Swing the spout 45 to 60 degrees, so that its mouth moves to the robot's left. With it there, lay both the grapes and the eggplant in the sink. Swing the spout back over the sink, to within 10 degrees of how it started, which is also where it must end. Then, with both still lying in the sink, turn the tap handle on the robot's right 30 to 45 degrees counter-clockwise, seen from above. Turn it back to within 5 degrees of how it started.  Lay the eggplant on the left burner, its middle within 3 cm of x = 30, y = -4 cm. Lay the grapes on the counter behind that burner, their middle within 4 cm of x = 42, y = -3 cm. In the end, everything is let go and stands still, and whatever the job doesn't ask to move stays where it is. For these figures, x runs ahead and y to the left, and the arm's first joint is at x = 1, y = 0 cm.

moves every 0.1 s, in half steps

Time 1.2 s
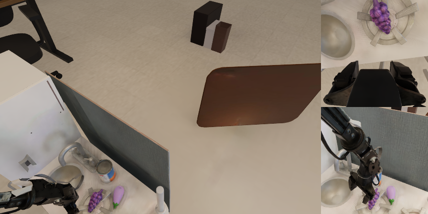C549 R423673295484598510439482577056

R489492518500496498488
R476484538499490494488
R464480554499484492493
R457474563499480492500
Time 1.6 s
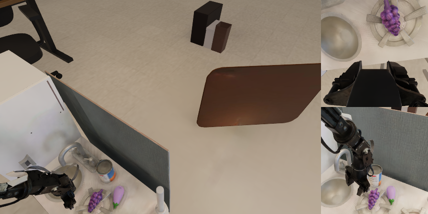C549 R420672300486599508438485577045

R457474561499478492500
R457474561501480492500
R457474561499480492500
R455476564499480492500
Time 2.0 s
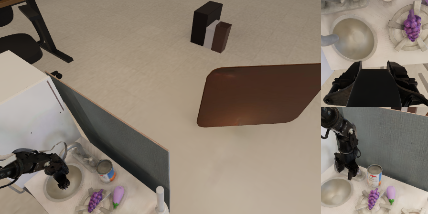C549 R413666314491599506430490571045

R455478564499480492500
R455480562497480492500
R457482561497482492500
R463490560495482493500
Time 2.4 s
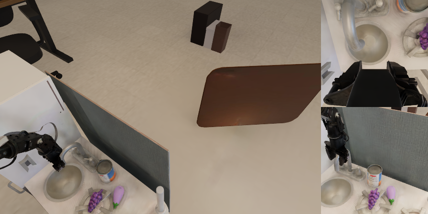C549 R406662327496600503424495565045

R468498557495482493500
R477502536497486494500
R488514524497490496500
R497524521498494498500
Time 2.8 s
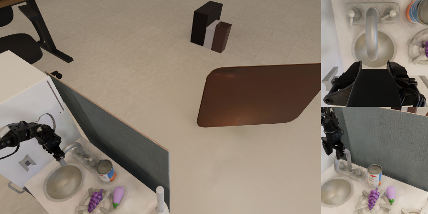C549 R404664334499600501420499561045

R499526518498494498500
R495516509498494498500
R497512507
R497514509
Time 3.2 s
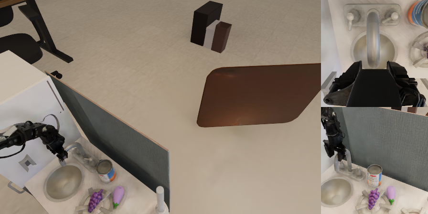C549 R404668336500600499420500560045

R499514506
R499514506
R499512506
R501512506
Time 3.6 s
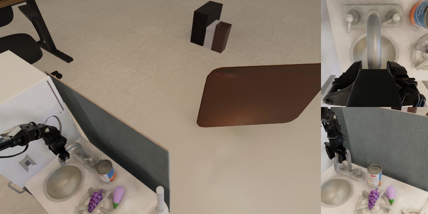C549 R405670337499600498420501560045

R501510506
R499506504502494500460
R498500502502494500460
R498498502502496500470
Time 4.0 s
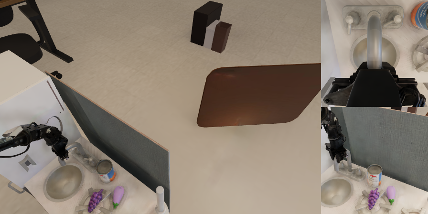C549 R405672337500600499420501560019

R496498501500496500482
R496498501500496500482
R496498501500496500482
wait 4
R497500505502506500490
R493500505500514500490
R487500510500524500490
R484500515500532500490
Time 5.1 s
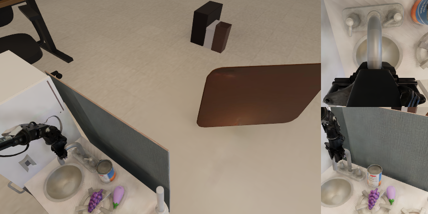C549 R403672339499600499428500569019

R484500517500534500490
R484500517500534498490
R487500518502534498490
R487500520502534500490
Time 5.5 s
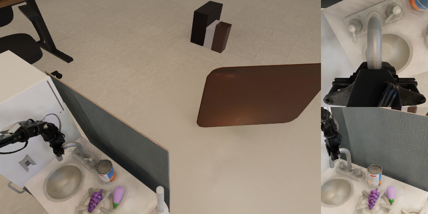C549 R400672342499600499449500586019

R489500520500532498490
R491500520500532498490
R493500521500532498490
R493500521500530498490
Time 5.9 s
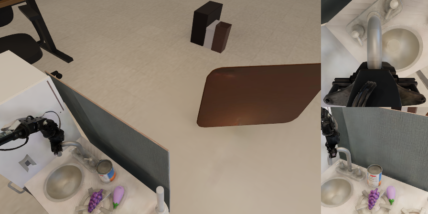C549 R399672346499600500473500596019

R496500513500518498490
R498500512500514498490
R498500514500520498490
R498500516502520498490
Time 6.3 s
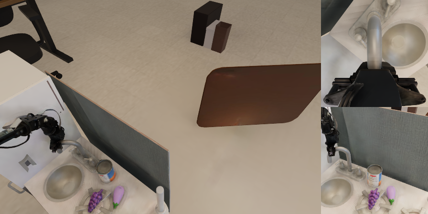C549 R398672349499600500489500599019

R500500512502518498490
R500500512500516498490
R499500508500508498524
R499500504500500498524
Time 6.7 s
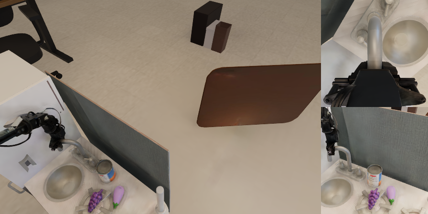C549 R398672351500600500498500600023

R498500502500500500519
hold
hold
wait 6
R502476500
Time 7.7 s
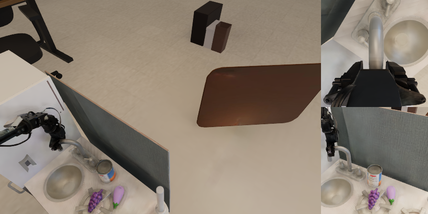C549 R398672351500600500498500600042

R500454498
R506442499502494500500
R514438500506490499500
R528454484504482499515
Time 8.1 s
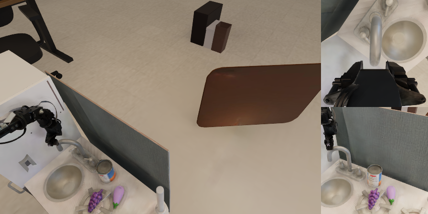C549 R398662351500600501490499600045

R542466471504478501515
R556484453502476502508
R564498442502474500500
R545500461502486500500
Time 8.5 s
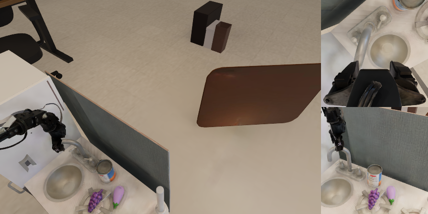C549 R407659343501600502469499595056

R541508463500486500500
R545518453500474500500
R536514460500486502500
R538518460500486502500
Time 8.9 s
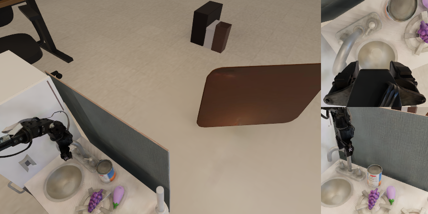C549 R413661336501600501456499590056

R541526453500474500500
R534522458498486500500
R536522458498486500500
R539528452500474500500
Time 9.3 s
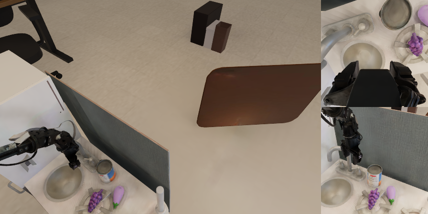C549 R420667328501600501437500578056

R534522458498484500500
R536522456498486500500
R538530448500476500500
R531524455498486500500
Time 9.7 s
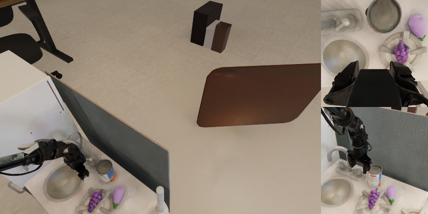C549 R426671321501600501425500566056

R531526455498486500500
R535532448500474500500
R529530451496484503500
R526528458496490503500
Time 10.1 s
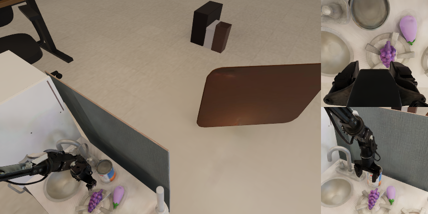C549 R432676314501600500416501554056

R523530464498488500500
R521530462498490502500
R516522469498494502500
R509522478
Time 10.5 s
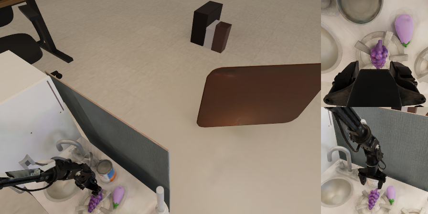C549 R435681309501600500411501545056

R504522487500500500500
R502522488
R502520488
R502518488
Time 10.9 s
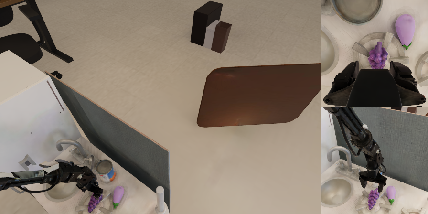C549 R436685308501600500410501544056

R502518488
R502518488498500502500
R500512488
R501506492
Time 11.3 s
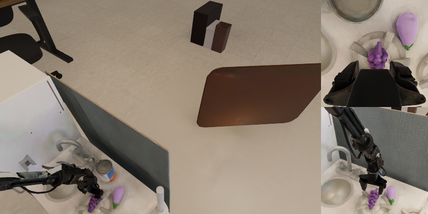C549 R436687307501600499410501543056

R503502493
R503502491
R503502493
R503502493
R501500496
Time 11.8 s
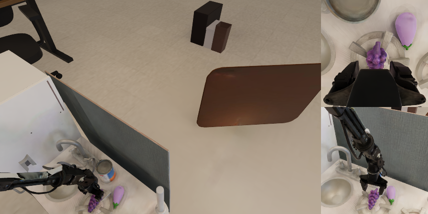C549 R436687307501600499410501544056

R499500496
hold
hold
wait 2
R502522500
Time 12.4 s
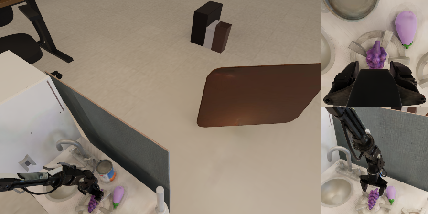C549 R436687307500600499410501544056

R502546498
R499556496
R500548498
R500528500
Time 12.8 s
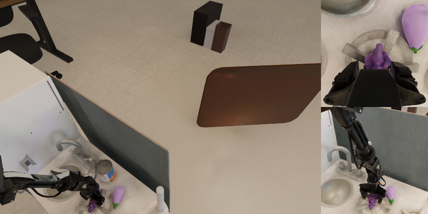C549 R435697305499600498410500544056

R505508505502500500460
R505500505502500500460
R503500504500502500460
R501500504500498498463
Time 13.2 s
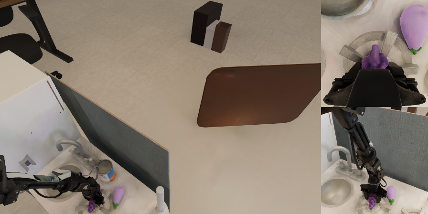C549 R436698305499600499411500545038

R499500504500498500463
R501500504500500500463
R500490502
R501476504
R500464502
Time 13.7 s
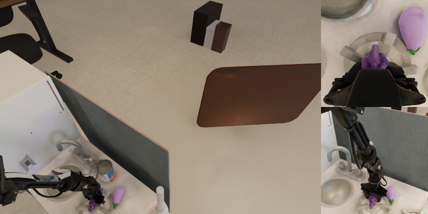C549 R437696306500600500411500545038

R500452502
R500468502
R498488498
R495496497
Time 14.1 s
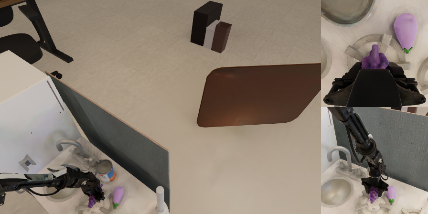C549 R437691307501600501411500545038

R495498495
R495498497
R497496496
hold
hold
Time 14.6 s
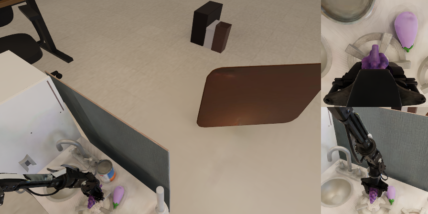C549 R437691306501600501411500545038

hold
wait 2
R479500511498496502490
R459500522495492505490
R438504534495486507490
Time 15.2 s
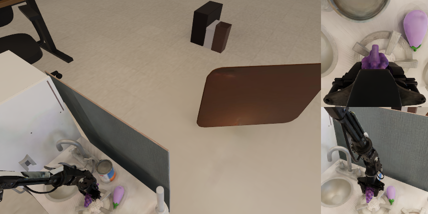C549 R432691308498600499409499542038

R431506541495484507490
R433506541495486507490
R435514538495486509490
R436522542495488509490
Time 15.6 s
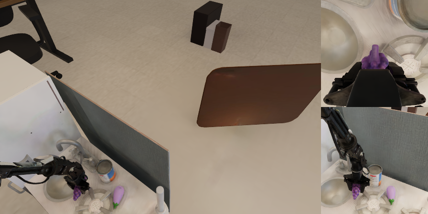C549 R420692315494600493405496532038

R436526542495486509490
R433530541495486509490
R435532538496486511490
R437534536496488511490
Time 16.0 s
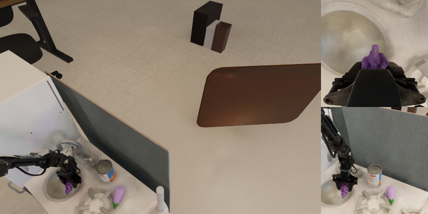C549 R408698322488599488403491524038

R440542529495488509490
R441548523495486509490
R450542514495488507490
R463538510495492505490
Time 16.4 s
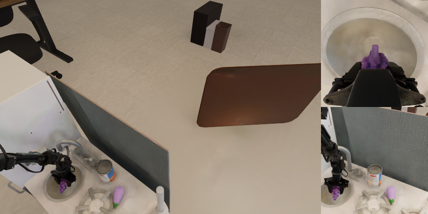C549 R398706325484597483402487518038

R473536508496496503490
R479534507496498503490
R481528507496498503490
R487518506
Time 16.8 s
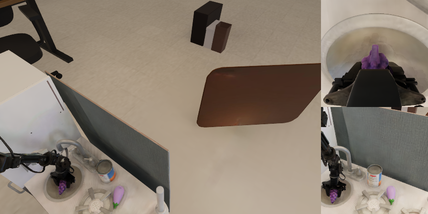C549 R395711325484597480402487515038

R489516506
R493516507
R493518509
R493518509
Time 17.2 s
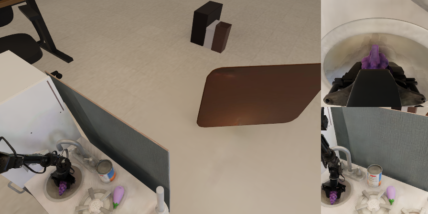C549 R394714325483596479402486515038

R493518507
R493516509
R493510507502500500514
R494508503500500500509
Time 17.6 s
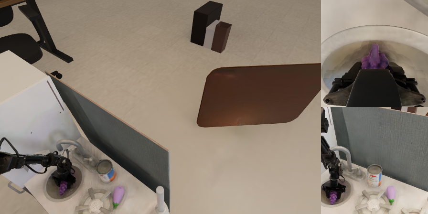C549 R394716326483596479402486515043

R492506501500500502507
R495504505
R497502507
R497502505
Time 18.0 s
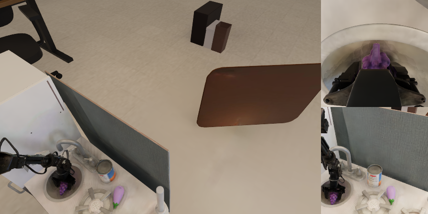C549 R393716325483596478402486515047

R497502505
R497502505
hold
R499502504
hold
R500486498
R503470491
R504456485
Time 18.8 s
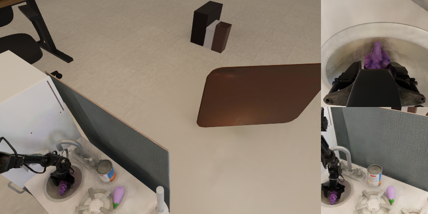C549 R393713326482596480402485516047

R509446480
R528438482501504496507
R548434483503508491507
R574436481506514489500
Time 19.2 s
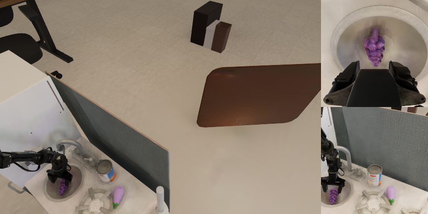C549 R397702325484597484402487517053

R595440473510518488500
R595454471509518491500
R587466471509516491500
R581472471509514491500
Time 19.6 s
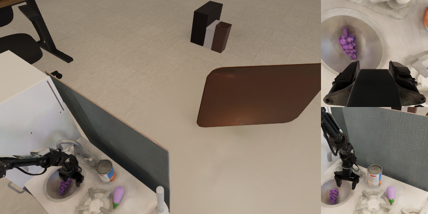C549 R413694321489599493405491529053

R553482476503508493500
R553484476503508493500
R564482472505508493500
R580480467507512493500
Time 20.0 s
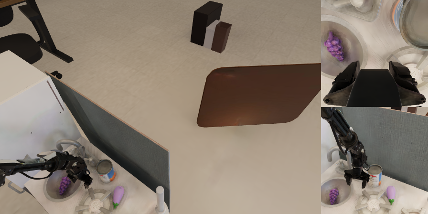C549 R423691319492600498407493535053

R556486471505510495500
R555488473505510495500
R565486474505510495500
R578482470507514495500
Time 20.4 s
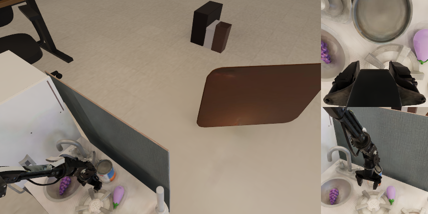C549 R434689315495600503408494540053

R559484477505510495500
R558488485507512495500
R567488488509512495500
R571488485507514495500
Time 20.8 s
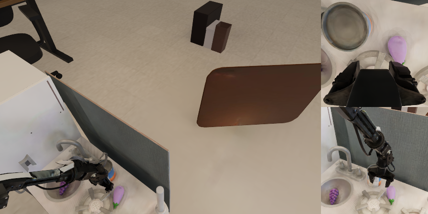C549 R446686314499600510411495546053

R563500486506514497500
R549506492504510497500
R542508494502508498500
R531504493502506500500
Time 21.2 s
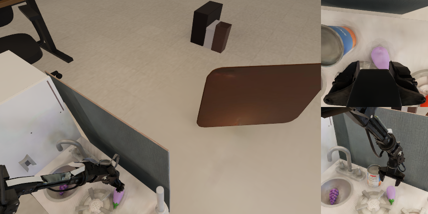C549 R455687316503599515414495551053

R519510491
R512516488
R508518487498502500500
R506516489
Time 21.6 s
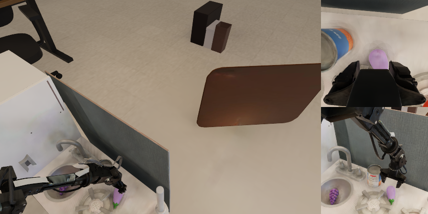C549 R456690316502599514415494552053

R508514489
R509514491
R508510489
R508504489
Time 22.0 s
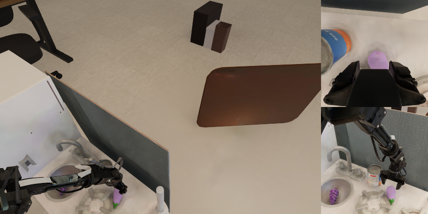C549 R456692316502599514415494552053

R508500489
R506500489
R506500489
R506500489
R505500491
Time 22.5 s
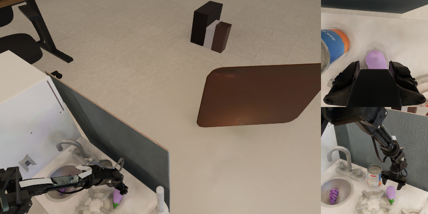C549 R457692315502599514415494553053

R503500493
hold
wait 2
R502514500500502500500
R502530500
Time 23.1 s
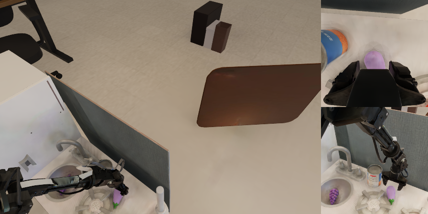C549 R457694315502599514416494553053

R498540498
R498538500
R498532502
R500528502
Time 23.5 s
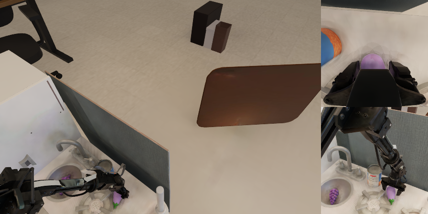C549 R457701314502599514415494553053

R500518502502500500460
R500506502502500500460
R500502502500502500460
R500500502500502500460
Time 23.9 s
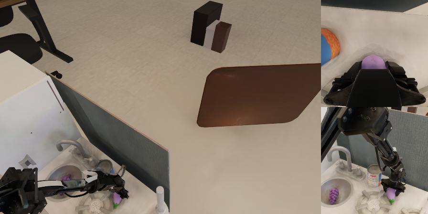C549 R457702314502599514415494553041

R500500502500500500460
R503490504
R503480504
R509466503
R513454504
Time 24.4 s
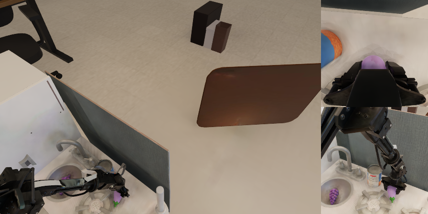C549 R458699315502599515415494552041

R510470502
R506486501
R502496498
R500496498
hold
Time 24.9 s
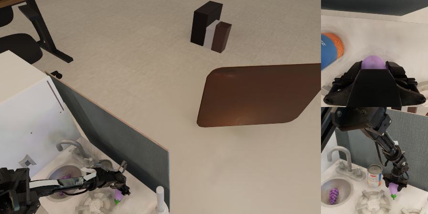C549 R459696315503599516415494552041

hold
hold
hold
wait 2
R490488498497488494490
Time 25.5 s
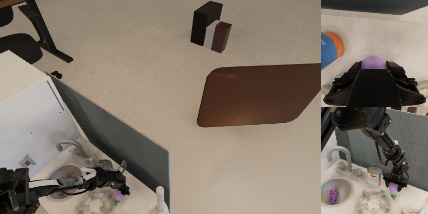C549 R459695315503599515415495552041

R482476499494476489490
R466476501492468485490
R452486501490464485490
R442492505490462485490
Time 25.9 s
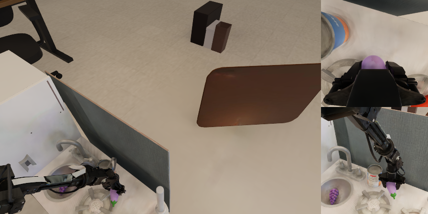C549 R454691313511599509406507534041

R440494507488462486490
R440498507488462486490
R439500509488462486490
R437500510486464488490
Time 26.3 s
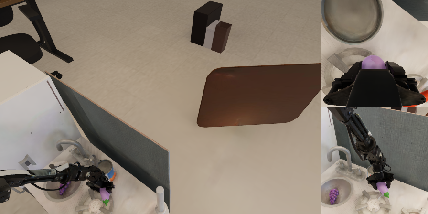C549 R445690313520598502402520509041

R437500510486462488490
R437500510484462488490
R436502508482464491490
R437502514482462491490
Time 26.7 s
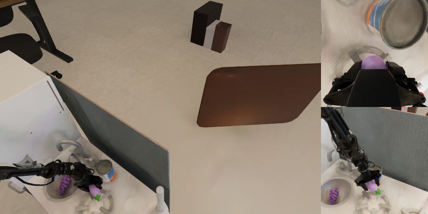C549 R435690315529596498406529482041

R439504513480462491490
R440506515480464491490
R440510515478464491490
R440516515479464493490
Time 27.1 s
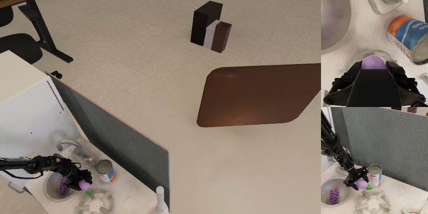C549 R425690317537593493415531457041

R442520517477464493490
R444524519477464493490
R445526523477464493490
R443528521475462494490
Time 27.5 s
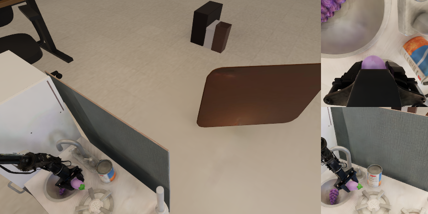C549 R416694320544589486427526437041

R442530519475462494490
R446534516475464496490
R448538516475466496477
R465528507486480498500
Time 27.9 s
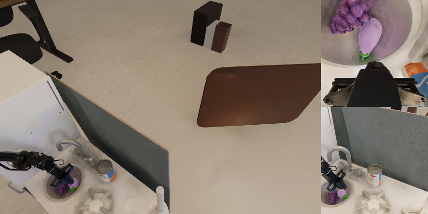C549 R408700323551584483444518419000

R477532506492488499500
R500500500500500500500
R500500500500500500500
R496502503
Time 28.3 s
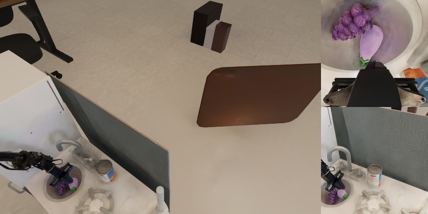C549 R407701324552584484445518418000

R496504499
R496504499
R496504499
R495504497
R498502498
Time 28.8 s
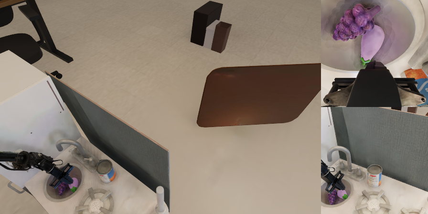C549 R407701324552584483445517418000

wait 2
R492498499512500502540
R486496498525500506540
R481496495532500509535
R483498495532500509515
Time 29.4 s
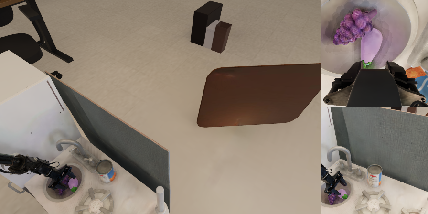C549 R406701324550586495445527421042

R489504492529500508505
R495508491525500506500
R495508491517500505500
R497510492513500506500
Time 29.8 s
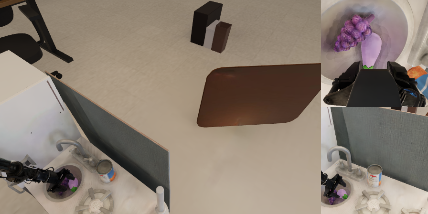C549 R405703324547587514445542428046

R501512492515500506500
R502514490515500506500
R502510488507500503500
R502506488
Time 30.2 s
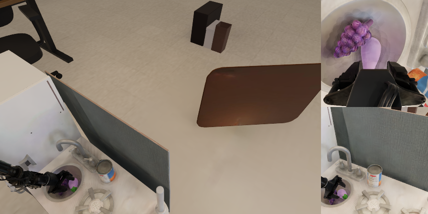C549 R404704324545586523445547431046

R503504491
R503502491
R501502492
R501502494
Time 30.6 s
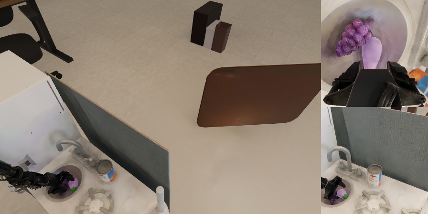C549 R404704324545586523445547431046

R501502496
R501502496
hold
hold
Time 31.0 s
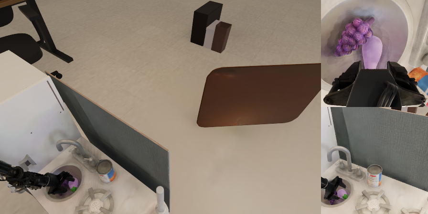C549 R404704323545586523445547431046

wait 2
R503512506
R505524509500500498500
R508532513
R509530521
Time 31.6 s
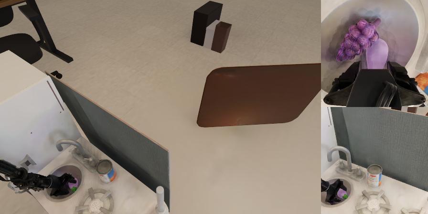C549 R405710323545587521445545430046

R509528519
R509524519
R506514513502500498460
R503504510502500498460
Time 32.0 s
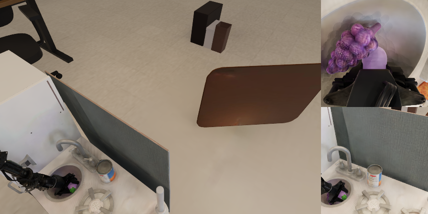C549 R406714325545587521444546431036

R501498508502498500465
R501500508502498500465
R501500506502500498465
R501482504
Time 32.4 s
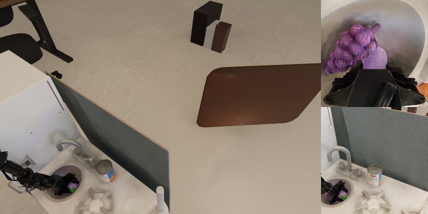C549 R406714325545587521445546430036

R498464502
R500452498
R499446494
R499466494
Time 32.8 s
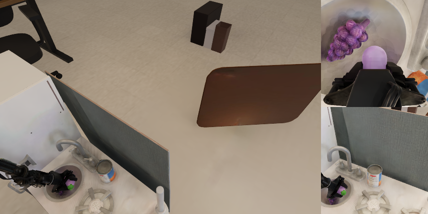C549 R406706326546586522445547432036

R500486498
R499498496
R499498496
hold
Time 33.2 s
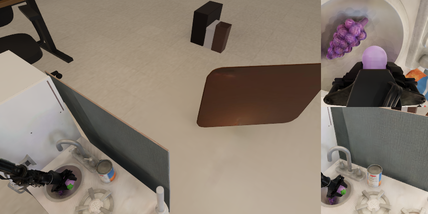C549 R406705325546586522445547432036

hold
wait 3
R500490502490490502490
R501480504480480503490
R503478508479478505490
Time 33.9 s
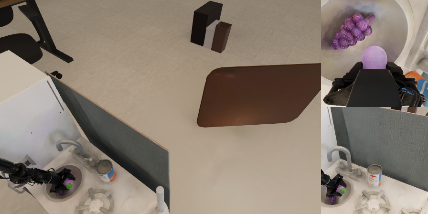C549 R406703324543589516452538420036

R505482509479476505490
R504488512481476505490
R502492512481476505490
R502494514481476505490
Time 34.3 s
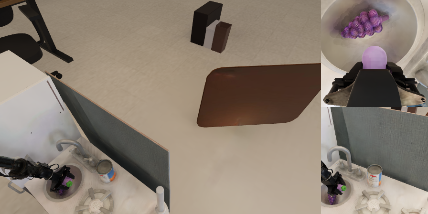C549 R406701324538592508466521408036

R504496514481476507490
R505502509479476507490
R505506507481476507490
R507518505481476507490
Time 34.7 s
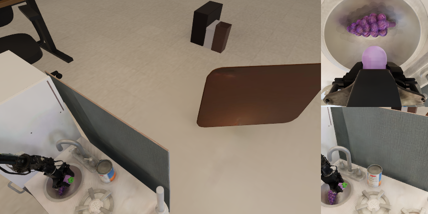C549 R405701326531595501485505401036

R509530503481476507490
R509538503488486504490
R508536501494496501490
R506532501
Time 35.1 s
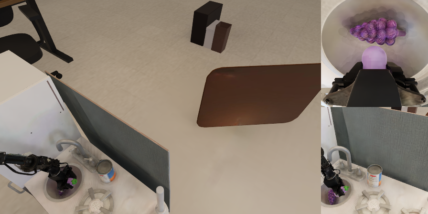C549 R406708325528596494497495400036

R507526505498496500490
R505516503
R505512503
R505514505
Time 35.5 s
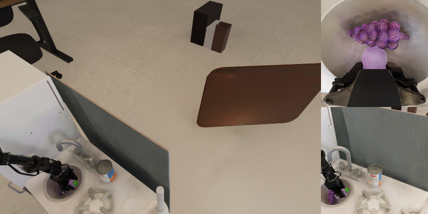C549 R406711325528596492498493400036

R503518506
R503518506
R503516506
R503512506
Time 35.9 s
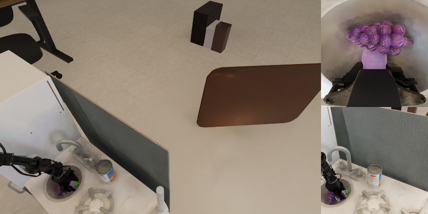C549 R406713325528596491498492400036

R503506508502500500514
R503506506502500500511
R503504504502498500509
R503502504
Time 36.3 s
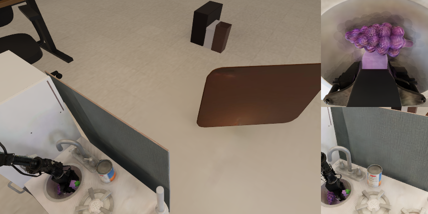C549 R406714325528596492498492400046

R503502504
R503502504
hold
hold
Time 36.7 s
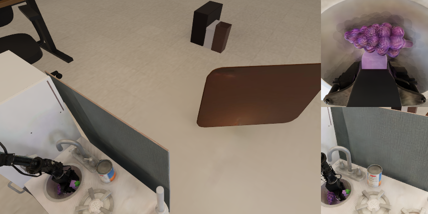C549 R406714325528596492499492400046

hold
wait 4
R494484503
R490468503
R486454500500502500500
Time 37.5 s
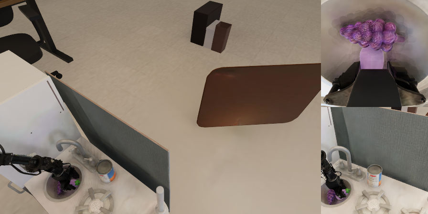C549 R406711327528596495498496400046

R482448499500506500500
R479450497502516502500
R473454498507522503500
R478462499509530503500
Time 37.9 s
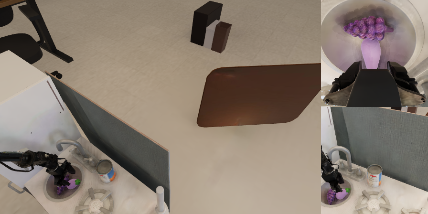C549 R404702328527596496488499401046

R482468499509534503500
R484472498507534503500
R484474500507536503500
R484476502507534503500
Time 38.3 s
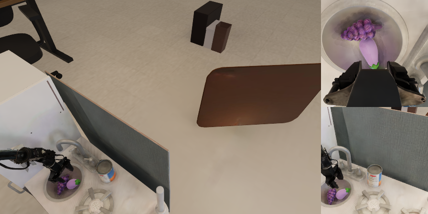C549 R402696329524597496459507409046

R486476502509534503500
R486476502509536503500
R484476502507536503500
R484478502507536505500
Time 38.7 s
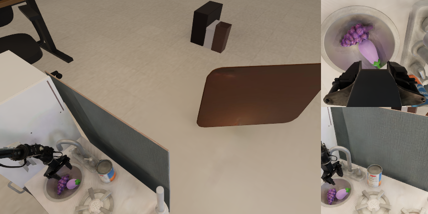C549 R401692331521598497436512424046

R484478502507534505500
R486476502507534503500
R486476502507536503500
R484476504507536505500
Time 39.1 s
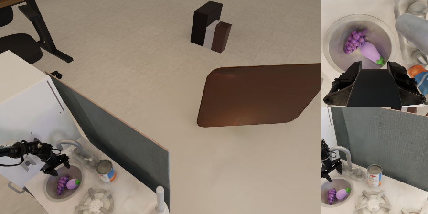C549 R400688331519598498420514442046

R484476504507536505500
R484476504507536505500
R487474506507536505500
R485474508505534505500
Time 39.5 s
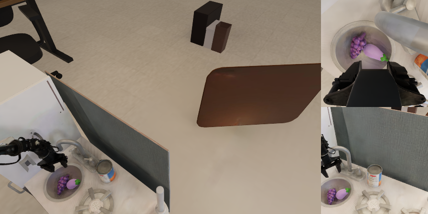C549 R399684332516599499406515470046

R485474506505536505500
R485474506507536505500
R485474508507536505500
R485476508505536505500
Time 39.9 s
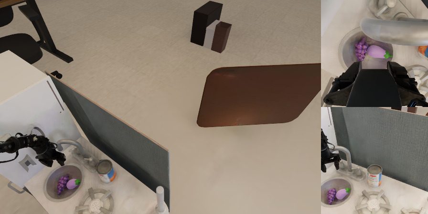C549 R398679334513599500401513499046

R485476508505536507500
R485474508505534507500
R487474508505536505500
R487474508505536505500
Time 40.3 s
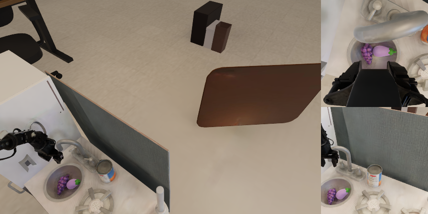C549 R396675336510599501404510526046

R487474506503536506500
R487474508503536508500
R485476508503536508500
R487474508503536506500
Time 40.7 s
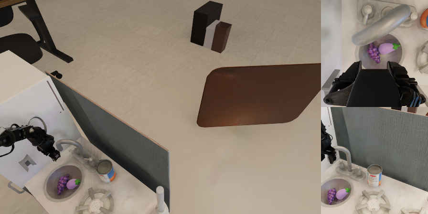C549 R395671338508600501413506549046

R487474508503536506500
R487474510503536508500
R487476510503536508500
R489476510503536508500
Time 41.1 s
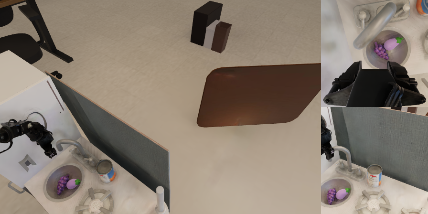C549 R394666340505600503432501574046

R492476511501536508500
R492478513501536506500
R494480515501536506500
R494484515499536506500
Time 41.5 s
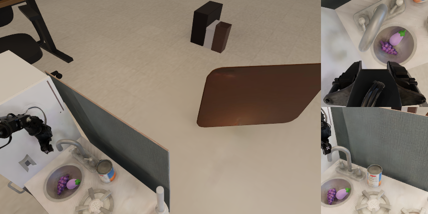C549 R394662344503600504455498589046

R495484517499536508500
R499490518497536507500
R503494520497538505500
R503504522497536505500
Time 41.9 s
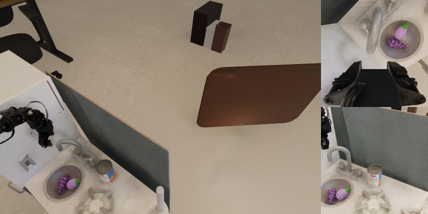C549 R394659348501600504478496597046

R503510522495534505500
R502526514494526503500
R503536508494516501500
R503534504494508501500
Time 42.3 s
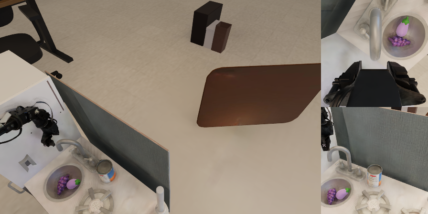C549 R395664351501600500497500600046

R504526501
R508520499
R506516499
R504514497
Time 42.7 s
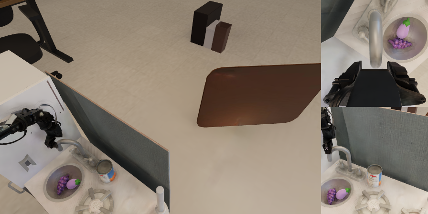C549 R396668351501600499499501600046

R504516497
R506516497
R505516495
R502510498498500500460
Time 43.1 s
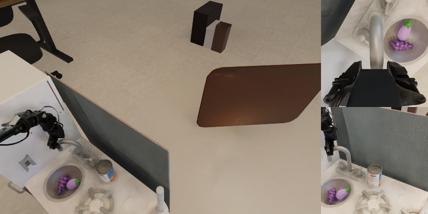C549 R397670351501600500500500600046

R499506496498500500460
R497504496498500502469
R497502496498500502482
R495502497498500502482
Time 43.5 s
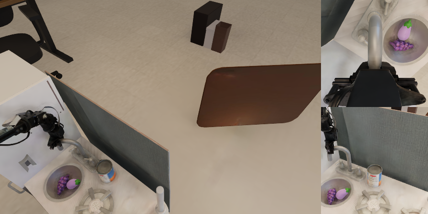C549 R398671351501600499501501600020

R497502496498500502482
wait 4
R499500494500490500490
R498500490500482500490
R502498484500472500490
R503500479500464500490
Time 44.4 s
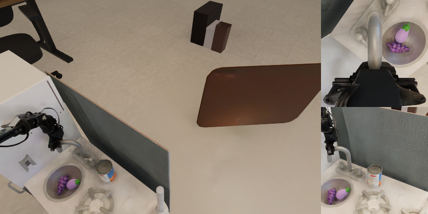C549 R398671349500600499491501600020

R503500479500460500490
R505500479502460500490
R507500481502460500490
R507500483502462500490
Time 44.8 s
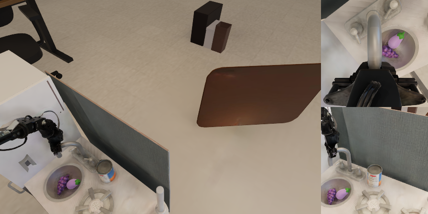C549 R399671344500600498460502592020

R510500484502462500490
R512498486504462499490
R512500486504460499490
R512500488504464499490
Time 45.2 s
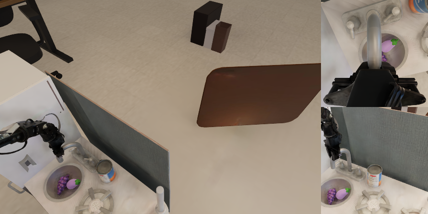C549 R402671340500600497436502577020

R507500495504478497490
R506500499504482497490
R508498497504476499490
R510498497504472499490
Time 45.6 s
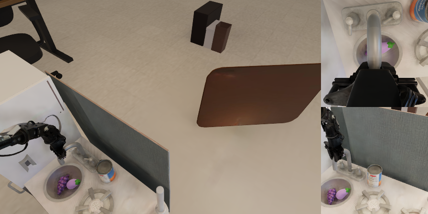C549 R403671338500600497427502568019

R504500501504484499490
R503500504504486499490
R506500501504480499490
R504500501504486499524
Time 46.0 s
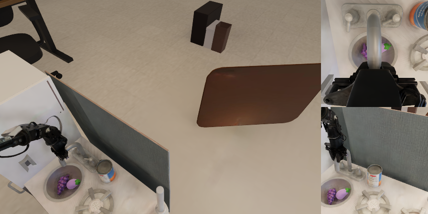C549 R405671336500600497419501558019

R499500506504496499524
R497500505502500498519
hold
R496500501
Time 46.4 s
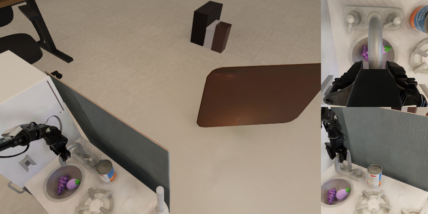C549 R405670337500600499417501556042

R496500501
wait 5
R500478500
R500458502
R504442501502506502500
R510434500504510501500
R524448496504522501500
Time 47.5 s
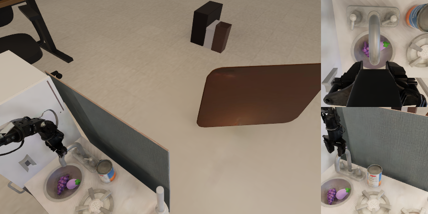C549 R406661337500600499419500559042

R537464492504532501500
R549488488502538502500
R553500490502542502500
R551512492500542502500
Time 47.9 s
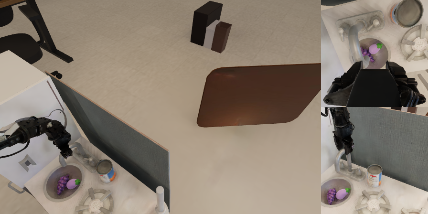C549 R414659334500600500437500577042

R550518494500542502500
R540526500498540502500
R535530505500540500500
R526532512500540500500
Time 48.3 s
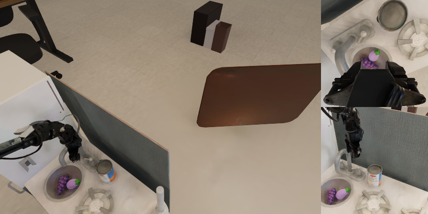C549 R421664334500600499461501592042

R520536513500540500500
R517538518500540500500
R515538518498540500500
R513538520498538500500
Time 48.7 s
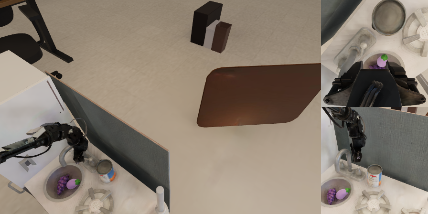C549 R423672338499600498490501599042

R512540523500538500500
R508544523500538498500
R504546524500538498500
R499548518500526500500
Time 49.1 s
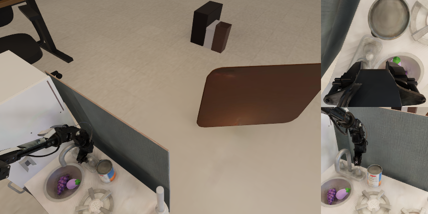C549 R425680341499600499516501599042

R498544512500514500500
R495538509500510500500
R493528509500508500500
R495522509
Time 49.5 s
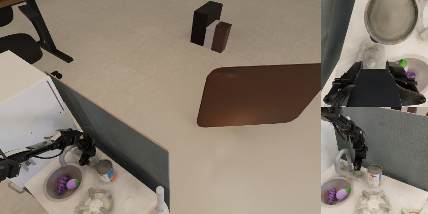C549 R425688343499600498525502597042

R495518509
R497516505
R497516505
R497514505
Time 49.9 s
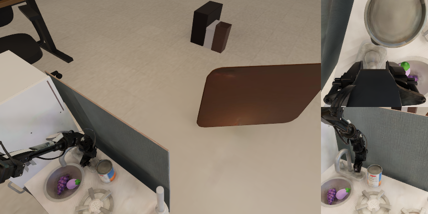C549 R425691343499600498526502597042

R497514505
R497512505
R497506507502500498460
R497500507502500498460
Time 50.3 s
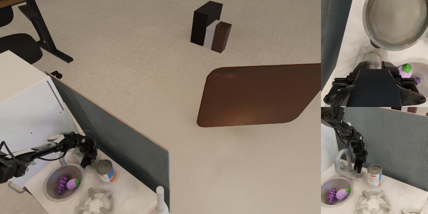C549 R425693343500600499526501597023

R497498505500498500473
R498500502500498500484
R496500503500500500484
R497498505500500500484
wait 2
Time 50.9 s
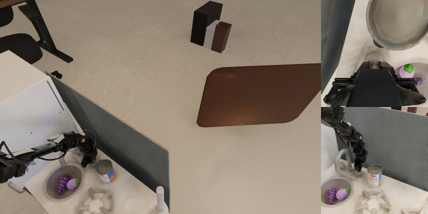C549 R425693344500600500526500597018

hold
hold
R498500502500480500490
R498500500500462500490
R498500502502456500490
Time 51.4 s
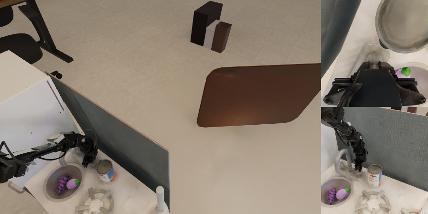C549 R425693344500600500511500599018

R498500500500454500490
R498500498500456500490
R498500500500456500490
R498500500500456500490
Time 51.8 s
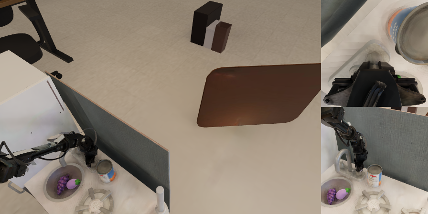C549 R425693344500600500478500597018

R498500500500456500490
R498500500500474500490
R500500500500492500490
hold
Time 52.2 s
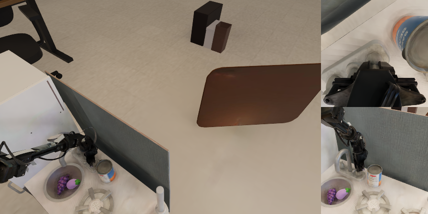C549 R425693344500600500463500593018

hold
R500500500500518500490
R498500500500538500490
R498500500500544500490
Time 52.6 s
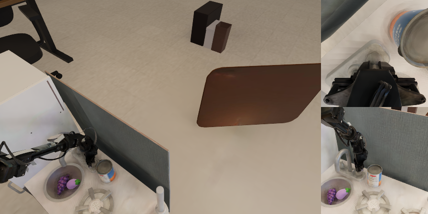C549 R425693344500600500475500597018

R498500500500544500490
R498500500500544500490
R498500500500542500490
R498500500500542500490
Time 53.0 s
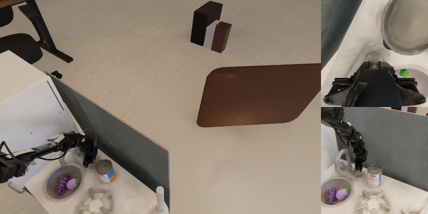C549 R425693344500600499512501599017

R498500500500544500490
R498500500500524500520
R498500500500504500520
R498500500502500500516
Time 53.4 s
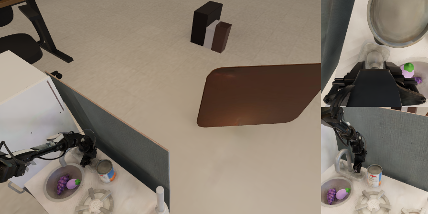C549 R424693344500600499526501597035

hold
R504500497
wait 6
R502476500
R500454500
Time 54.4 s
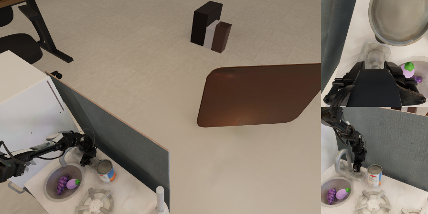C549 R424691345500600500526500597036

R500448490502500498500
R501456478501500496500
R493476453500496490516
R486490435502494486516
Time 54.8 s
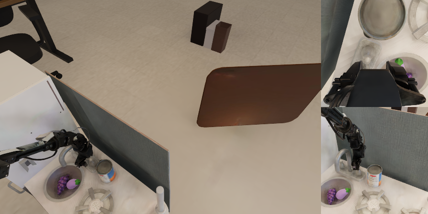C549 R424684338505600501524498597047

R489496453501496492509
R483502456501496492500
R475510445502492486500
R465514432500490484500
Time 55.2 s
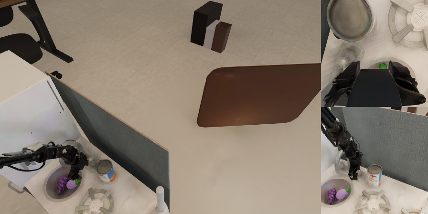C549 R422685329512599502523495597052

R474508462499492492500
R470510464498492490500
R466516453500492484500
R458518450498488486500
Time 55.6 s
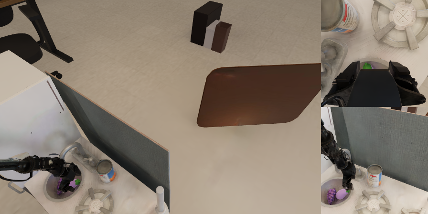C549 R416688318524597502518493598052

R454520463498488486500
R449524469498486484500
R439530487493482483500
R433534500491482483500
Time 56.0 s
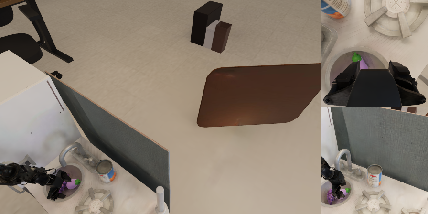C549 R406693314535594504510492599052

R439534524491484481500
R448532540491484483500
R465520534497490490500
R476520528495494493500
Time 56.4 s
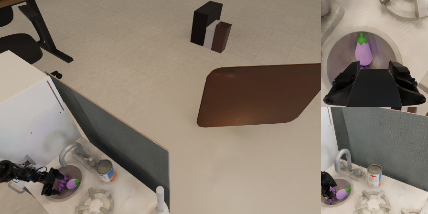C549 R398698320544590503501495600052

R484520531495496491500
R484520531495494493500
R486516524495494495500
R492510513
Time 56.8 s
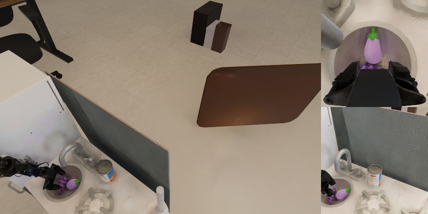C549 R397701326548588502499498600052

R497510507
R505512503
R507514503
R507514503498500498500
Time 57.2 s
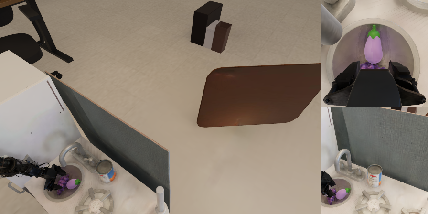C549 R396703326548588502499499600052

R509514505
R509514505
R509510503
R509506503
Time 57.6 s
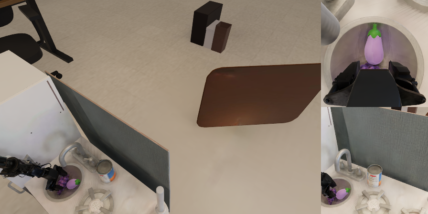C549 R397706326548587501499499600052

R505502503
R505500503
R505500503
R504500501
hold
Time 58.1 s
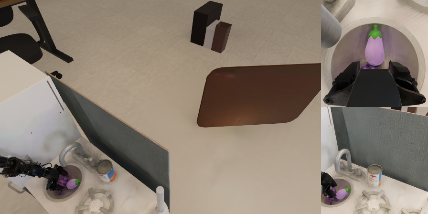C549 R397706327549587501499499600052

hold
hold
R514508500500496500500
R526514498500492500500
R530526495
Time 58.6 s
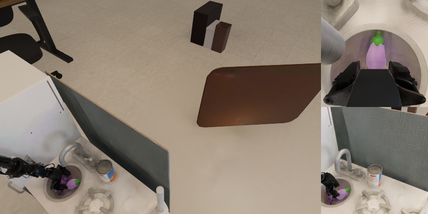C549 R401707327550587503494500600052

R526536496
R520536497
R516530500
R508516501500502502460
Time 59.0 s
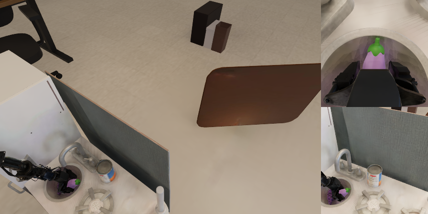C549 R405713327550587502494501600045

R502506500502502502460
R500500500502500502463
R500500500500500500464
R500500498500502500464
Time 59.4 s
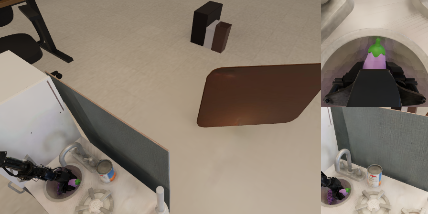C549 R405714327550587503494501600037

R500500498500502500464
R497486494
R496472486
R498456484
R499448482
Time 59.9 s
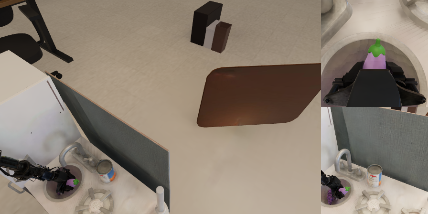C549 R405708325550587503494500600037

R498468488
R499488496
R497498496
R497500494
R499500496
R499500496
R497500496
hold
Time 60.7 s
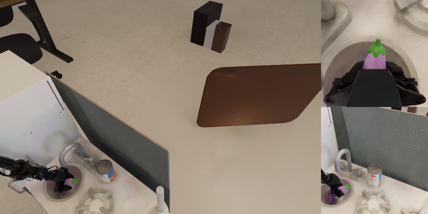C549 R405705324550587503494500600037

hold
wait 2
R488484488501502504490
R476468475503504508490
R479458469504506512490
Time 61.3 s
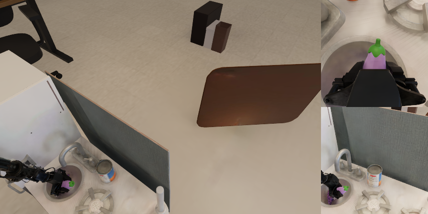C549 R404701320547588502497500600037

R483456466504506516490
R507462465503512520490
R529468467504516524490
R556474471502522526490
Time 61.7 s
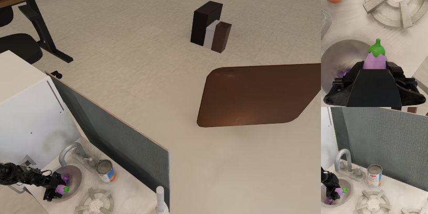C549 R403695314535594501503498600037

R569474477500524528490
R551484488502518516490
R553488488506518515490
R561486487508518525490
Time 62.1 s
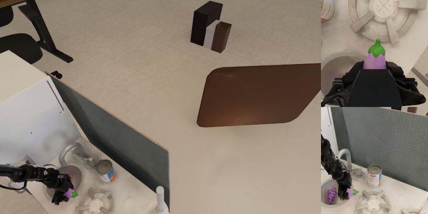C549 R413692309515599496515501599037

R553488490506518515490
R559490487506520515490
R563490486510520523490
R557492487506518515490
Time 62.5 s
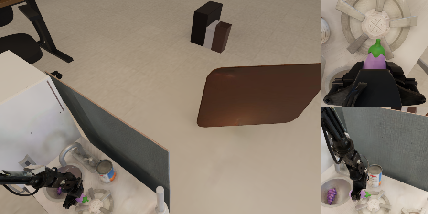C549 R423690306500600500527500596037

R556498485506518515490
R552500486507516519490
R552500486504516516490
R539514488503512510490
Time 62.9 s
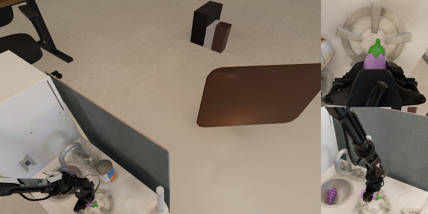C549 R431690303489599504536500593037

R525524494503508506490
R519526493501506506490
R516518498
R512514500
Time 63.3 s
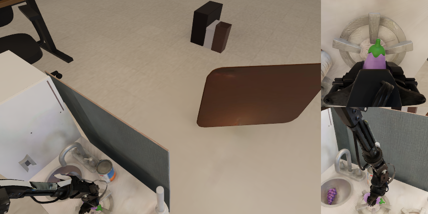C549 R434694302485599505539501592037

R506516501
R504516501
R506516501
R509516503
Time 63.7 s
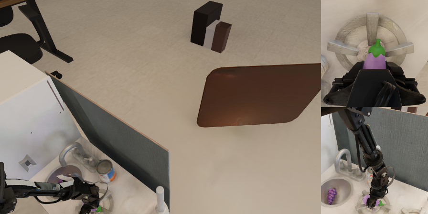C549 R433696302484599505539502592037

R509516503
R506510501500500500514
R504508499500500500514
R502508498500500500512
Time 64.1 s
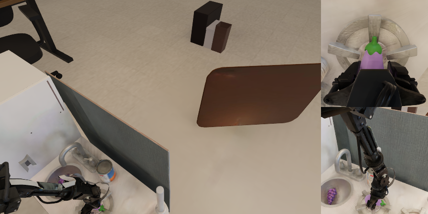C549 R434698302484599505539501592049

R504502499
R504502499
R504504499
R504502499
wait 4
R504484499
R506468497
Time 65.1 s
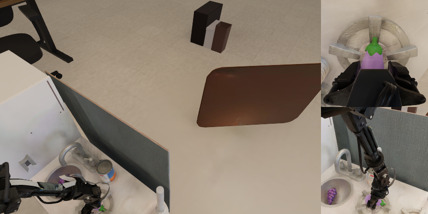C549 R434697302484599506539501592050

R506450499
R504438501500502500500
R485448510498516502500
R468464517499528504500
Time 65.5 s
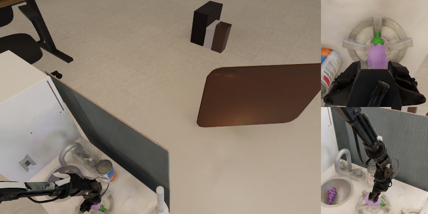C549 R436688303486599508547500588050

R451480522497532507500
R443490527495532509500
R440500529497532509500
R441506525497534509500
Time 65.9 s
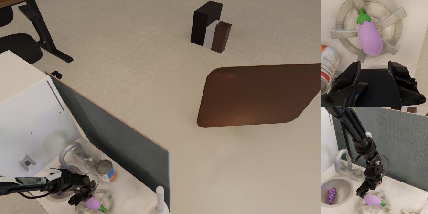C549 R427687308482598509569506572050

R443510523495534509500
R441512523495532509500
R441514521496532511500
R440518519494532511500
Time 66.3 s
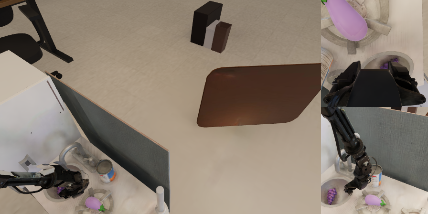C549 R418690313479597513585512551050

R442518519494534511500
R440518517494534511500
R440518517494532511500
R438518516492532511500
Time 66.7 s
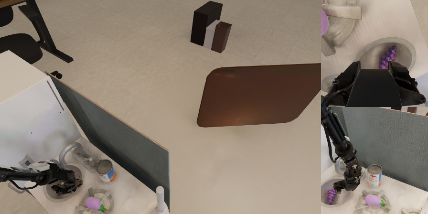C549 R409694317475596516595520525050

R440518515492532511500
R440520515492532511500
R444524515492530511500
R449526512494524511500
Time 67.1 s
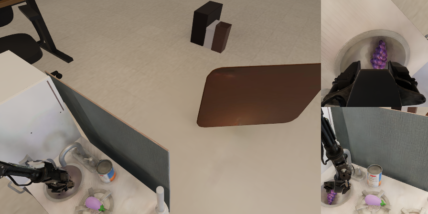C549 R399699320472594517596529500050

R461520508495518507500
R473516510497510505500
R480516515
R484514513
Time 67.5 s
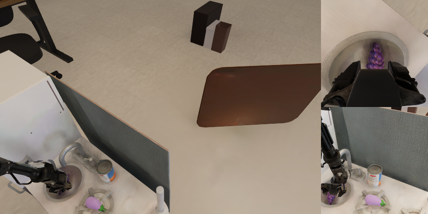C549 R396702321470594517595531492050

R485512510500502500500
R485510510
R486508512500502502500
R485508510
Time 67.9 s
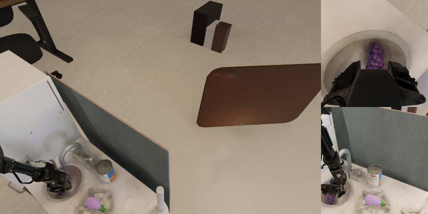C549 R395706323471594518594532489050

R485508510
R487502506
R489498506
R491496505
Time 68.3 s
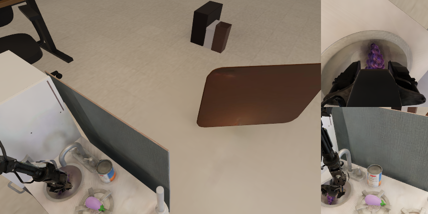C549 R394707323470594517594532488050

R491496505
R491496505
R491496505
R494496503
R498496502
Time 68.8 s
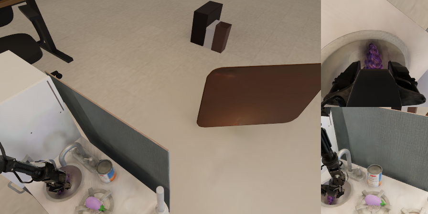C549 R393707323470594517594532489050

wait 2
R496512511
R493524519
R491530520
R492532515
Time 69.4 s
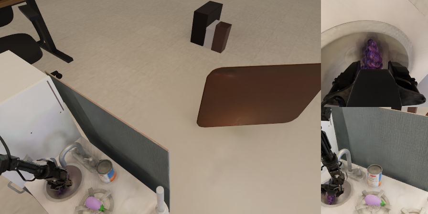C549 R392710327470594518594532491050

R494530515
R492528515
R495516509498502500460
R498506500498500500460
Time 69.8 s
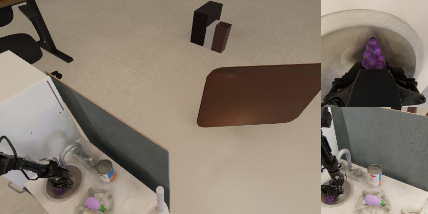C549 R391714330470594518594532489039

R500502498500500500463
R500502498500500500463
R500502498498498500463
R505490491
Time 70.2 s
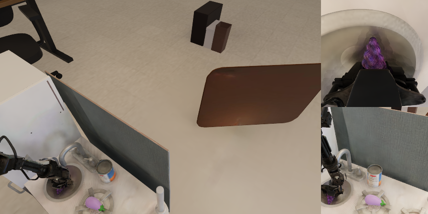C549 R391714330470594518594532488039

R510480484
R519466481
R523456478
R520470485
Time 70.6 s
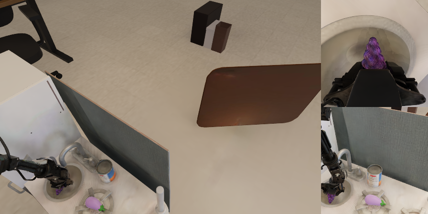C549 R393709328471594518595531490039

R511488492
R503498491
R503500493
R503500493
R503498493
R503500493
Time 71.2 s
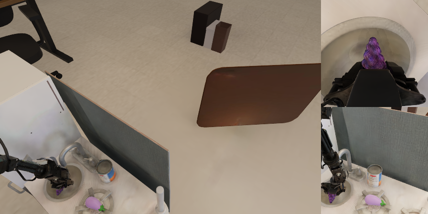C549 R394708327471594518594531490039

hold
hold
hold
hold
R512480500502498498490
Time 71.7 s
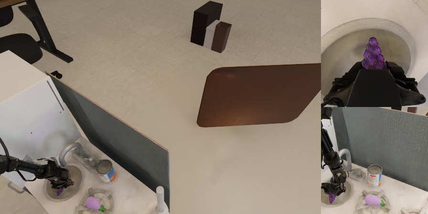C549 R395708326471594517595531490039

R522460501503498495490
R546446499505496493490
R562440495505492491490
R581440486504494489490
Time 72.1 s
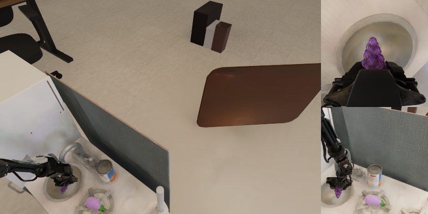C549 R404697325475595518597526497039

R590440480502492490490
R583452477500494490490
R574460483503496491490
R566466484503494493490
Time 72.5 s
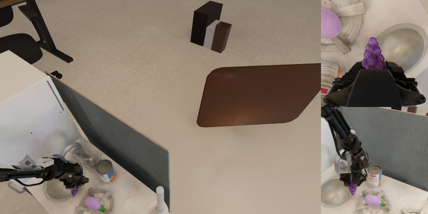C549 R418689319479597515598521502039

R571470485503494491490
R574472483503492491490
R565476486503492491490
R567488486503492491490
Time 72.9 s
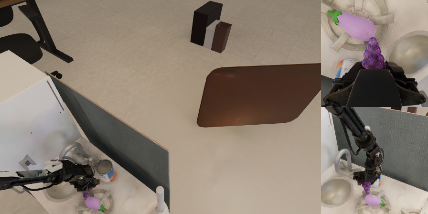C549 R430684315482597514598517506039

R573498485505488491490
R566502484503490491490
R565512488501490492490
R570518497501486492490
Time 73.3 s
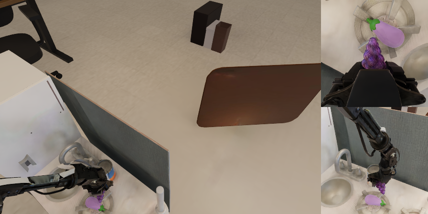C549 R444684313487598514598510517039

R554516498501490494490
R550520509501490492490
R557526526498484490490
R551538541497480490490
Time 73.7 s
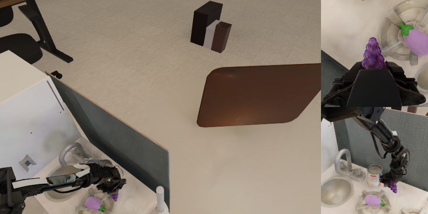C549 R455689315492599512596504526039

R539540543497482492490
R524532537499486494490
R509530531499490496490
R494530529499490496490
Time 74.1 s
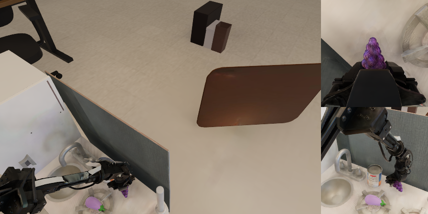C549 R460695320495599510595502532039

R490528526500492498490
R492524526500494498490
R495518521
R493516517
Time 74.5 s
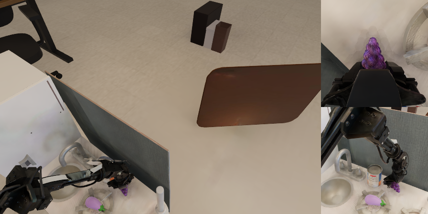C549 R459699322494600508593503536039

R492514515
R492514515
R493514517
R494514515
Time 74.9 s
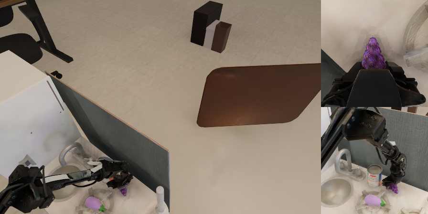C549 R458702322494600507593503536039

R496508515502496498514
R498504512502498498511
R498500512504498497509
R498500512
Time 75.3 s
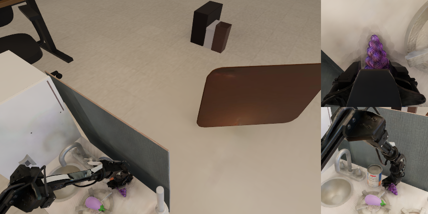C549 R458703323494600508593503536048

R498500510
R496500511
R497500509
R499502504
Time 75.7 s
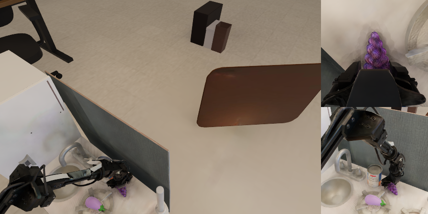C549 R457703324495600508593502537048

hold
hold
hold
R501500494
R500500490
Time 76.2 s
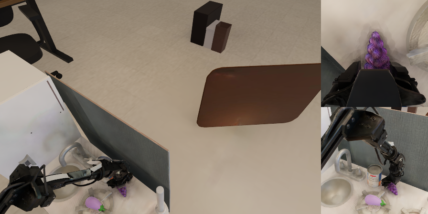C549 R458703324496600509593501537048

R500498486
R501500482
R502498486498500502460
R500498490498500502460
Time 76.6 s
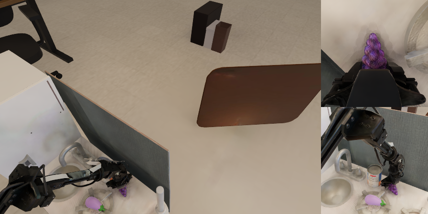C549 R457703323496600508593501538039

R501498492498502502463
R503498491500502500463
R503498491500502500463
R501492492
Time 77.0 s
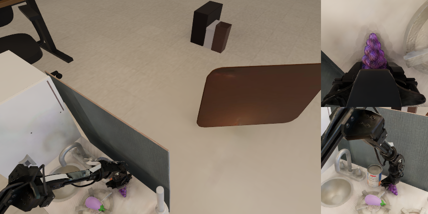C549 R457703323496600508593501537039

R504482497
R499484506
R498490512
R495496509
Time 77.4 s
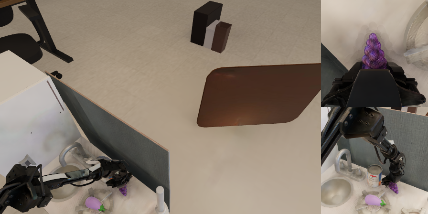C549 R457701323496600509593500537039

R495502509
R496506513
R494506515
R491510509
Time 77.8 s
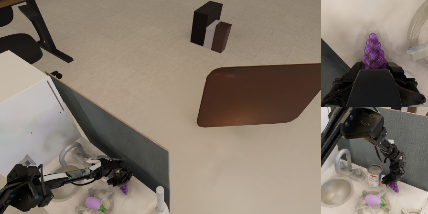C549 R458701325497599510593500537039

R491514507
R495512507
R497508507500500500514
R497502507500500500509
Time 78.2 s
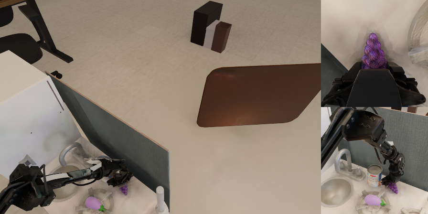C549 R458702325496600509593500537043

R495500505500498500507
R495502505
R495502505
R495502505
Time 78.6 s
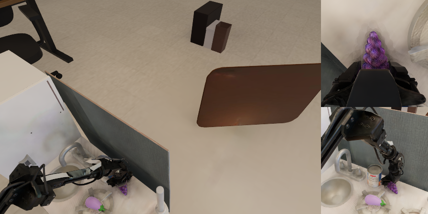C549 R457702325496600509593500537047

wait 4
R505500491
R507498483
R505498483
R504500483
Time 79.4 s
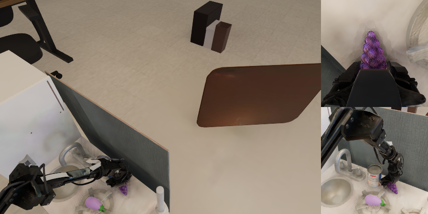C549 R457703325495600509593501538047

R507498481
R507500483
R508498487
R507498491
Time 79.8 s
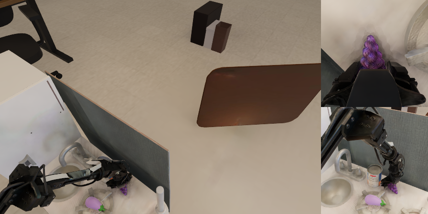C549 R457703324495600508593501538047

R505500491
R505500491500502500460
R505498493500502500460
R505498495500502500463
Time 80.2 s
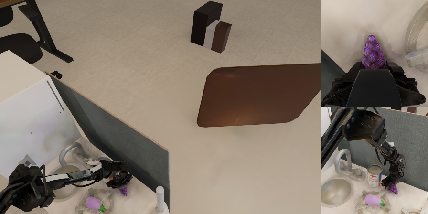C549 R457703323495600508593501537039

R501500496500500500463
R500500498500500500463
R500490500
R500482500
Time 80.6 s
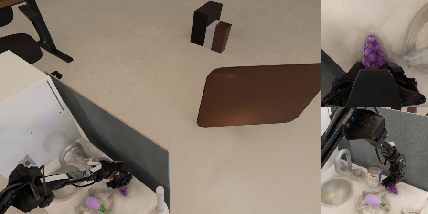C549 R458702323495600508593501537039

R500486500
R500494500
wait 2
R495502505498498502490
R492500513500494500490
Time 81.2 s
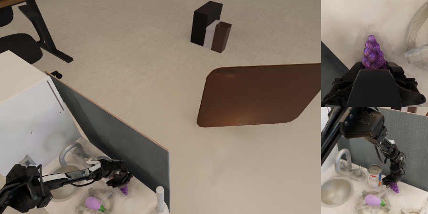C549 R458700323496600509593500537039

R490500516500494500490
R490504516
R491508518
R491510518
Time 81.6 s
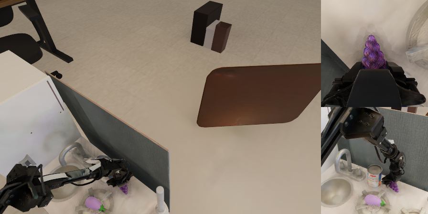C549 R458701325496599509592500538039

R490512514
R493510509
R495506509
R495504509
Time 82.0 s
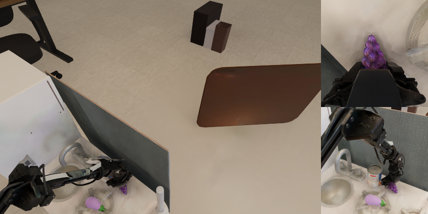C549 R457702325495600509592501539039

R497502509
R495502509
R495500509500498500514
R497500509500498500508
R497500507500498500506
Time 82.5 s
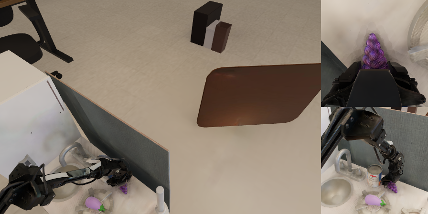C549 R457702326496600509592500539047

R497502505
hold
hold
hold
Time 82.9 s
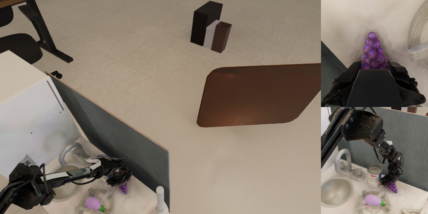C549 R457702326496600509592500540047

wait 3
R505498491
R509498478
R507500483
R509500480
R511500478
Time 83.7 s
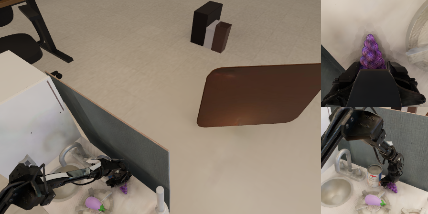C549 R456703325495600508591501541047

R512498474
R511498480
R508498487
R507498491
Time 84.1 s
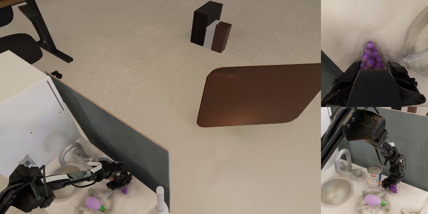C549 R457703322494600507591502541047

R507500491
R507500491
R507500491502502498460
R505498495502502498460
R502500498500500500463
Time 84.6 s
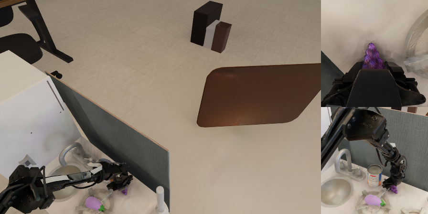C549 R458703321495600508591501540038

R500500500500500500463
R500498500500500500463
R500492500
R500484500
R500486500
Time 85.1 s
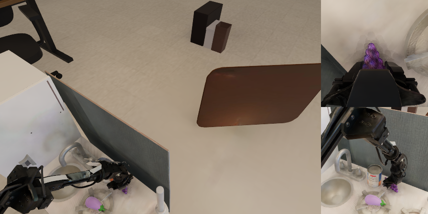C549 R459701322496600509591500540038

R500496498
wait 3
R493502509
R488502516
R489500518
R490498514
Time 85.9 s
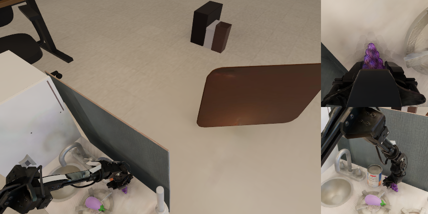C549 R458700322496600509592500540038

R489500518
R489504522
R491502520
R492506513
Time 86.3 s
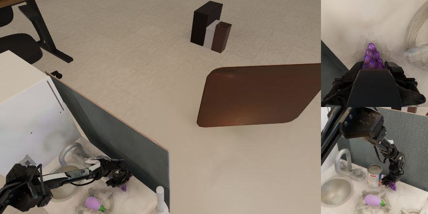C549 R457701324496600509592500540038

R493508509
R495510507
R495508509
R497504509
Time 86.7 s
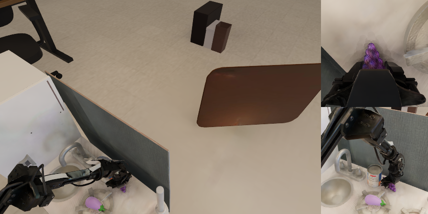C549 R457702324495600508591501540038

R498500510
R498498510502500498514
R497500509502500498509
R495500509500498500507
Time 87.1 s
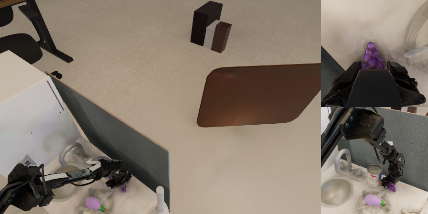C549 R456702324495600508591501540047

R497500507
R499500504
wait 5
R501488494
R504476489
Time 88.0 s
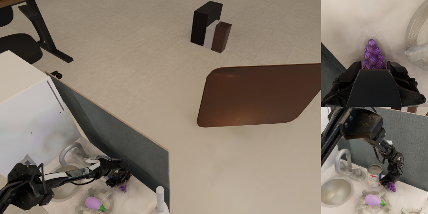C549 R456701325496600509591500541047

R510464486
R511460482
R502450471
R496442462
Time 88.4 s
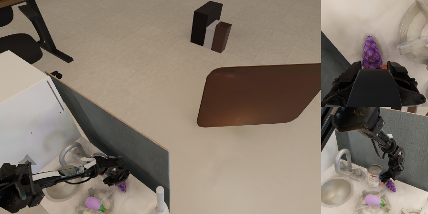C549 R456693323496599509592500540047

R488438459
R482438460
R490464473
R500486488
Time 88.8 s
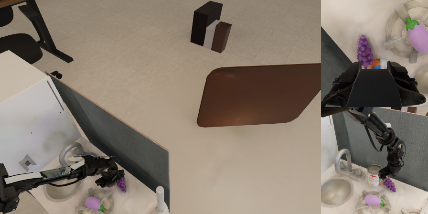C549 R453684318497599510592499540047

R503498491
R502500490
R503500491
R503500491
R503502491
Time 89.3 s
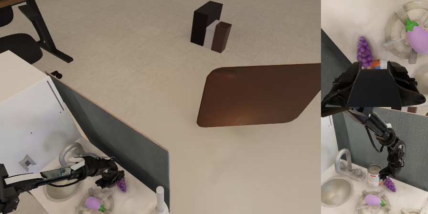C549 R453684318496599509592500540047

R501500496
hold
hold
hold
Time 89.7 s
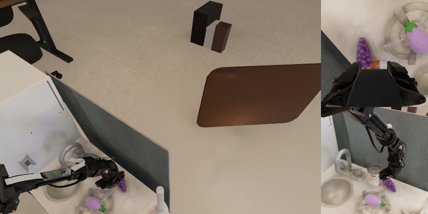C549 R453684317496599509592500540047

hold
hold
hold
hold
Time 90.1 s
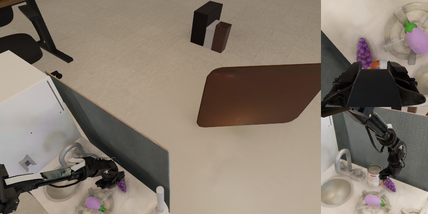C549 R453684317496599509592500540047

hold
hold
hold
hold
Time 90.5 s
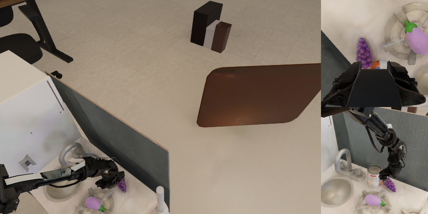C549 R453684317496599509592500540047

done
